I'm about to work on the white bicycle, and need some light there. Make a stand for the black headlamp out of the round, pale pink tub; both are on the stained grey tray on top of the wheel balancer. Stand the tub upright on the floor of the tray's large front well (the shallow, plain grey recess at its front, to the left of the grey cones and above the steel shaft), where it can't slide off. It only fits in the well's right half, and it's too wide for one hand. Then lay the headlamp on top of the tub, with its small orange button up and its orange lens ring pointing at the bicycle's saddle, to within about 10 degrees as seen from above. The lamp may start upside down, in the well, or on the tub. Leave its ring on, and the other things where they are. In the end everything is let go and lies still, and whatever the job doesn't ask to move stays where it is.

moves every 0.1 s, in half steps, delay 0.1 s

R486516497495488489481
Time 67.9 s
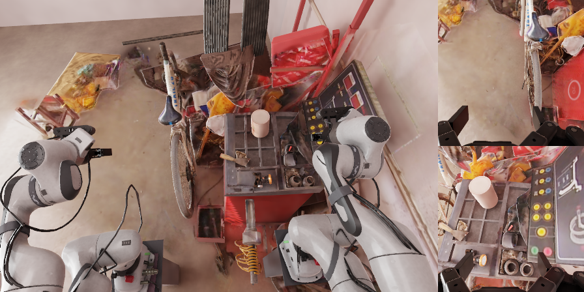C559 R597708381496587549600499510088e594666229 L377708364497587549600499508088e406666215

R472532495491476480481
R458546494487464471483
R451552493483458466493
R451554493482456464500
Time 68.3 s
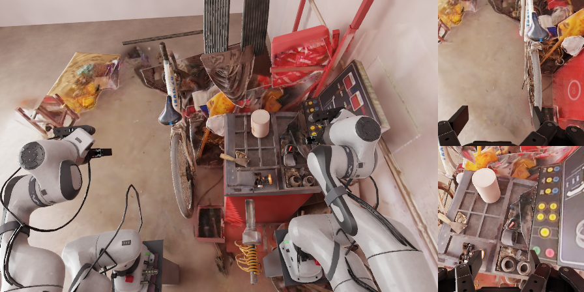C559 R593712380498589546598491520069e595665230 L377708364497587549600499508088e406666215

R453552492480454465500
R456552493480454465500
R456552493479452467500
R456552493479452467500
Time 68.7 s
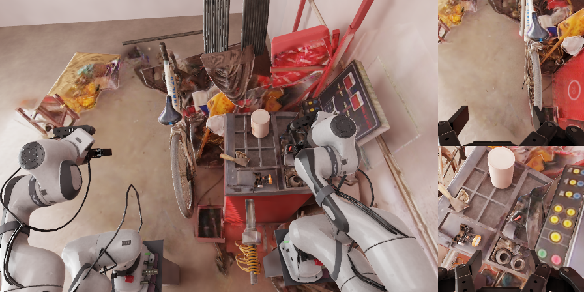C559 R585720379504592539588479542069e598661234 L377708364497587549600499508088e406666215

R456554493478452468500
R456556493478452468500
R456558495476452469500
R456562495475452472500
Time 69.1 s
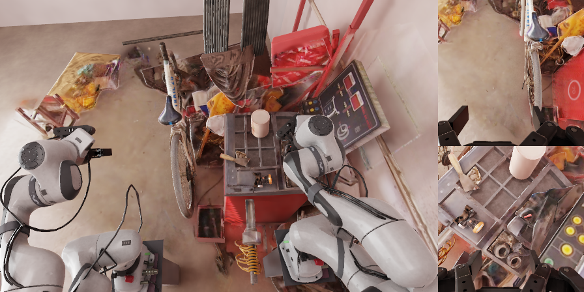C559 R578729377510595531572472563069e601655241 L377708364497587549600499508088e406666215

R455566497475452472500
R454570500476452474500
R453574503476452475500
R463552510481464482500
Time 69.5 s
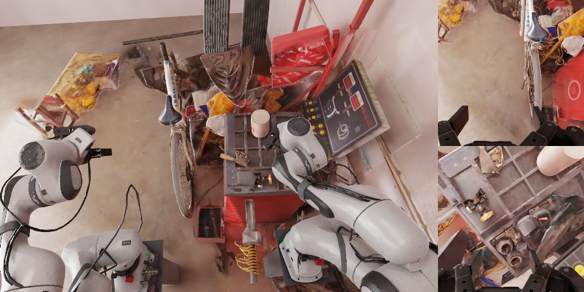C559 R572741375516596521552473581069e601649250 L377708364497587549600499508088e406666215

R466556512482466484500
R465560515483466486500
R467558514486468487500
R466568512486468487500
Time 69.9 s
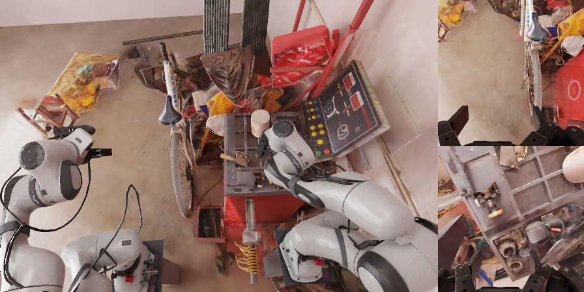C559 R567751374520597515536478591069e599643261 L377708364497587549600499508088e406666215

R465574511484468487500
R464582511484468487500
R471562513487476490500
R471566515488476492500
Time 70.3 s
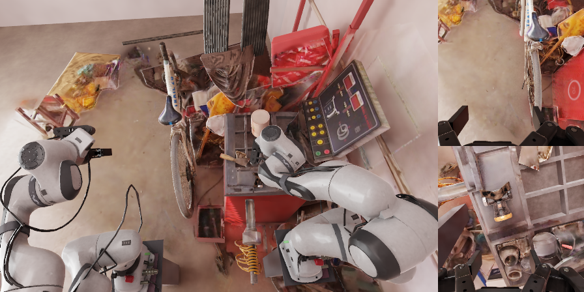C559 R563762373524597510522484596069e595639273 L377708364497587549600499508088e406666215

R470570515488476492500
R470578515488474492500
R471568513489478494500
R473564514489480494500
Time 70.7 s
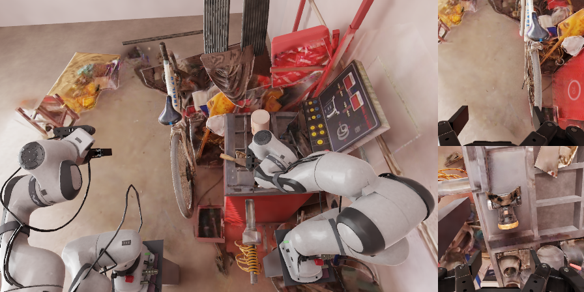C559 R560773373527596507511490599069e590637285 L377708364497587549600499508088e406666215

R476554515491482495500
R477546517491484495500
R479540516494486496500
R480532515495488498500
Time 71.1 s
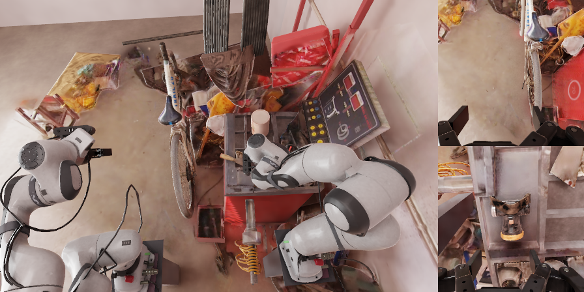C559 R558782372529596504504495600069e585637296 L377708364497587549600499508088e406666215

R482526514497488497500
R484520513497490499500
R487518514497490499500
R487516514497492499500
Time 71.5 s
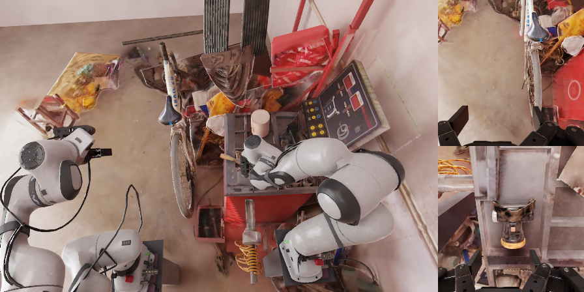C559 R557786372530595502500498600069e583638302 L377708364497587549600499508088e406666215

R487516514499490498500
R487512514500492500500
R488508514500494500500
R490502513
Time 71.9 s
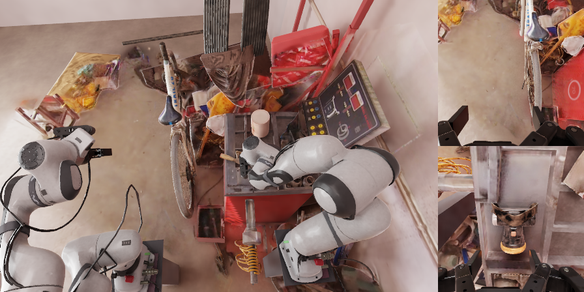C559 R556789372530595501497500600069e581639305 L377708364497587549600499508088e406666215

R490498513
R492496512
R492496512
R494496511
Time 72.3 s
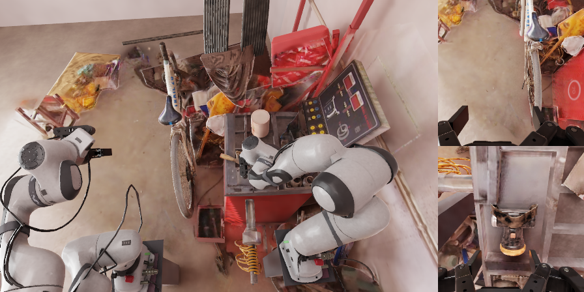C559 R555789373530595501497500600069e581639306 L377708364497587549600499508088e406666215

R496498506
hold
hold
hold
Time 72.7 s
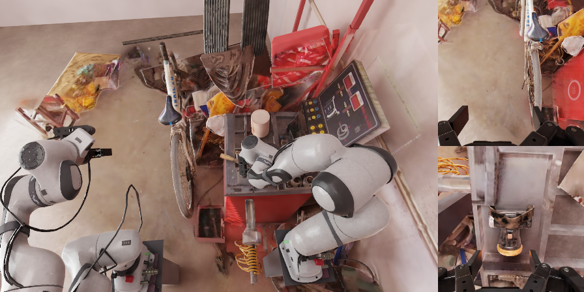C559 R555789374530595502496499600069e581639307 L377708364497587549600499508088e406666215

hold
R506528504498502501500
R513558510497506503500
R513556510496508502500
R520566511498510501500
R521564513498510501500
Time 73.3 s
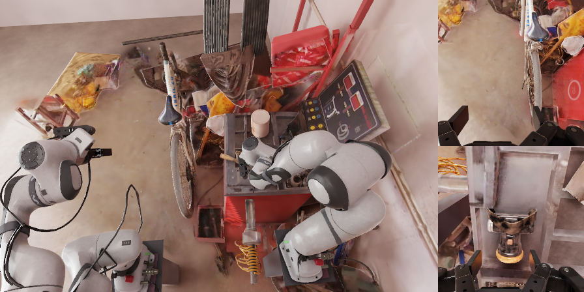C559 R555794374529596501495501600069e579640311 L377708364497587549600499508088e406666215

R518558512500510500500
R519554509500510500500
R517546508502510499500
R516538506503508501500
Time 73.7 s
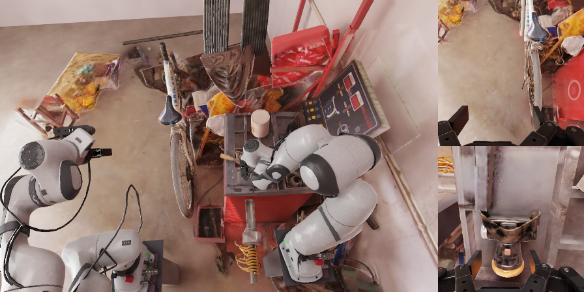C559 R557802375529596499496502600069e577643320 L377708364497587549600499508088e406666215

R513530505503508501500
R513524505503508501500
R513520505503508501500
R513518505502508499500
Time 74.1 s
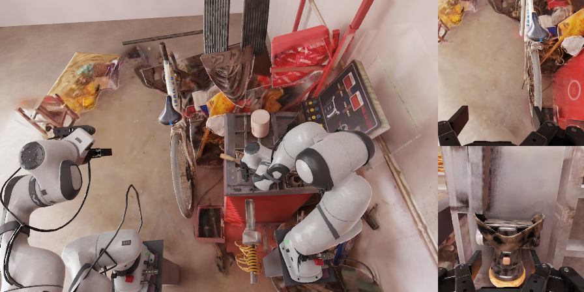C559 R558807375529596499496502600069e576645324 L377708364497587549600499508088e406666215

R513520505502508499500
R511518506502508499500
R509514507503508501500
R509508505503506501500
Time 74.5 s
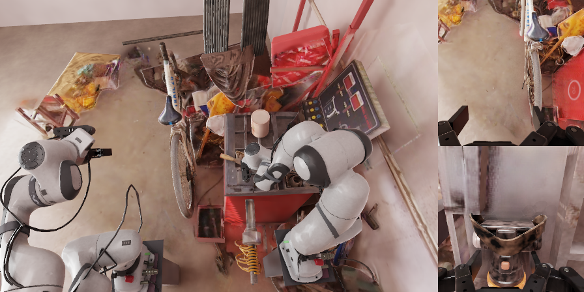C559 R559809375529596499497502600069e575647327 L377708364497587549600499508088e406666215

R509504505503506501500
R509500505504506500500
R509500505504508500500
R508500503502506499500
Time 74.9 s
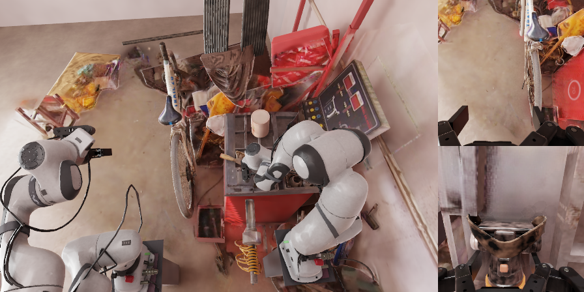C559 R559810375529596499497502600069e575647328 L377708364497587549600499508088e406666215

R506500499
hold
hold
hold
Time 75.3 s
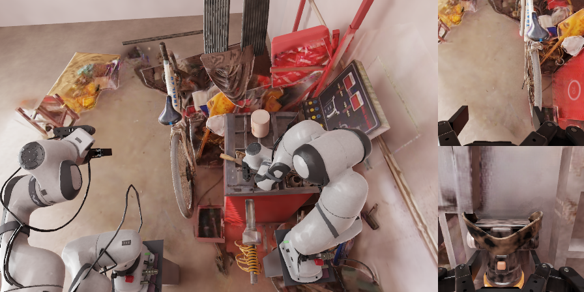C559 R560810376529596499500501600069e576647328 L377708364497587549600499508088e406666215

hold
R499500498500500500460
R499500498500500500460
R499500498500500500460
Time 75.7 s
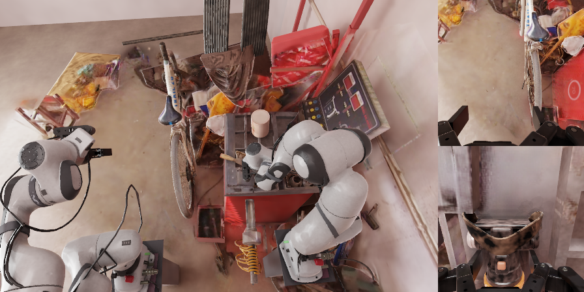C559 R560810376529596499500501600062e576647328 L377708364497587549600499508088e406666215

R499498498500500500460
R499498498500500500460
R499498498500500500460
R499498498500500500460
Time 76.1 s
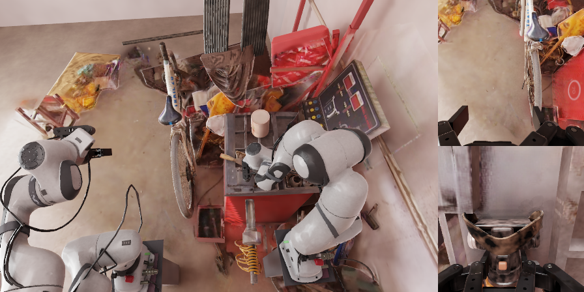C559 R560810376529596499500501600043e576647328 L377708364497587549600499508088e406666215

R499498498500500500460
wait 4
R499468498
R499436498
R485422500496486502490
R474414500494470502490
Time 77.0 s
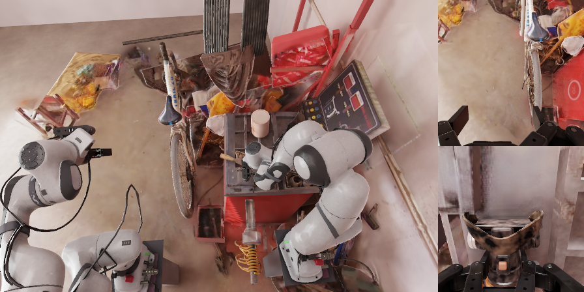C559 R559808376529596499501501600043e576646326 L377708364497587549600499508088e406666215

R463436501493458505490
R455462497492450506490
R455482496489446505490
R451494497487444506490
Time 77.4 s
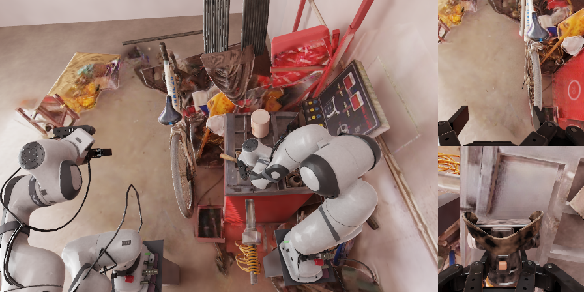C559 R553800377527596502481503598043e577643319 L377708364497587549600499508088e406666215

R446498501487444506490
R441498506490442507490
R438500512490442507490
R436502513490442507490
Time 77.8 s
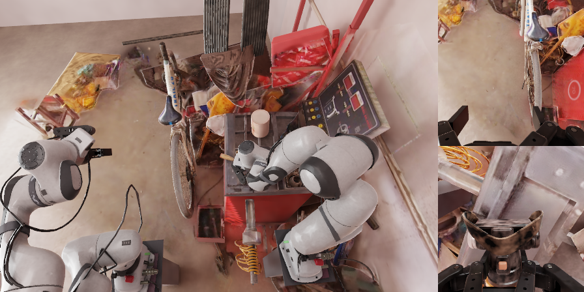C559 R546800375524597504456507589043e576643318 L377708364497587549600499508088e406666215

R435504515492442506490
R435504515492442506490
R435504515491440504490
R435504515493440503490
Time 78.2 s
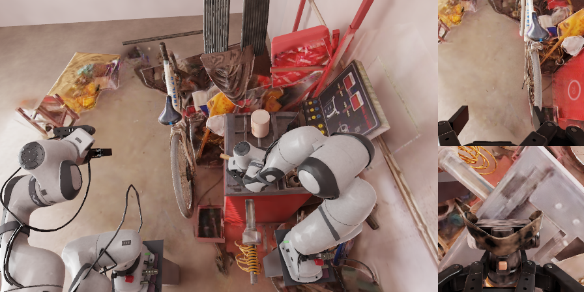C559 R539800376521598506433509574043e575643319 L377708364497587549600499508088e406666215

R435504517494438502490
R435504517494438502490
R435504517494438502490
R435504517494440502490
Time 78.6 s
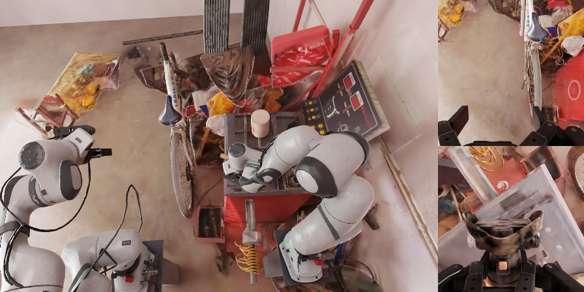C559 R531800376518598509415511552043e573644321 L377708364497587549600499508088e406666215

R434508518496440502490
R433510516496440502490
R436520514496444502490
R443526514496450502490
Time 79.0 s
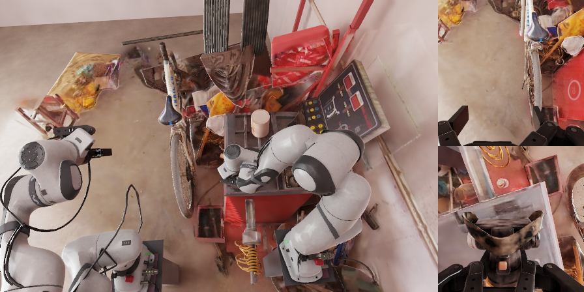C559 R523800377514598512404511527043e571646323 L377708364497587549600499508088e406666215

R452530514496458502490
R462524514498470501490
R471524513499478503490
R475522513499484503490
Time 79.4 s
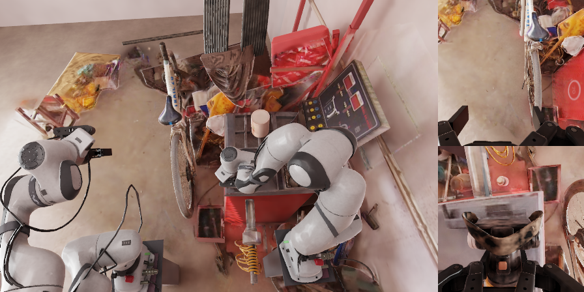C559 R519804377512598513401511510043e570648327 L377708364497587549600499508088e406666215

R478522514499486503490
R480522515500488500490
R481522517500488500490
R481524517501488502490
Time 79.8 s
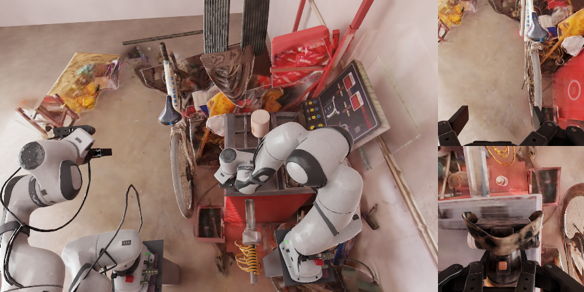C559 R517806377512599513401511505043e568650329 L377708364497587549600499508088e406666215

R482520514501490502490
R485514515501492502490
R487508514
R487504514
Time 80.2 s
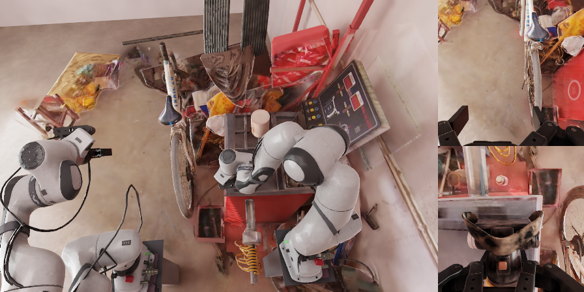C559 R516808377511599513401511502043e567651331 L377708364497587549600499508088e406666215

R488504514
R488504514
R490504511
R492504508
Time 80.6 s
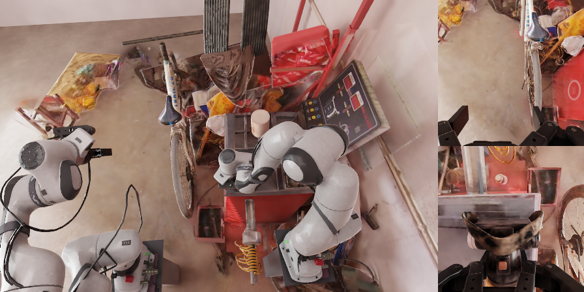C559 R515809378511599513401510502043e567652332 L377708364497587549600499508088e406666215

R497502503
R497502503
hold
hold
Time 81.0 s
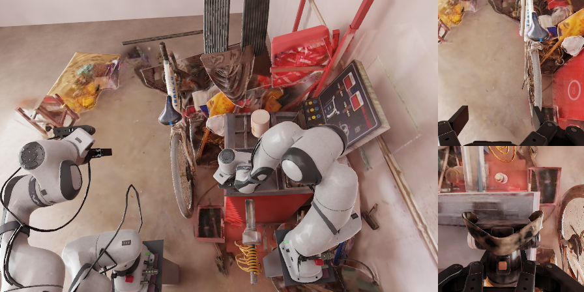C559 R515809379511598514401511500043e566652332 L377708364497587549600499508088e406666215

hold
hold
R500502500500500500527
R500502500500500500527
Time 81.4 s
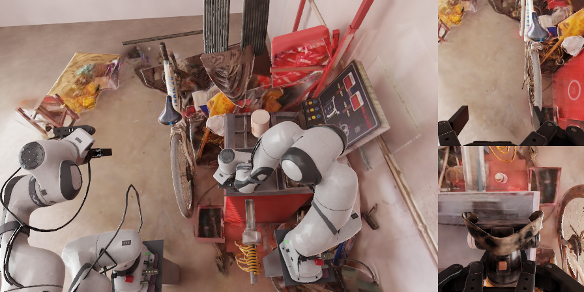C559 R515809379510598514401511500043e566652332 L377708364497587549600499508088e406666215

R500502500500500500527
R502502499500500500520
R505500496499500498511
R507498495
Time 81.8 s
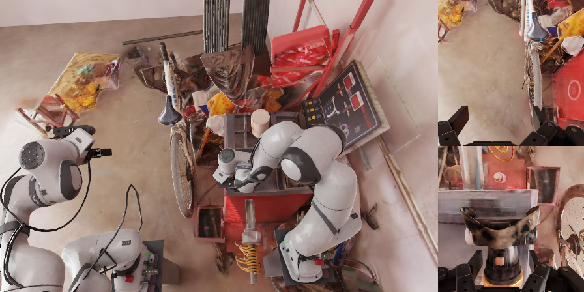C559 R514809379510599514400510500069e566653333 L377708364497587549600499508088e406666215

R505496496
R505496496
R505496496
R505496496
R505496496
R505496496
R505496496
R501476493 L525508513499494492466
R498456490 L552516525498486486466
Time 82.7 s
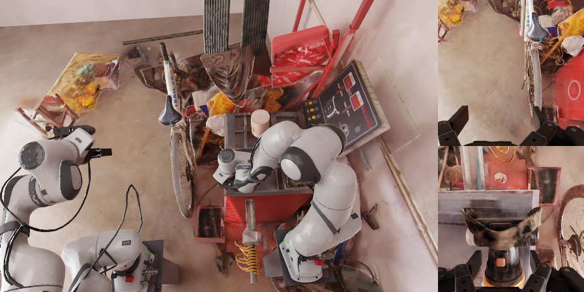C559 R514809379510599513401511500070e566652332 L377708364497587549600499508086e406666215

R497438488 L578524538498480479470
R501442491 L569520538499484483480
R507438495 L572524541498482481490
R512436497501504502500 L575524544497480477500
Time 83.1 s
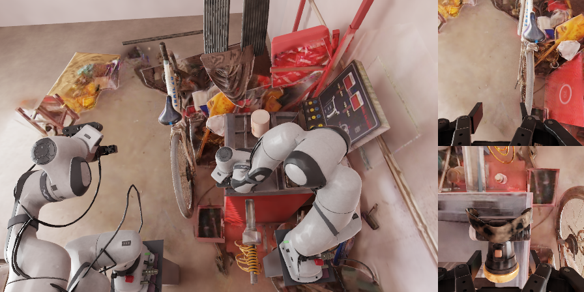C559 R512803378511598514401511499070e568649328 L386711368499588548598492516055e406663217

R513432499 L585524546498476475500
R513444499 L569518540498482479500
R522444510500506504485 L570518542498480479500
R531446521498510505485 L575516544497480477500
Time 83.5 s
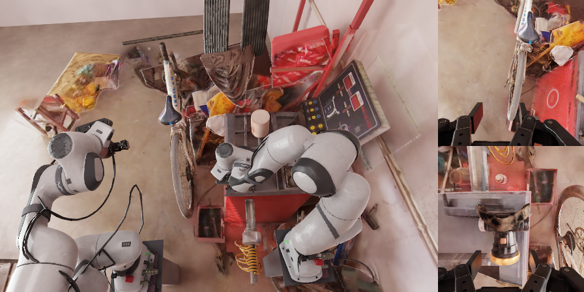C559 R513795378510599514401510501069e571645321 L396715373504588547595483525054e405658222

R539444535497512508488 L587516550496476476500
R535454531498510505500 L571512543496482480500
R537456534498512505500 L574512544496482480500
R537458536497512508500 L577514547495480478500
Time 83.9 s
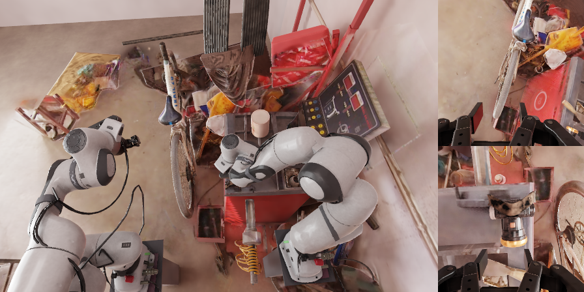C559 R517788383508599512400508505054e574643316 L406718378508588546590474535054e405654228

R541456543497514508500 L588516551496476476500
R536464537499512507500 L574512544496482480500
R537462541498512505500 L576514545495480478500
R537458545497514508500 L580514548494478476500
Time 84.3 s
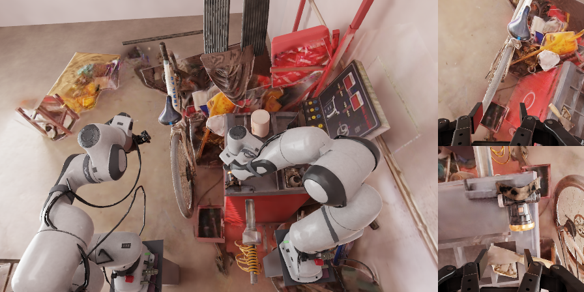C559 R522783388506599510401505511054e577641313 L416721383512588545584467544054e405649235

R540454552495516509500 L588516553493476475500
R532460549497512508500 L574512544494482481500
R533460551497512508500 L576514545494482481500
R534458553497514508500 L580516548493480479500
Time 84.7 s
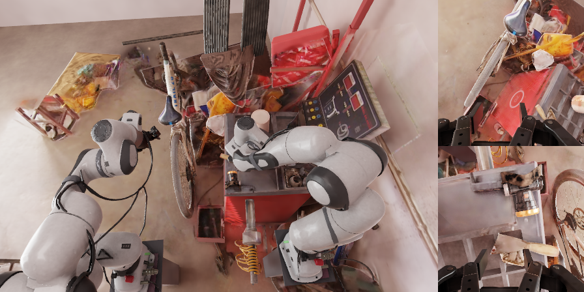C559 R527777394503600509401501517054e579640311 L426724388516589544575461553054e406645243

R538454558495516509500 L590518553493476475500
R530462550496512506500 L575516544493482479500
R531460552496512506500 L577518547493482479500
R532460554494514507500 L580520550492480477500
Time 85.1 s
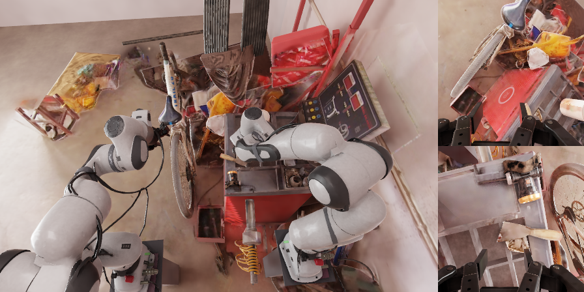C559 R532772400501600507403499523054e580640310 L436728393520588542566456561054e407641251

R536456558495516509500 L590522553492476475500
R530462550497512508500 L575516544493480479500
R534462553495512509500 L577520547493480479500
R536462552495514509500 L580520548492478477500
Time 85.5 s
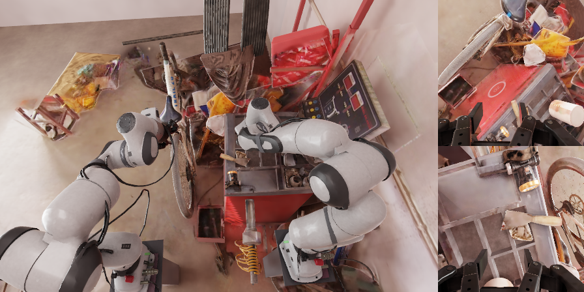C559 R536767407498600506404497529054e581640310 L446732398524588541556453568054e407639261

R539456560493516509500 L588524553492476475500
R531464552494514507500 L572520545491482480500
R533466556495514509500 L573522549491482480500
R532470558493516509500 L575524553490478478500
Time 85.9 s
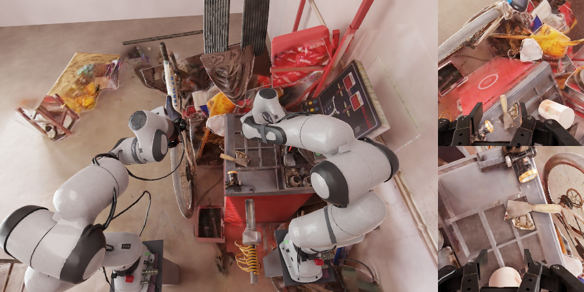C559 R542761413496600504406495535054e583640311 L457736402528587540545451575054e408638271

R537470565491518510500 L583528556490476476500
R532478558493514509500 L568522547491480480500
R531482563491514510500 L569526549491480480500
R533484566491516510500 L571526552491478480500
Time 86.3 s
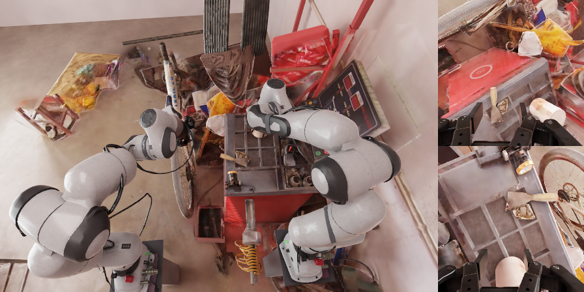C559 R547756419493600502409493542054e584640313 L467740407533586538532452581054e408638283

R538480573490518511500 L579530557489476479500
R532486565491516510500 L564524548490482482500
R534490568491516510500 L566528552490482482500
R537492571490518511500 L569532553489480481500
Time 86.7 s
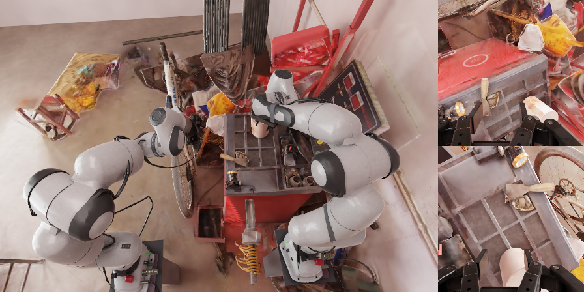C559 R552752425490600500413492549054e585641317 L477745412537585537520454587054e409640294

R542492578488522514500 L578536555489478479500
R534496568490518511500 L568528547492484482500
R537502571490520511500 L574532546489484481500
R536508574490522511500 L576534550489482481500
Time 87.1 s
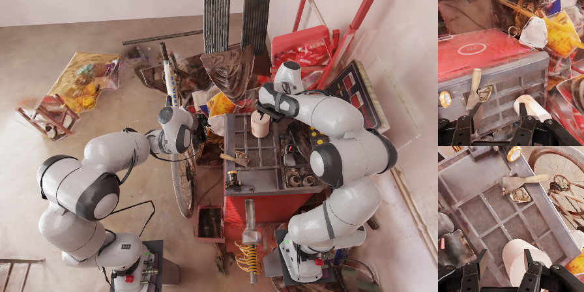C559 R558750433486599497417490555054e587644323 L485750417541584536507458591054e409643305

R540510578488526512500 L584538553489478479500
R534512568490524511500 L568532547491482484500
R535520570487524510500 L568536547491482484500
R535528570487526510500 L570538550488482483500
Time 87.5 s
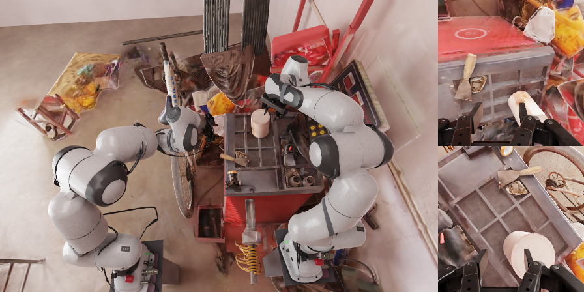C559 R563750440482598494422490562054e589647331 L495756421545583534495464593054e411648316

R538534573485530511500 L578542554488480481500
R532530565489526509500 L564534548491484484500
R534540564487526510500 L568538551491482484500
R531548563487526510500 L571540552488480483500
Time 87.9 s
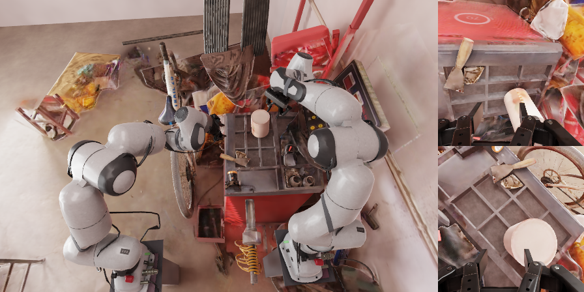C559 R568754447478597491429490570054e591652338 L504762426549581532485471595054e414655324

R535554566485530511500 L578544555487478480500
R529548557486526508500 L566534548490484482500
R532552558486526508500 L569538549488482483500
R532554560486526508500 L571540552488480481500
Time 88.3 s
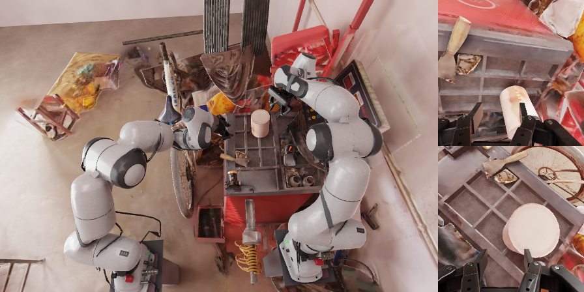C559 R572760452473596488436492577054e593658346 L513768430552580531475479595054e418662332

R534558564486528508500 L578540554485478480500
R531550556488524507500 L568534547488482483500
R529548553488522507500 L563532545489484485500
R525542548488520507500 L555528542492486486500
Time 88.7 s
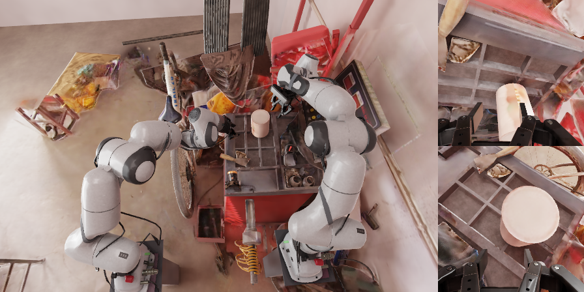C559 R575766457470594485444495582054e595666353 L522774435556577530466489593054e423670338

R524538546489520505500 L548522540493488488500
R523534542491518504500 L544518536493490490500
R521532539493518503500 L538514532494490492500
R519528533493516505500 L533512527495492493500
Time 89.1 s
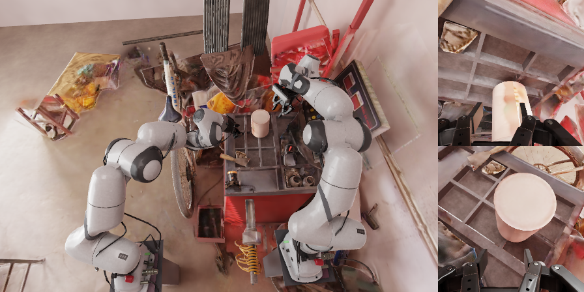C559 R578770461467593483448498585054e597672358 L527778439558576530461494592054e426677341

R517524530493514505500 L529510522495494493500
R518522527493514505500 L526508519494494496500
R518522527494514502500 L523508518494494496500
R517524525494514502500 L523508518494494496500
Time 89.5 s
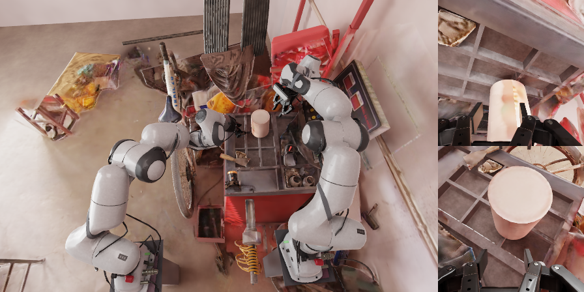C559 R579772463465592482451499587054e598676360 L531780441559575530458497591054e428681342

R516522521494512502500 L522506515496496495500
R515518520496510502500 L516504511
R514514518496510502500 L512500508
R513512516496510502500 L509498507
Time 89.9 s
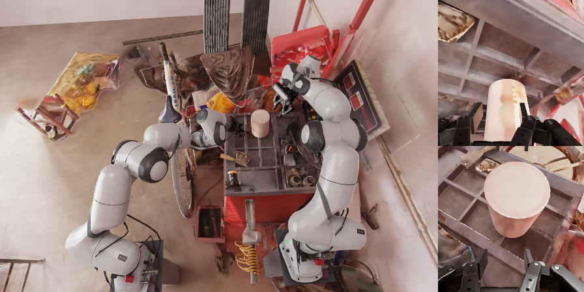C559 R579774464465592481452500588054e598679362 L532781442560574530456499590054e429683343

R513512514496510502500 L509496507
R512512512498510501500 L509496505
R511512510498508501500 L509498505
R508510508 L503500503
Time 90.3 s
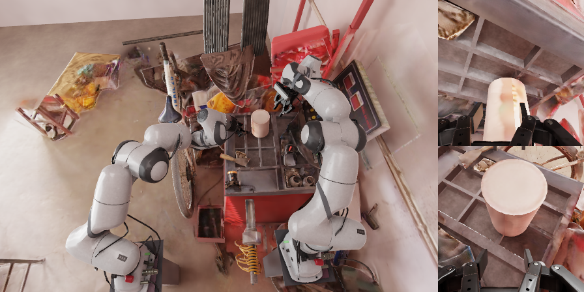C559 R580774465464592481455500589054e598680363 L533781442560574530456500590054e430684343

R502504506
hold
R497496499
R497496499
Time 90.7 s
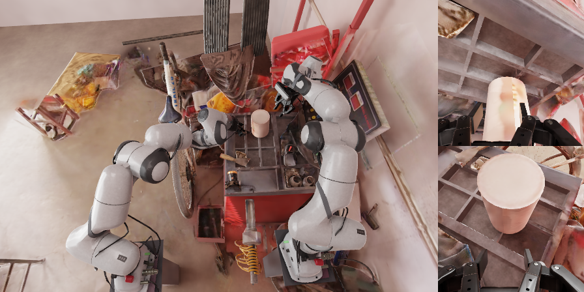C559 R581776467464591482456501590054e599682363 L533781443560574530456500590054e430684343

R497498497
R498498496
R498500496
R498500496
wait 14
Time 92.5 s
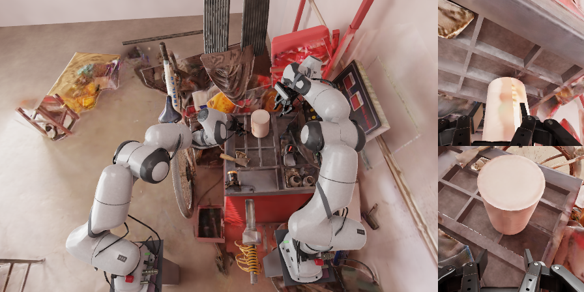C559 R581776466464591481456501590054e599682363 L533781443560574530456500590054e430684343

hold
hold
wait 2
R481516497 L520512511
R464530492 L539526525
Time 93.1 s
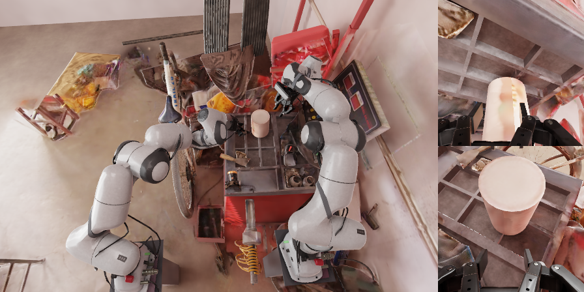C559 R580775466464591481456501590054e599681363 L533781443560574530456500590054e431685343

R443542485 L558538538
R429546483 L571546552
R443532485 L557540547
R455516487 L548530545
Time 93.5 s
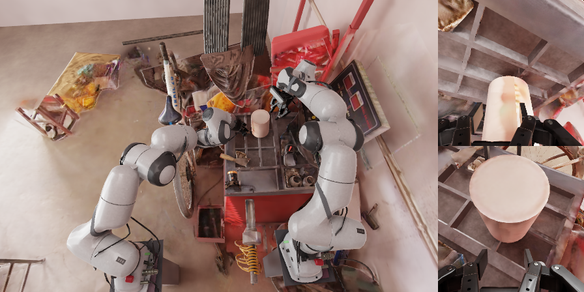C559 R574782464465592481455501589054e597681363 L540784444560575528456502590054e436690343

R465502489 L538518542
R467494488 L535506541
R461494486 L537498541
R459494485 L538494538
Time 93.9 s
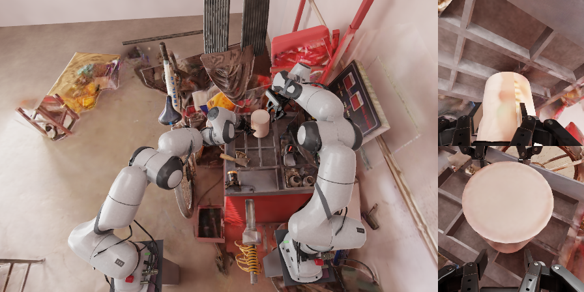C559 R570783462465592481455501589054e595679362 L545786448560574528456502590054e440698343

R459494485 L535496535
R457494481 L536494532
R456496480 L535494526
R448496477496500506500 L539492525506500498500
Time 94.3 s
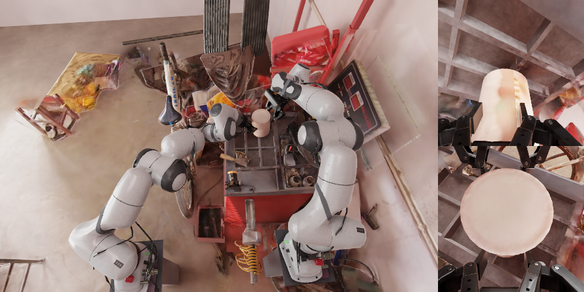C559 R569783462466592484456500590055e594677361 L547785451559576528455502589055e442702343

R443496474496498506500 L543488523507502497500
R435496471494498507500 L546486521507502497500
R430496469494498507500 L550484520508502494500
R425496467492496508500 L552482519508500494500
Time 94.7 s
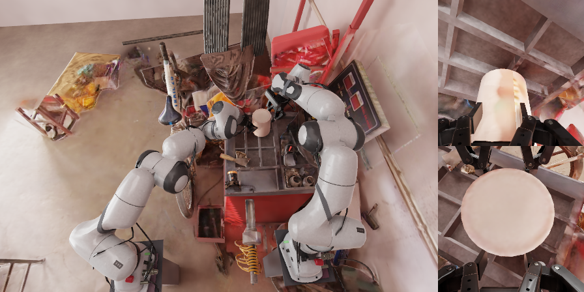C559 R570783462466593485457499590055e594676360 L547785452558577526456502590055e444705343

R422496466492496508500 L549482518509498492500
R421498464491496508500 L548482516509498492500
R419498463491494508500 L546482515509498490500
R418498461489494509500 L545482513509498490500
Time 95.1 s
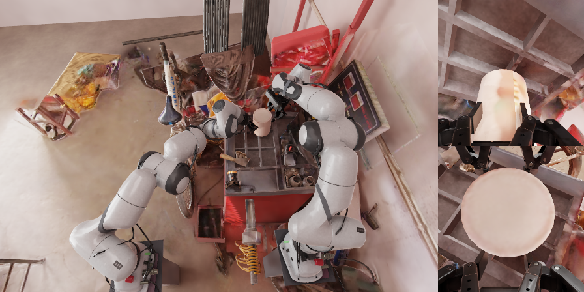C559 R571783463467593487458498591055e594675360 L548785453557578526457502590055e444707343

R416498462489494509500 L545482513510498489500
R415498460489494509500 L545482513510498489500
R415498460489494509500 L545482513510498489500
R415498460489494509500 L545482513510498489500
R416478456489494509500 L543462508510498489500
R416458451489494509500 L543442503510498489500
R415436445489494509500 L542422497510498489500
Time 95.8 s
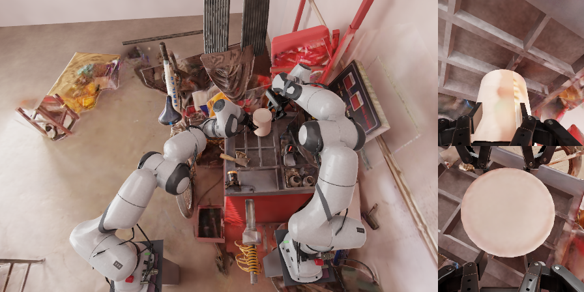C559 R571782463467594487458498591055e594675360 L548785453557578525457502590055e444708343

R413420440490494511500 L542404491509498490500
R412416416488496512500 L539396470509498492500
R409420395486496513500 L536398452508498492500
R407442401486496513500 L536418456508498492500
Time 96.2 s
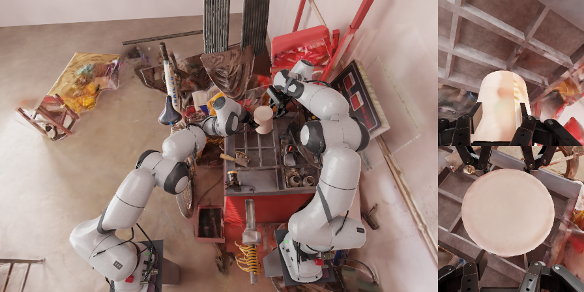C559 R572774461468594489458497591055e594670356 L550778451558578526457501591055e444703342

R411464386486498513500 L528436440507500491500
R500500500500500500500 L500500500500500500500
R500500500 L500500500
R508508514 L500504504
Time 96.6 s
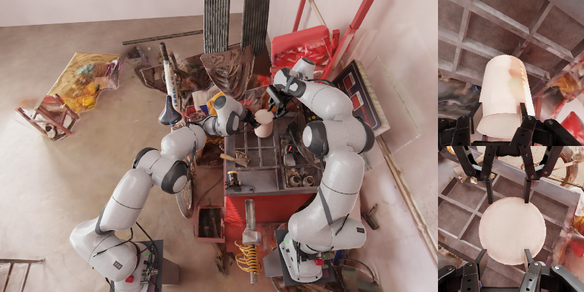C559 R570769458468594489458497591055e594665352 L550774450558577526457501590055e444698341

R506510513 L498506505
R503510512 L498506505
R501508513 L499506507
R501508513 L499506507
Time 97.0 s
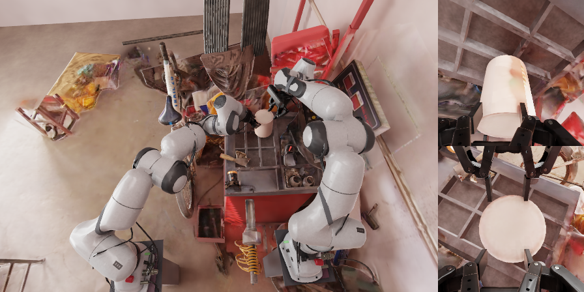C559 R571770458468594489459496591055e594665352 L550774449558578526457502590055e444698341

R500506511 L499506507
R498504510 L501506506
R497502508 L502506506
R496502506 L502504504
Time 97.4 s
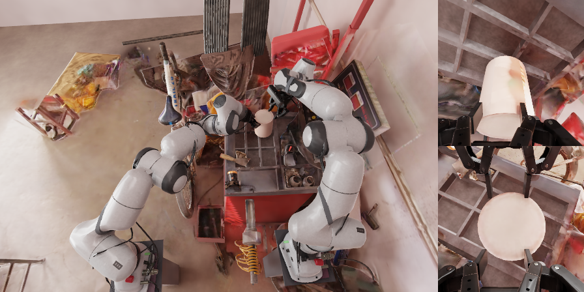C559 R571770459469594490458496591055e594665353 L550774450557578526457502590055e444698341

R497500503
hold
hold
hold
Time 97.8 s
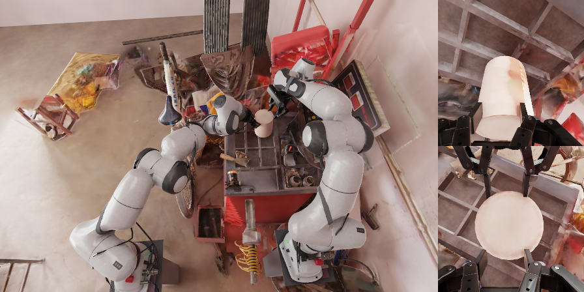C559 R571771460469594490458496591055e594666353 L550775450558578526457502590055e444699341

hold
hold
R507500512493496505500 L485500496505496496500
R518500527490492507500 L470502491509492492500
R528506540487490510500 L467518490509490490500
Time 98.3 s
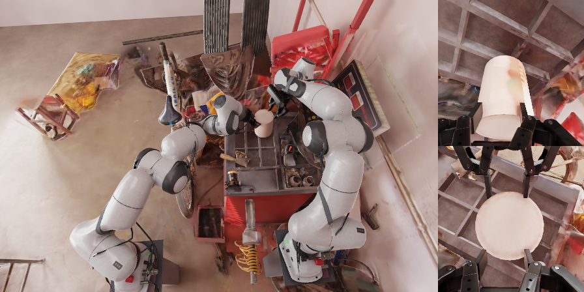C559 R571770460468594488458497591055e594668355 L550774451558577527457501590055e444699341

R536514552490488511500 L466534482507492491500
R530538544493488509500 L474546481502494495500
R522560532498490505500 L484552479
R510572518500490504500 L497548484
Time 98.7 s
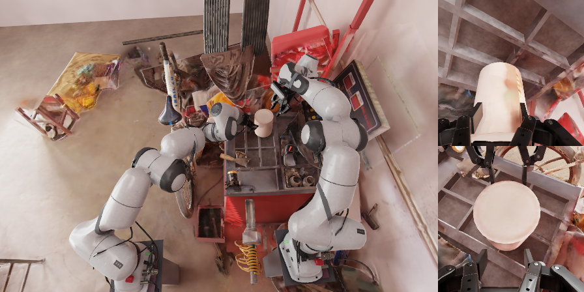C559 R576773464465592481456501590055e597677361 L547780451559574532453500588055e443698342

R501572506501492502500 L507546491
R487548501503492503500 L515532500
R480526498507492501500 L524514509
R479506496507492501500 L529500516505498496500
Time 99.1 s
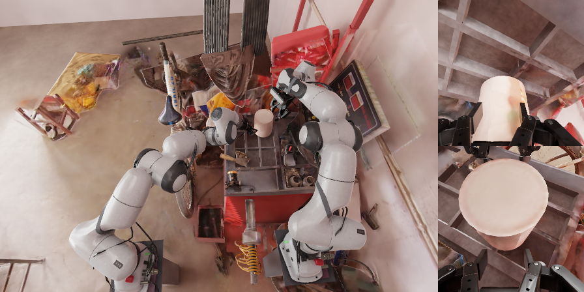C559 R576784464464591479455503589055e598684365 L547787449559575531453500588055e443701342

R479498492506494499500 L527494517505498496500
R476496484506494499500 L525490513
R471498478506494498500 L524486509
R465496474506494498500 L521484508
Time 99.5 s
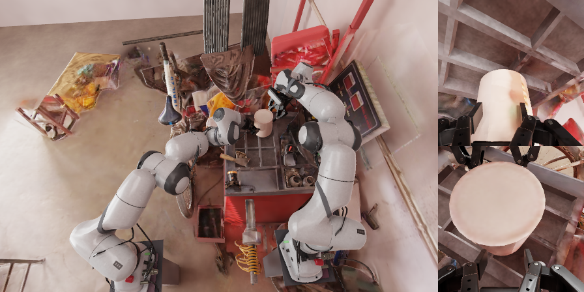C559 R573785465463591479454502589055e598685365 L551787450560573532453499589055e445705342

R459494470504496498500 L524482505
R453494468 L528478503
R453494466 L528478503
R447494464 L529476503
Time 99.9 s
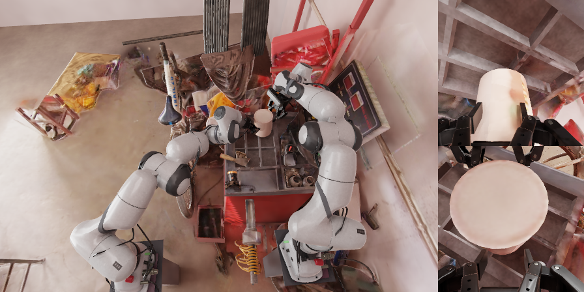C559 R572785465465592481454500589055e597683364 L551787451559575531454499589055e446706341

R442494462 L534474503502498495500
R437494460 L536470502502496495500
R432496458 L540468502501496493500
R429496457497496503500 L540466502503496492500
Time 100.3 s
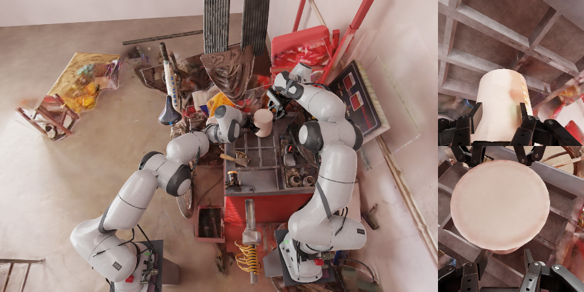C559 R572785464466592482454500589055e597682363 L551787451558576531454499589055e446706341

R429496457496496506500 L540466502502496490500
R429496457496496506500 L542466501504496489500
R429496457496498506500 L542466501504496489500
R429496457496496506500 L542466501504496489500
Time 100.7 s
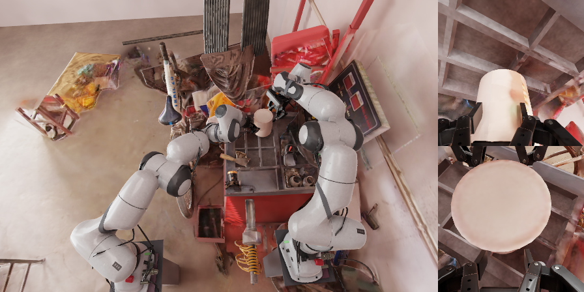C559 R572785464467593483454500589055e597681363 L551787451557576530454499589055e446707341

R429496457494496507500 L542466501504496489500
R429496457494496507500 L542466501504496489500
R430496458494498507500 L542466501504496489500
R430496458494496507500 L542466501504496489500
R428492455494492507500 L542464501504496489500
R427490453494488507500 L542462501504496489500
R424486450494486507500 L542460501504496489500
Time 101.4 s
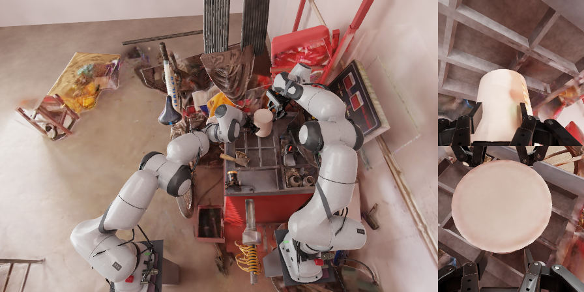C559 R572785464467593483453500588055e596680363 L551787451557576530454499589055e446707341

R423484448494482507500 L543456503504496489500
R425484447493486509500 L543456503504496489500
R426484449493488509500 L543458503504496489500
R426484449491490510500 L544458501504496489500
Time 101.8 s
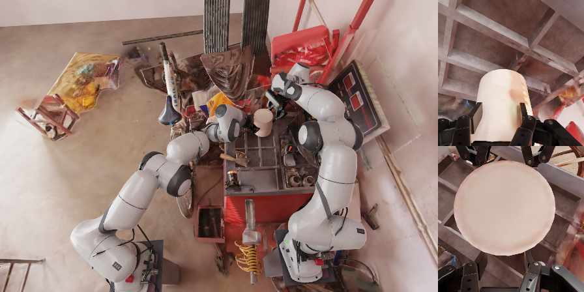C559 R572785464469593483450499587055e596680363 L551786451557576530454499589055e446707341

R426484449491492510500 L544458501504496489500
R426484449491492510500 L544458501504496489500
R426484449491492510500 L544458501504496489500
R426484449491492510500 L544458501504496489500
R426484449491492510500 L544458501504496489500
R422484446491490508500 L545456503504496489500
R419484444491488508500 L547454504504496489500
R416484441491486508500 L550454505504494489500
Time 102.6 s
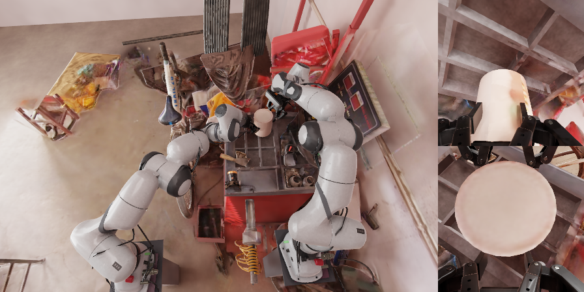C559 R572785464469593483449499586055e596680363 L551786451557577530455499589055e447707341

R414482437491486510500 L553452506504494489500
R415476439490488511500 L553446506505494487500
R415470439490490511500 L553440506505494487500
R415464439490490511500 L553432506507494486500
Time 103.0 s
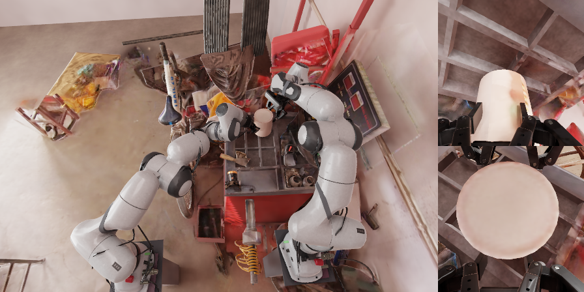C559 R572785464471594482446499584055e595680363 L551786451556578529455499589055e447707341

R413456440488492512500 L551426506507494486500
R412452438488492512500 L550422505507494486500
R409450437488492512500 L547420504505494487500
R409456435487492514500 L546424502505496487500
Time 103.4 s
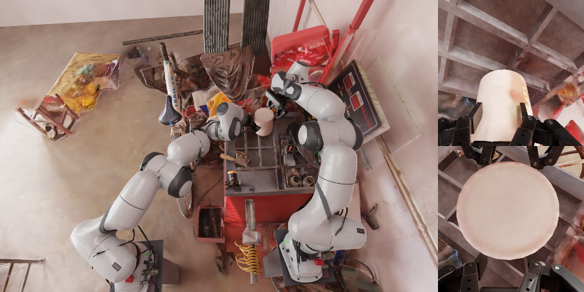C559 R573782464471594483446499584055e595679362 L551784452556577530455499589055e447707341

R408462433487492514500 L544430501505496487500
R408470433485492515500 L544436501505496487500
R406474434484494513500 L544440501505496487500
R406476434484494513500 L544442501505496487500
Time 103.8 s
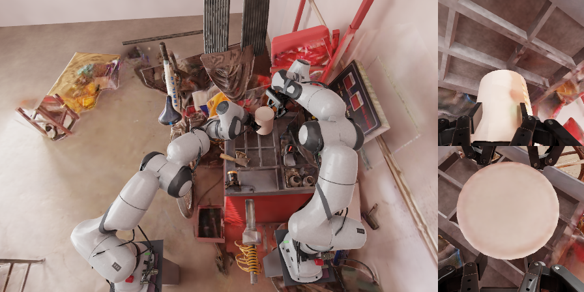C559 R573780464472594483445498584055e595678362 L552782452556577530455499589055e447706341

R406476434485494515500 L544442501505496487500
R406476434485492515500 L544442501505496487500
R406476434485492515500 L544442501505496487500
R406474429485492515500 L539440494505496487500
R407474425485492515500 L536440487505496487500
R407472416485492515500 L531438476505496487500
R408472409487494514500 L529438466505496487500
R409470400487494514500 L527436458505496487500
R408470394487494514500 L530436452505496487500
R409470391488494514500 L528436449507496486500
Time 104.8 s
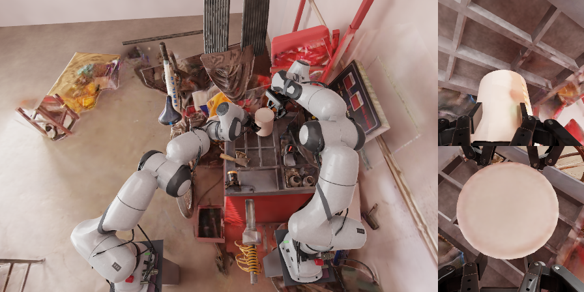C559 R573780461472594482445500584055e595676360 L551782449556578529454499589055e447702340

R409470391489494516500 L528438449507496486500
R411472401489494516500 L528438459507498486500
R410474404490496517500 L530440463507498486500
R410474408492496517500 L530440468510498487500
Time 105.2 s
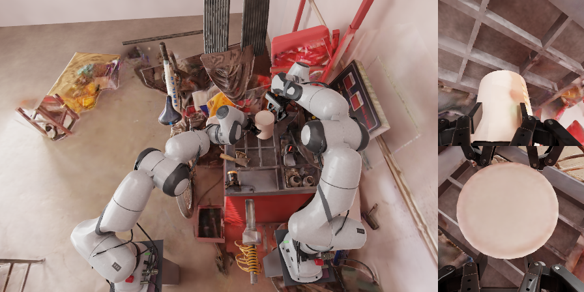C559 R572779456473594480444501583055e595671357 L551781443556578529453500588055e446695338

R411474410492496517500 L529440470510498487500
R413474415492496517500 L531440476510498487500
R413474415492496517500 L531440476510498487500
R414474417492496517500 L532440478510498487500
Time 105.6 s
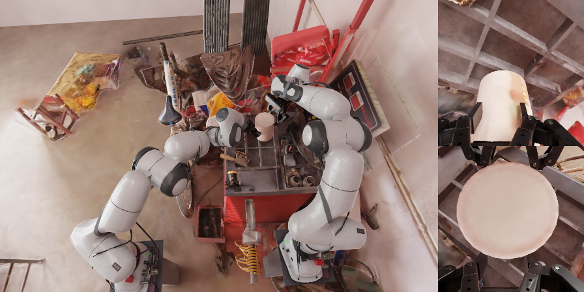C559 R572779452473594480445502583055e595668355 L551781440556578529453500588055e446691337

R414474417492496517500 L531440476510498487500
R415476419493496518500 L533440479510498487500
R415476425493496518500 L533440486510498487500
R415476430493496518500 L535442489509498485500
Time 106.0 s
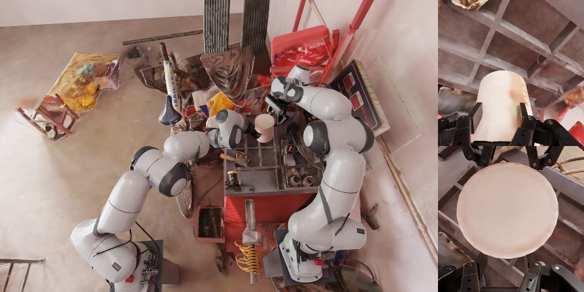C559 R571779450473594480445502583055e595666354 L550781437556578529453500588055e445689336

R418476435492496517500 L534442494509498485500
R417478438492496517500 L535442496509498485500
R417478440492496517500 L534442498509498485500
R417478440492496517500 L534442498509498485500
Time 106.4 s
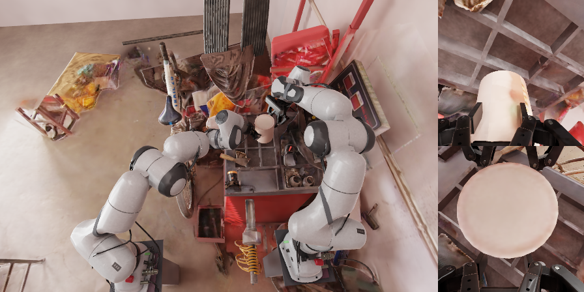C559 R571779449473594480445502583055e595665353 L550781436556578529454500589055e445688336

R417478440492496517500 L535442500510498487500
R417478440492496517500 L535442500510498487500
R416474432492496517500 L535438491510498487500
R417470423494496516500 L534436483510498487500
R416468408494498516500 L534432468510500487500
R415466395494498516500 L534430457510500487500
R415466380495500518500 L532430443509502485500
R416470390493498518500 L532432453510502487500
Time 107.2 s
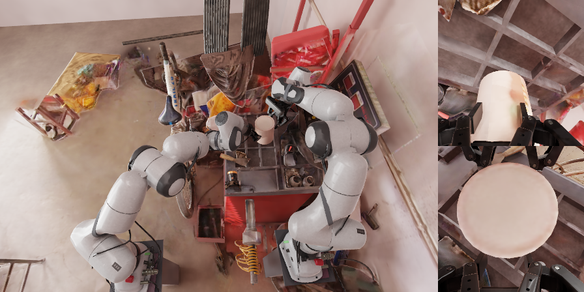C559 R571778446473594480445502584055e595663350 L550780433556578529454500589055e444685335

R414470382495500518500 L531432445508502488500
R412474372494500516500 L530436437508502488500
R413476385494498516500 L530438448508502488500
R414476376494500516500 L530438439510502487500
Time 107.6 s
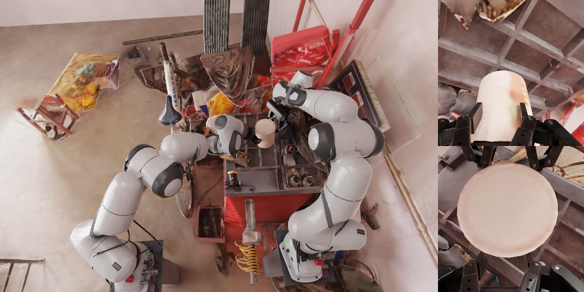C559 R571777438472594481447502585055e595657345 L550779426557577528456500590055e443680333

R412478368495500518500 L530440433510504487500
R414478382496500517500 L531440445510502487500
R415478373496500515500 L531440436508504488500
R416478366496500515500 L533438429508504488500
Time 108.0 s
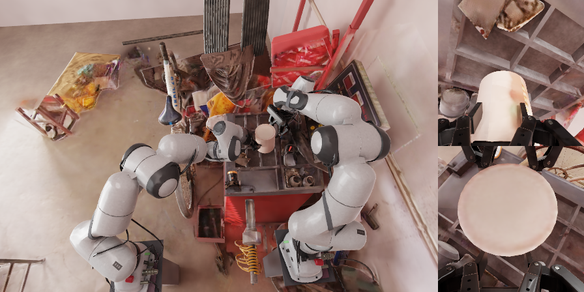C559 R570777430471594481448501586055e594653339 L549779418557577527457500590055e441676331

R416478382496500515500 L533438444508502488500
R417478374496500515500 L534438437510502487500
R417480368497500514500 L533436431510504487500
R419480383497500514500 L533436446510502487500
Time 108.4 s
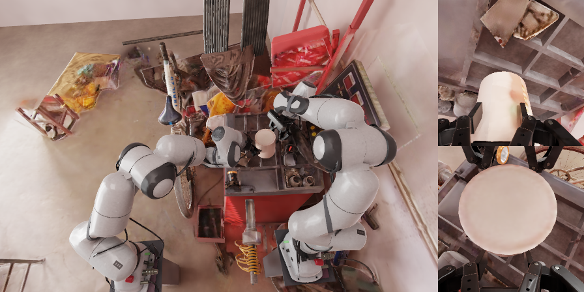C559 R570776421470594481450501586055e593648333 L548779410558577526459500591055e439672329

R420482375497502514500 L535436439509504490500
R420482371497502514500 L534434433510504489500
R422484359497502512500 L537430423510506489500
R425486378497500512500 L537428440510504489500
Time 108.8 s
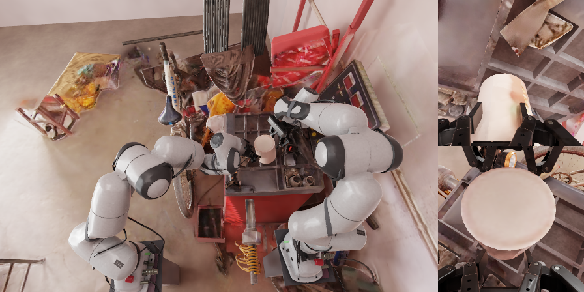C559 R569776412469593482451500587055e592645325 L547780401559577525460501592055e438669328

R426486375497502512500 L538428438510504489500
R426486373498502512500 L537426434510506489500
R429488365498502512500 L537424425512506486500
R428490359498502512500 L537424419512506486500
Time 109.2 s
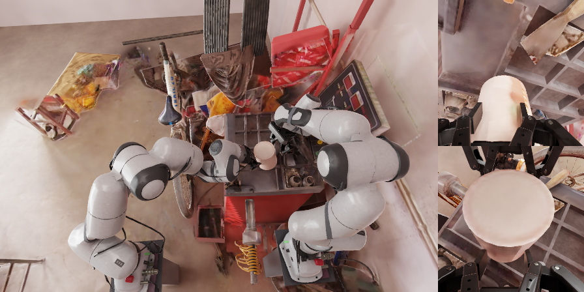C559 R568775402468593483453500588055e590641317 L546781391559577524462501593055e436667327

R431494360498502512500 L538426421512506488500
R432496368498502512500 L539428429512506488500
R435498389499502509500 L541426448510506489500
R436498401499500509500 L541426458512504488500
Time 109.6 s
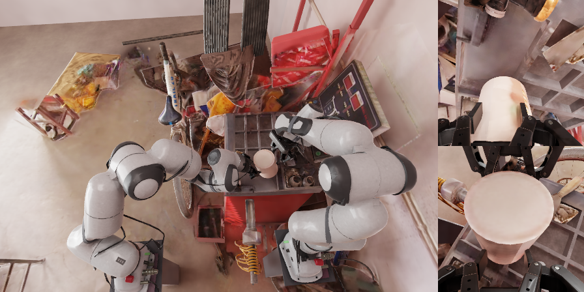C559 R567775390467593484455500589055e588639307 L546782380560577522464501593055e434665326

R435500410499500509500 L540426467512504488500
R436500419498500512500 L543426473512502488500
R436504423498500512500 L543428479512502486500
R438506431498498510500 L544430485512502486500
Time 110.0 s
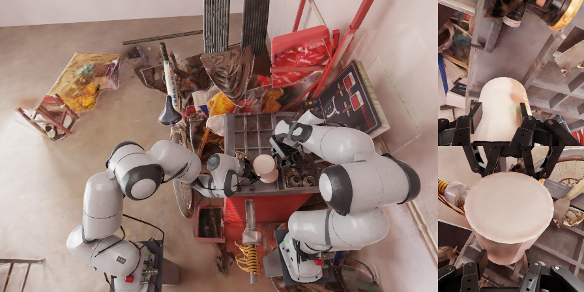C559 R567776383467593485457500590055e587638302 L545783374560577521466501594055e433664326

R437510436498498510500 L544432490512502486500
R440508441499498509500 L546432495512502486500
R443512444499498509500 L549436498512502486500
R446514445499498509500 L552438499513502486500
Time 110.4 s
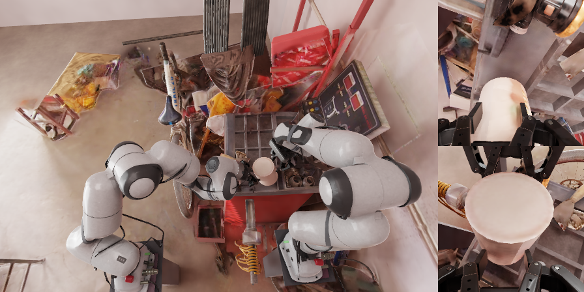C559 R566777380467593485457500590055e586637300 L544784371560578520467501594055e432664327

R447514447499498509500 L553438501513500486500
R446510451498496510500 L553434506513500486500
R447506453498496510500 L553430507513500486500
R446504456498496510500 L552426510513500486500
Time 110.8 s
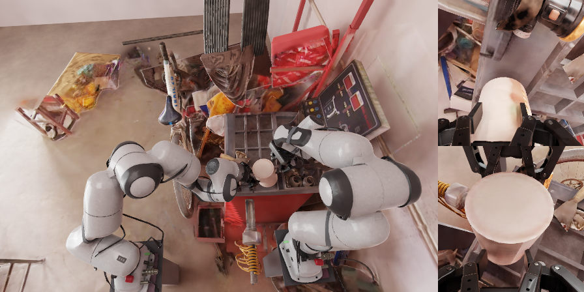C559 R566778379467593485458499591055e586637300 L544785370560578520467501594055e433665327

R446504456498498510500 L552426510513500486500
R446504456497498508500 L552426510513500486500
R446504456497498508500 L552426510512500486500
R446502456497498508500 L552426510512500486500
R446502456497498508500 L552426510512500486500
R447508458497496508500 L553428512512500486500
R449514459497496508500 L551432513512500486500
R450520460497496508500 L549434514512500486500
R453524462497494508500 L550436515512500486500
R454522463497494508500 L550436515513500486500
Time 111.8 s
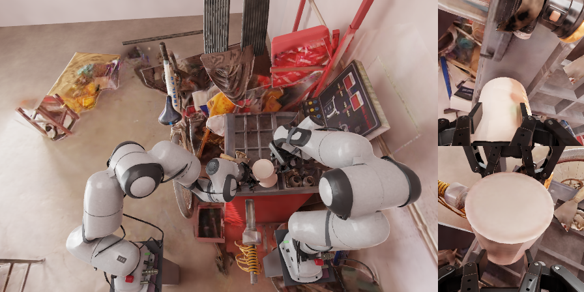C559 R566779379467593486457499590055e586638300 L544786370559578520467501594055e433665328

R454524465497494508500 L549434518513500486500
R457526466497494508500 L550434520513502486500
R457522466498494510500 L551432522513502486500
R457518466498496510500 L551430522513502486500
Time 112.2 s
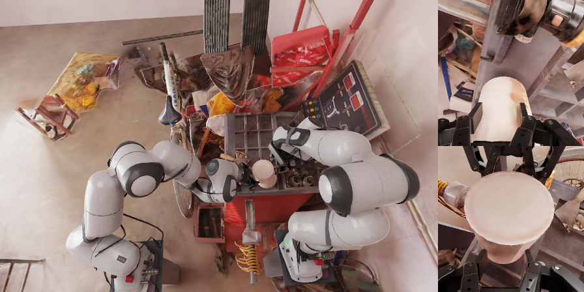C559 R565781379467593485457499590055e587638302 L544787370559578520466502594055e433666328

R459514465497496508500 L553428521513502486500
R459510465497496508500 L553426521513502486500
R459508465497496508500 L553426521515502485500
R459508465497496508500 L553426521515502485500
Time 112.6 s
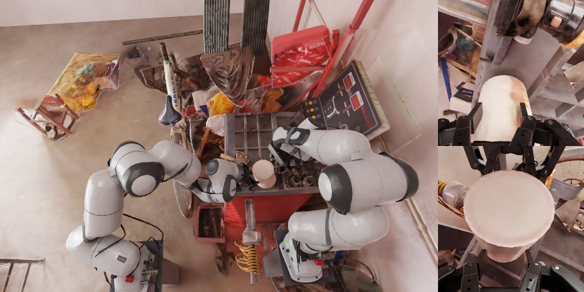C559 R565782379466593486457498590055e587638303 L543788370559578520466502594055e433666329

R458508464497494508500 L552426519513502486500
R458508464497494508500 L552426519513500486500
R458508464497494508500 L552426519513500486500
R458508464497494508500 L552426519513500486500
R458514464497494508500 L553430521513500486500
R459520465497494508500 L554434520513500486500
R457528466497494508500 L555440522513500486500
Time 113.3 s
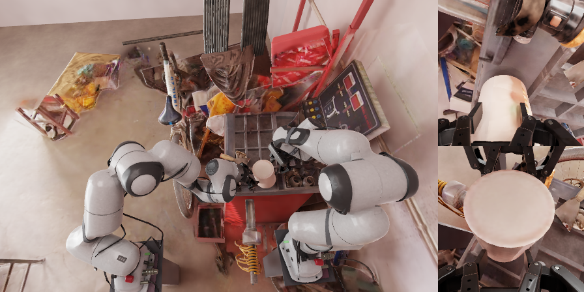C559 R565782379466593486457498590055e587638303 L543788370559578520467501594055e432667329

R457534466495496509500 L555446522513502486500
R457538466495496509500 L556450524513502486500
R458538468495496509500 L557454526515502485500
R456536469497494508500 L557454526515500485500
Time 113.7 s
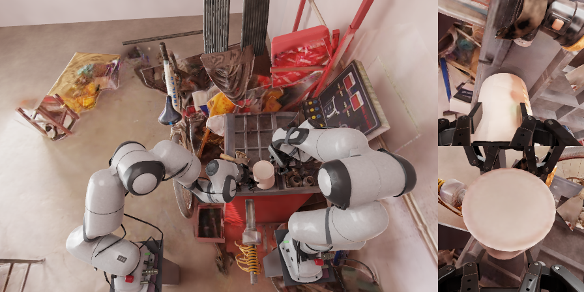C559 R566786379466593486457498590055e587639307 L543790370559578520467502594055e433668330

R455532467497494508500 L556454524515500485500
R455530467497494508500 L556454524513500486500
R455526467495494509500 L556452524513502486500
R455520467494494507500 L556444524513502486500
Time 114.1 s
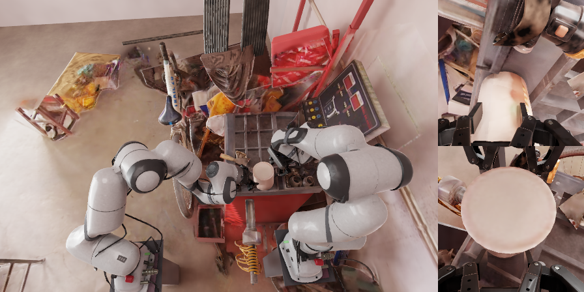C559 R566790380466593486457498590055e588639311 L544793370559578520466501594055e434671332

R455518467494494507500 L554442525513502486500
R453516468497494508500 L554442525515502485500
R454516465495494509500 L555446522513502486500
R454518463495494509500 L554448520513502486500
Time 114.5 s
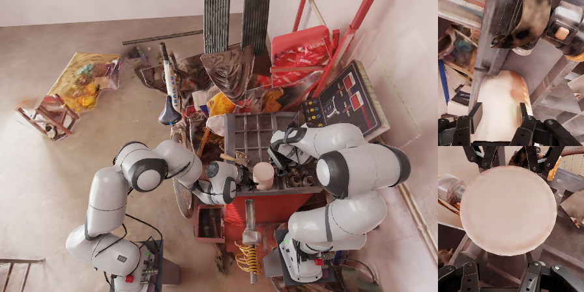C559 R566792380466593486457498590055e588640313 L544794371560578520466501594055e434672333

R453516462494494507500 L554450520512502486500
R453516462494494507500 L554448520512502486500
R453516462494494507500 L554448518512502486500
R452514460494494507500 L554448518512502486500
R452514460494494507500 L554448518512502486500
R452514460494496507500 L554448518512502486500
R452514460494496507500 L554448518512502486500
R452514460494496507500 L554448518512502486500
R465512469494496507500 L539460514512502486500
R479508476494496507500 L525470509512502486500
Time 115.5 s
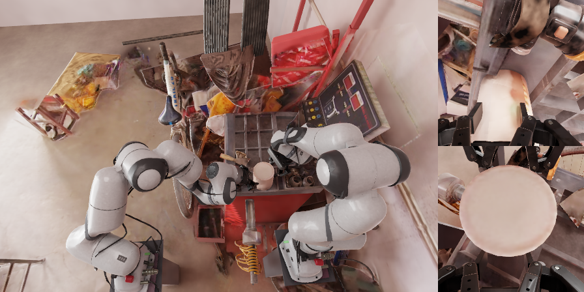C559 R566792380466593487457497590055e588640314 L544794371560577521466500594055e433673334

R491506484494494507500 L510480502510502487500
R503502492494494507500 L497490497510502489500
R513500494494494507500 L478484490509502490500
R523496499496496506500 L460478483508502492500
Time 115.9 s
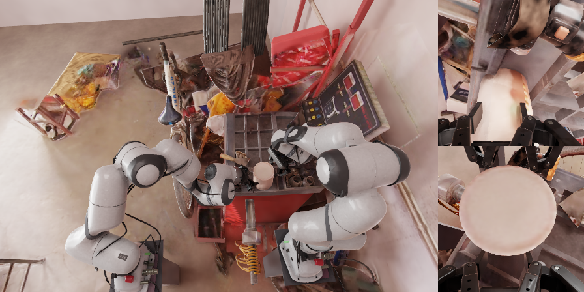C559 R566792381465592485457498590055e589640315 L544794371563575522467500594055e431675338

R535492500 L449450478505502496500e447458494
R544488505 L445424474e445426469
R540488502 L454422474
R537476499501496502534 L457406471
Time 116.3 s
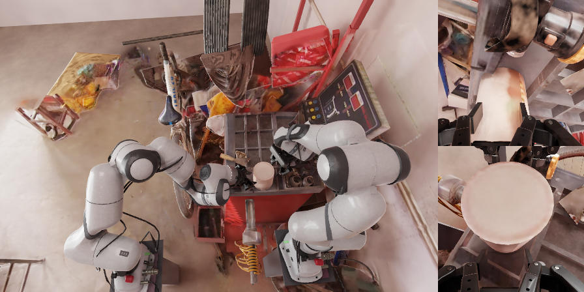C559 R569792382464592483457499590055e590641316 L540791372565572523466500594055e425675340

R534464498501496502534 L460398467
R532458497501496502532 L462402466502502506500
R531438495503498501522 L459428472534536518500
R530422494503500501513 L459458472565568529500
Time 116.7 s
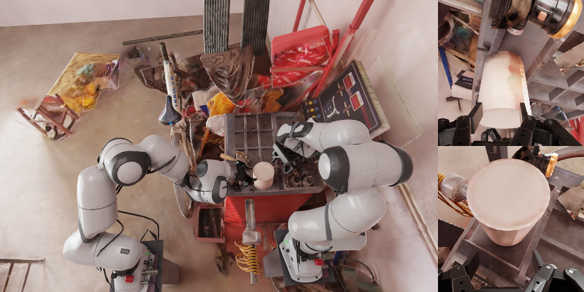C559 R572789383464591482455500589080e590640314 L540778371567571524468498595055e421666335

R529408492 L461480475588594538500
R528400490 L461496480600606544500
R526398489 L466498482604612544500
R526400489 L472494481607616545500
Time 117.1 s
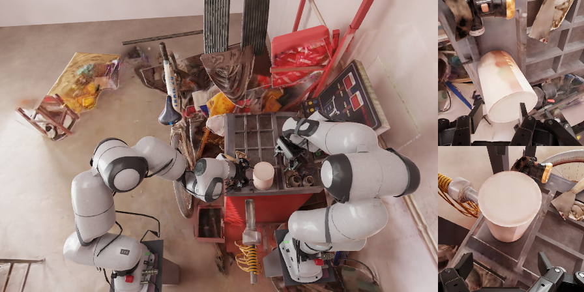C559 R574778385463591482454499589089e590639307 L538775370567571523513458590055e421661329

R526402489 L476490480608616543500
R526406489 L476488480608616543500
R524406490 L459488485574588546514
R524408490 L443486490544558551514
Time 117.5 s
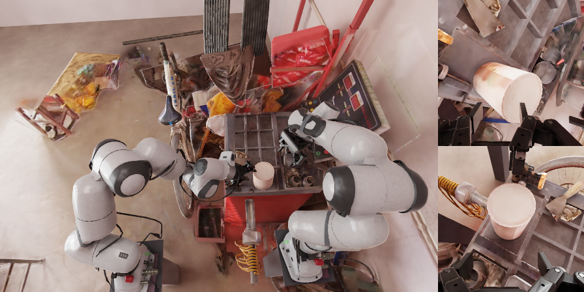C559 R577765385464591482454499589089e589637298 L537777370565572522563432536056e424658325

R522408490 L432482499523536553511
R522408490 L428474505513524555500
R522408490 L426478506509520555500
R522408490 L426486506506518554500
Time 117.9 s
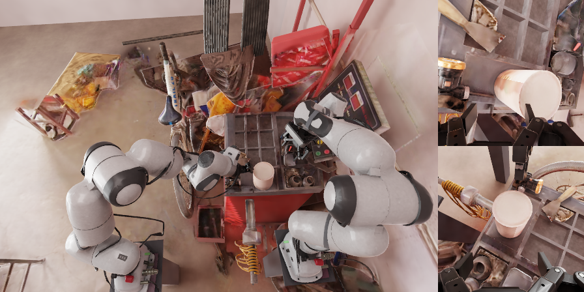C559 R579752386464592482455499589089e588637291 L530777372549585519584448514069e423653318

R520410491 L427502503503518553500
R518416492 L434514503501516548500
R516434491 L450516500501514537500
R513448490 L462524499501512528500
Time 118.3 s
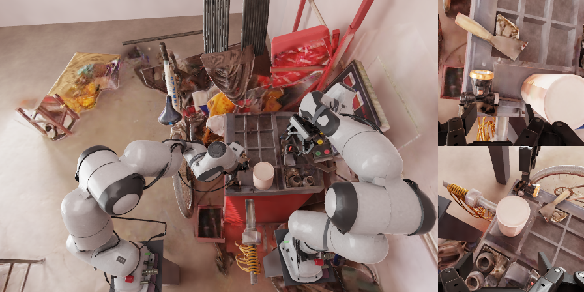C559 R581740386464592482455499589089e587637287 L520778374527595516596471508069e423650312

R512460488 L472528495501510522500
R510466489 L478530494500508520500
R510470489 L483530492498506516500
R509472490 L488526492499506513500
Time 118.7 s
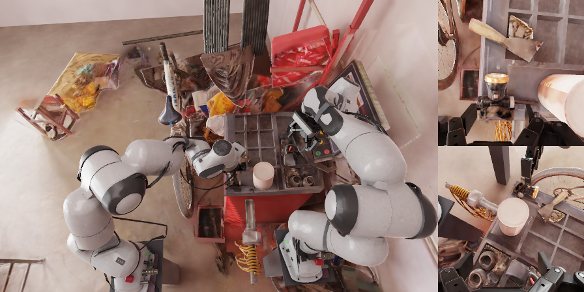C559 R582735387464592482455500589089e587637286 L515782375517597515598483504069e424650313

R509474490 L491522493498504512500
R508476488 L491520493500504511500
R508476488 L492518492499504509500
R508478488 L492518492499504509500
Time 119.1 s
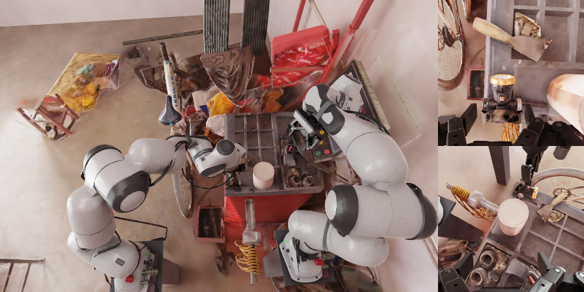C559 R582733387464592482455500589089e587637285 L513785376511598514599488502069e426652315

R508480488 L496512491501502506500
R508484488 L498508490e511500491
R506488489 L500504489
R505490487 L501500487
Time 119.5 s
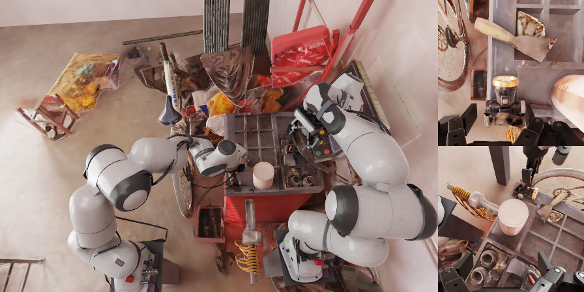C559 R583731387464592482455500589089e587637285 L512787377509599514600491501069e427653316

R505490487 L502498484
R503492488 L502498484
R501496491 L498498486
R497500493 L497498488
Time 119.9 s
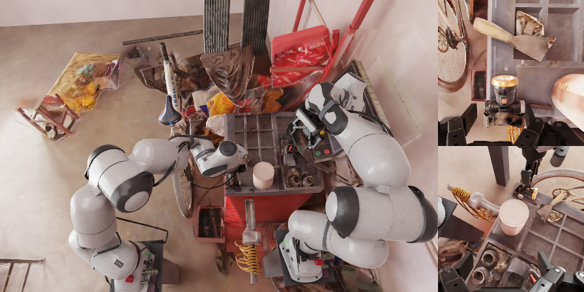C559 R584730386464592483456499590089e587637284 L513787376508599514600491500069e428653315

R495504493 L494498492
R496506495 L492498492
R495506498 L493498494
R496504502 L493496494
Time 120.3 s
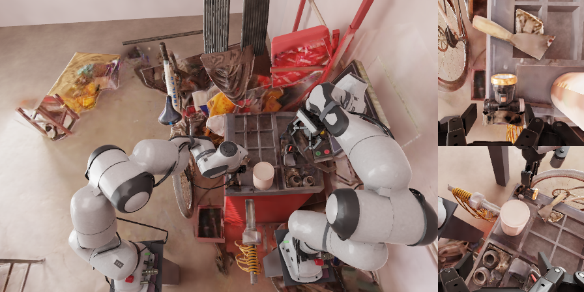C559 R584730385464592483456499590089e587637283 L513787375508599514600491500069e428653315

R497502503 L494496496
R499500507 L497496497
R501500506 L497496499
R501500506
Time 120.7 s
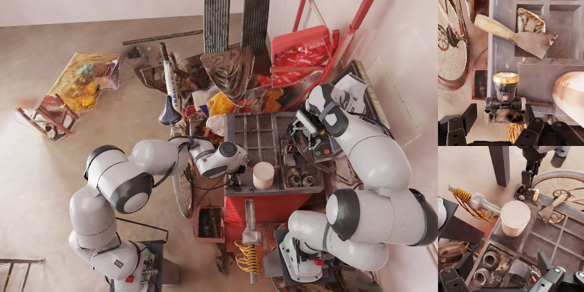C559 R583730385463591483455499590089e587637282 L512787375508599514600492501069e428653314

R501500506
R500500504
hold
hold
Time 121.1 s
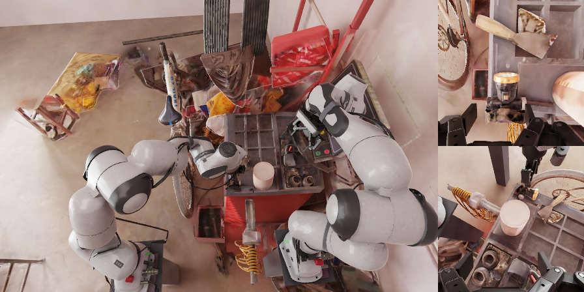C559 R583730385463592483455498589089e587637282 L512786375508599514600492501069e428652314

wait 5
L509530507502500504500
L514560513505500507500
L516560513505500507500
L523572518504500505500
L528572525505500502500
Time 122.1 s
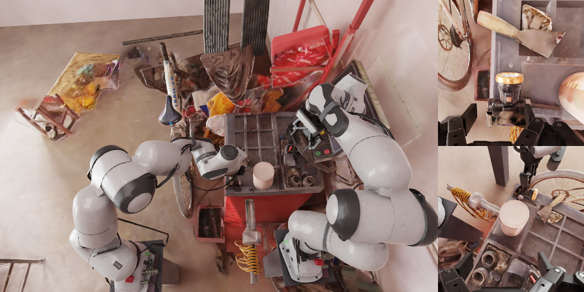C559 R583730385463592483455498589089e587637282 L511792374505599515600495502069e430654315

L526566530505500502500
L523562529
L522554525
L521546524
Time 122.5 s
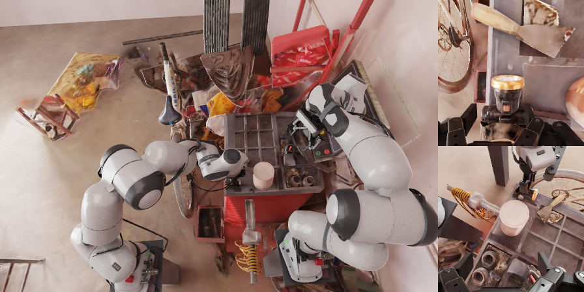C559 R583730385463592483455498589089e587637282 L512800376503599516600496502069e435659319

L520540522
L518534521
L517530519
L517528519
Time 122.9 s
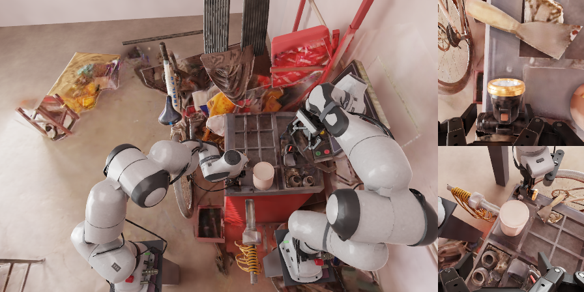C559 R583730385463591483455498589089e587637282 L513805377503599516600496503069e437662321

L517530519
L516528517
L517524514
L517518514
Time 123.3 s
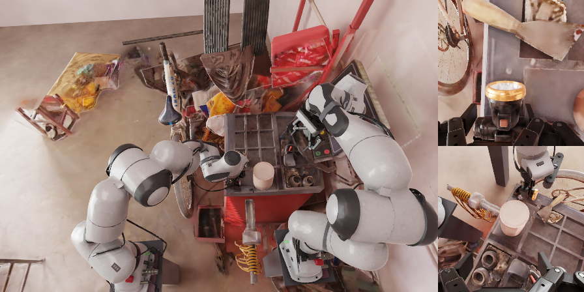C559 R583730385463591483455498589089e587637283 L513807377503599516600496503069e438664322

L517514514
L515510515
L514510513
L511510510
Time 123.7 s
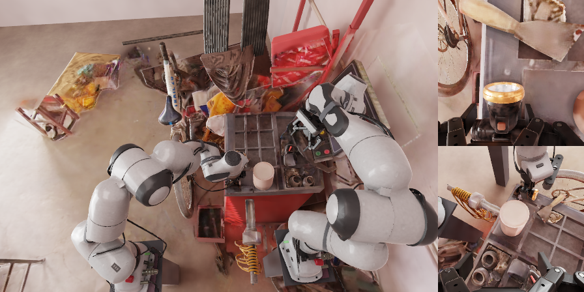C559 R583730385463591483455498589089e587637283 L514808378503599516600496502069e438665323

L508510508
L504506505
hold
hold
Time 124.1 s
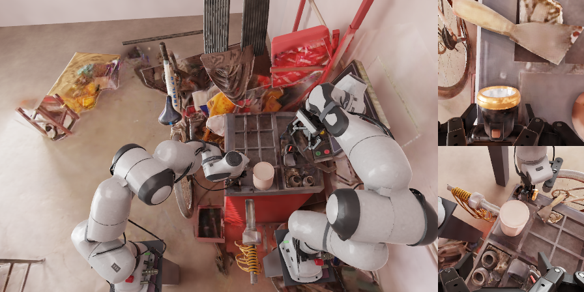C559 R583730385463591483455498589089e587637283 L515809379504598517600496502069e439666324

L499496498
L499496498
L497496497
L497496497
L497496497
L497496497
L497496497
L497496497
L497496497
L497496497
L497498497
L497498497
L497498497
L497500497
L497500497
hold
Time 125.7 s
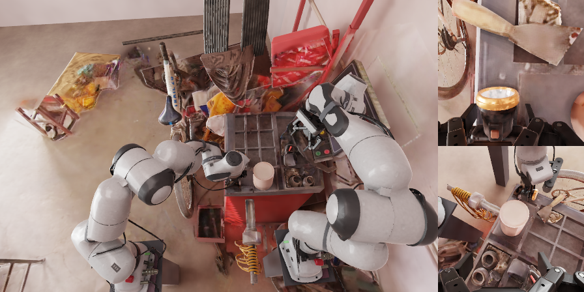C559 R583730385463591483455498589089e587637283 L515809379504598517600496502069e439666324

hold
hold
L500500500500500500460
L500500500500500500460
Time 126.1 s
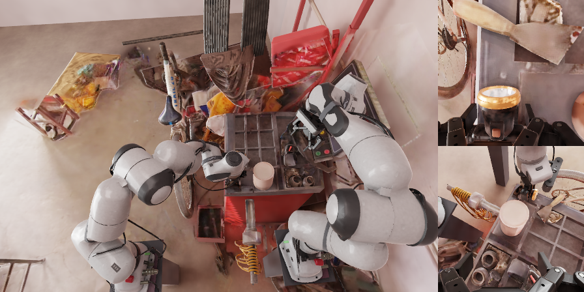C559 R583730385463591483455498589089e587637283 L515809379504598517600496502067e439666324

L500500500500500500460
L500500500500500500460
L500500500500500500460
L500500500500500500460
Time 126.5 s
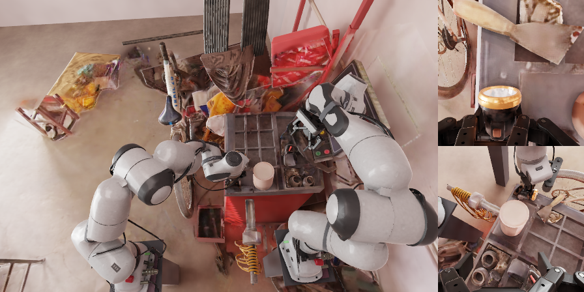C559 R583730385463591483455498589089e587637283 L515809379504598517600496502043e439666323

L500500500500500500460
L500500500500500500460
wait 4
L500468500
L500436500
L506396499499492498490
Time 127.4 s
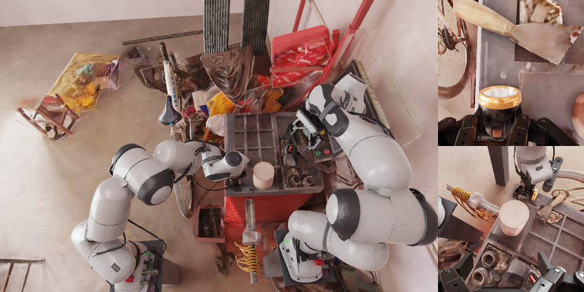C559 R583730385463591483455498589089e587637283 L515808379504598517600496501043e439665323

L509368496496484500490
L515346494493470499490
L518336492490460498490
L534344492488452497490
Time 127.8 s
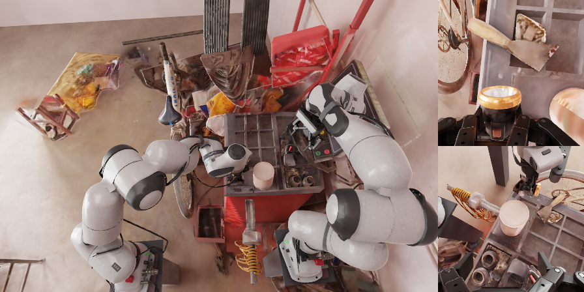C559 R583730385463591483455498589089e587637283 L518791380504598518599494511043e435658317

L545356494487448495490
L570386496487446495490
L590414496485446496490
L606452493485450496490
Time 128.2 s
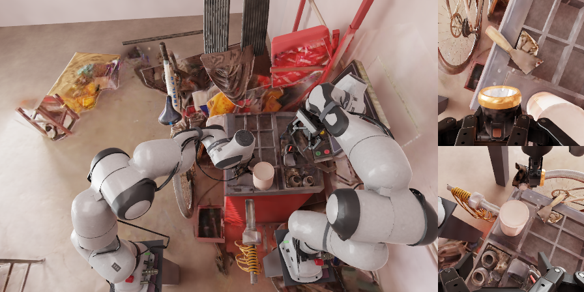C559 R583730385463591483455498589089e587637283 L523769379502599516593492537043e432653311

L617480493485452496490
L613504499486460497490
L605522505486464497490
L591528509487470499490
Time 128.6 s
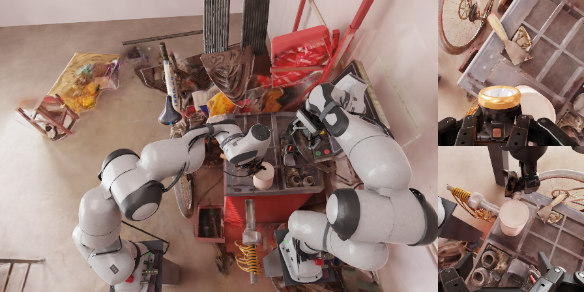C559 R583730385463591483455498589089e587637283 L536763377501599513582492557043e437656312

L579528512488474498490
L568524510488478498490
L554516509491484499490
L542518506491490499490
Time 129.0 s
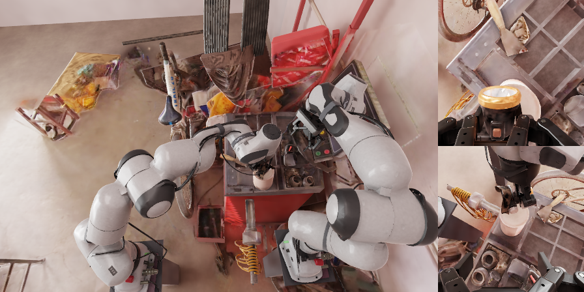C559 R583730385463591483455498589089e587637283 L545766377501599510574493567043e444663315

L533520505494492501490
L526522504494494501490
L523524503494494501490
L521524504494496501490
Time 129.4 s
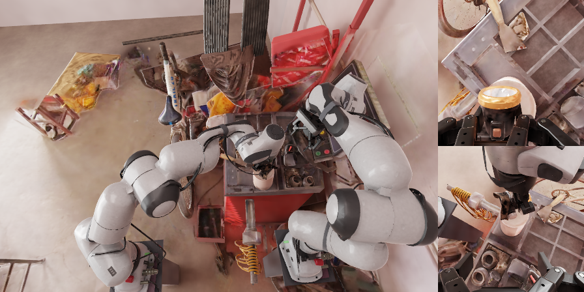C559 R583730385463591483455498589089e587637283 L548768377500600510571493570043e447667316

L521524504494496501490
L519518505494496501490
L519514505494498501490
L518508505
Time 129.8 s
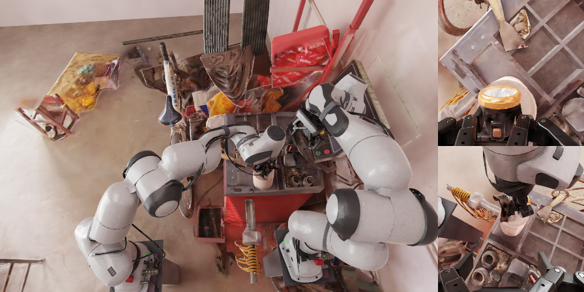C559 R583730385463591483455498589089e587637283 L549771377500600509570494571043e448668317

L515506504
L514506503
L512506503
L512504503
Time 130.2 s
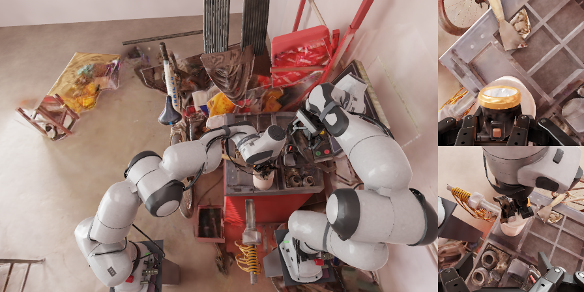C559 R583730385463591483455498589089e587637283 L549772377499600508570494571043e449669317

L512502503
L509498505
L505496502
L501496502
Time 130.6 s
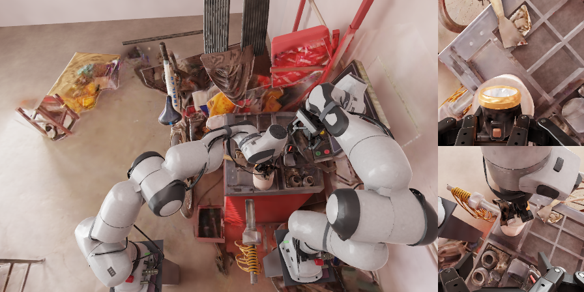C559 R583730385463591483455498589089e587637283 L551772378499600507569496572043e450671318

L498496501
L497498499
L497500497
L497500497
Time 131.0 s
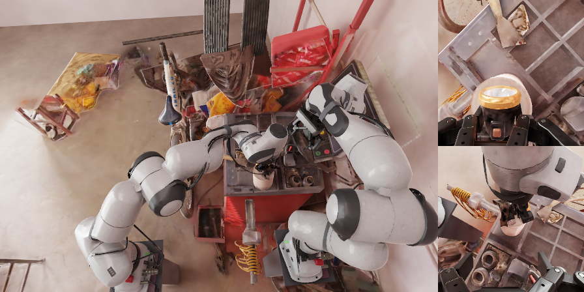C559 R583730385463591483455498589089e587637283 L551772378500600506570496571043e450672318

L497500497
L495500498
L495500498
L495500498
L495500498
L495500498
L497500497
L497498499
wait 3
L496502502
L494510502
L495514504
L497518503
L502518504
L506514504
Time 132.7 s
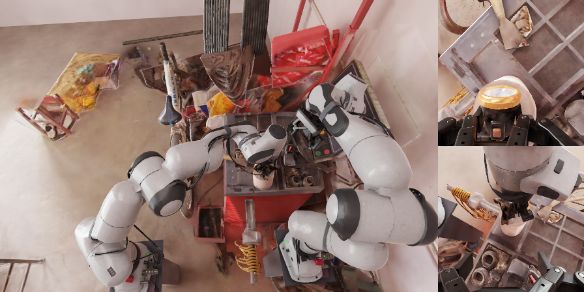C559 R583730385463591483455498589089e587637283 L550774378498600506570497572043e450672318

L509510505
L509508507
L511506506
L511506506
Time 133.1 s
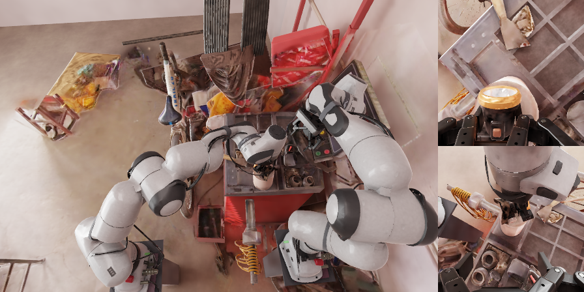C559 R583730385463591483455498589089e587637283 L549774377498600506570497572043e450672318

L509506505
L507506506
L504506505
L503506503
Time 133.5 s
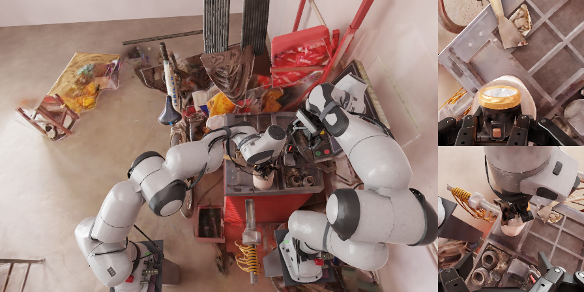C559 R583730385463591483455498589089e587637283 L550775378499600507570496571043e450672318

L502504504
hold
hold
hold
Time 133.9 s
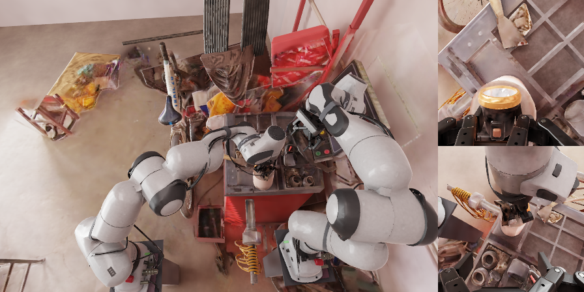C559 R583730385463591483455498589089e587637283 L550775378500600506570496572043e450672319

hold
L503498501
L504498500
L504498500
L503498501
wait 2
L502500499498500501526
L500500500498500501526
L500502500498500501526
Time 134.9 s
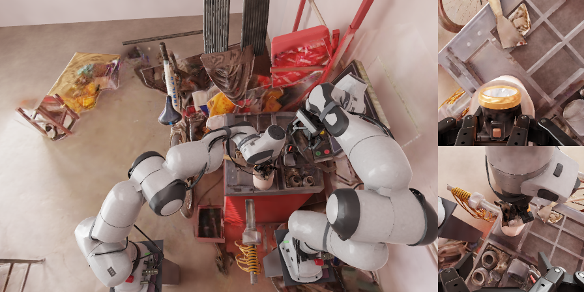C559 R583730385463591483455498589089e587637283 L551775378500600507570495572046e450672319

L497502499498500501519
L495504498498500501510
L494504496
L494504496
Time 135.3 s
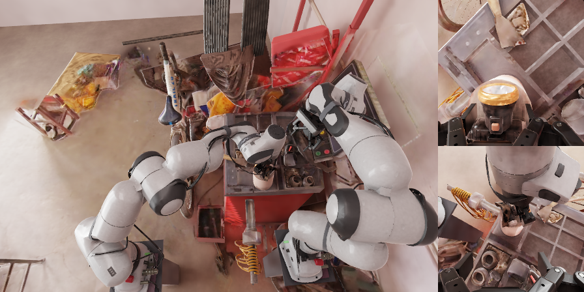C559 R583730385463591483455498589089e587637283 L551775379501600506570495572069e450672319

L496502495
L497500497
L497500497
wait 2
L498472496
L498442494
L499406492500500500519
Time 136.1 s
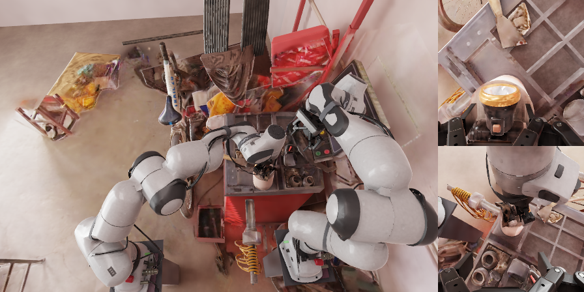C559 R583730385463591483455498589089e587637283 L551775378500600506570496572069e450672319

L499376492500500500519
L498356490500500500516
L497348488499500498507
L497392488
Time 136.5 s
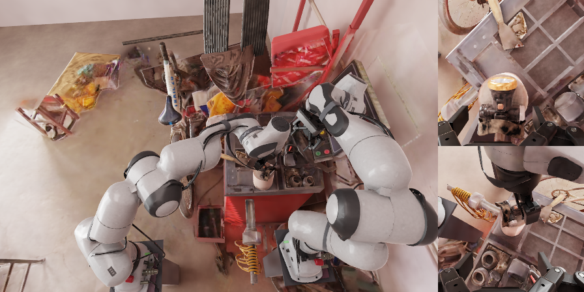C559 R583730385463591483455498589089e587637283 L551758378500600506570496571088e448668317

L499438492
L499480494
L502500495
L502504495
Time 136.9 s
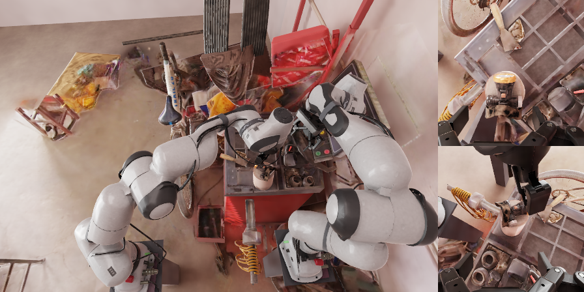C559 R583730385463591483455498589089e587637283 L550747377500600507570495571087e446665315

L505504496
L503502497
hold
hold
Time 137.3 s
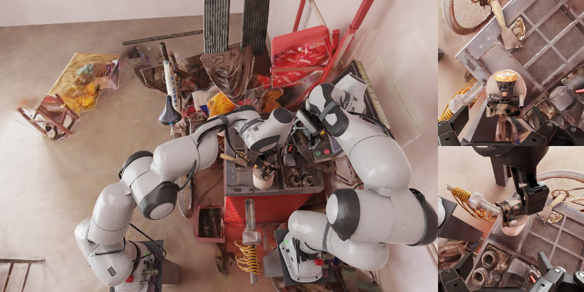C559 R583730385463591483455498589089e587637283 L551748376500600506570496571087e446665315

hold
hold
hold
hold
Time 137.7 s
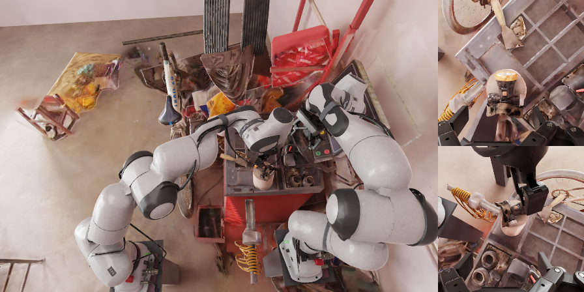C559 R583730385463591483455498589089e587637283 L551748376500600505570496571087e446665315

hold
hold
hold
hold
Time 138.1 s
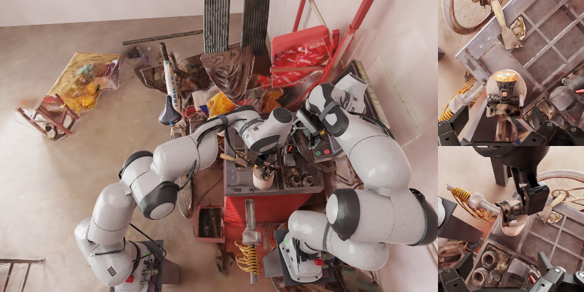C559 R583730385463591483455498589089e587637283 L550748377500600506570496571087e446665315

hold
hold
hold
hold
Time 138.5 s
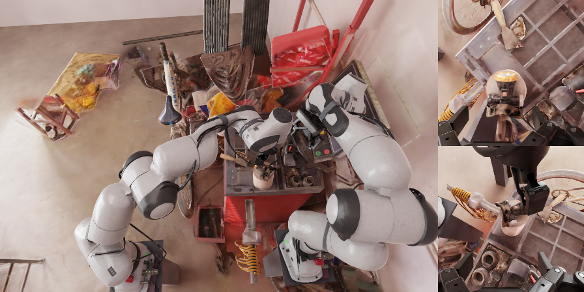C559 R583730385463591483455498589089e587637283 L550748377500600506570496571087e446665315

done
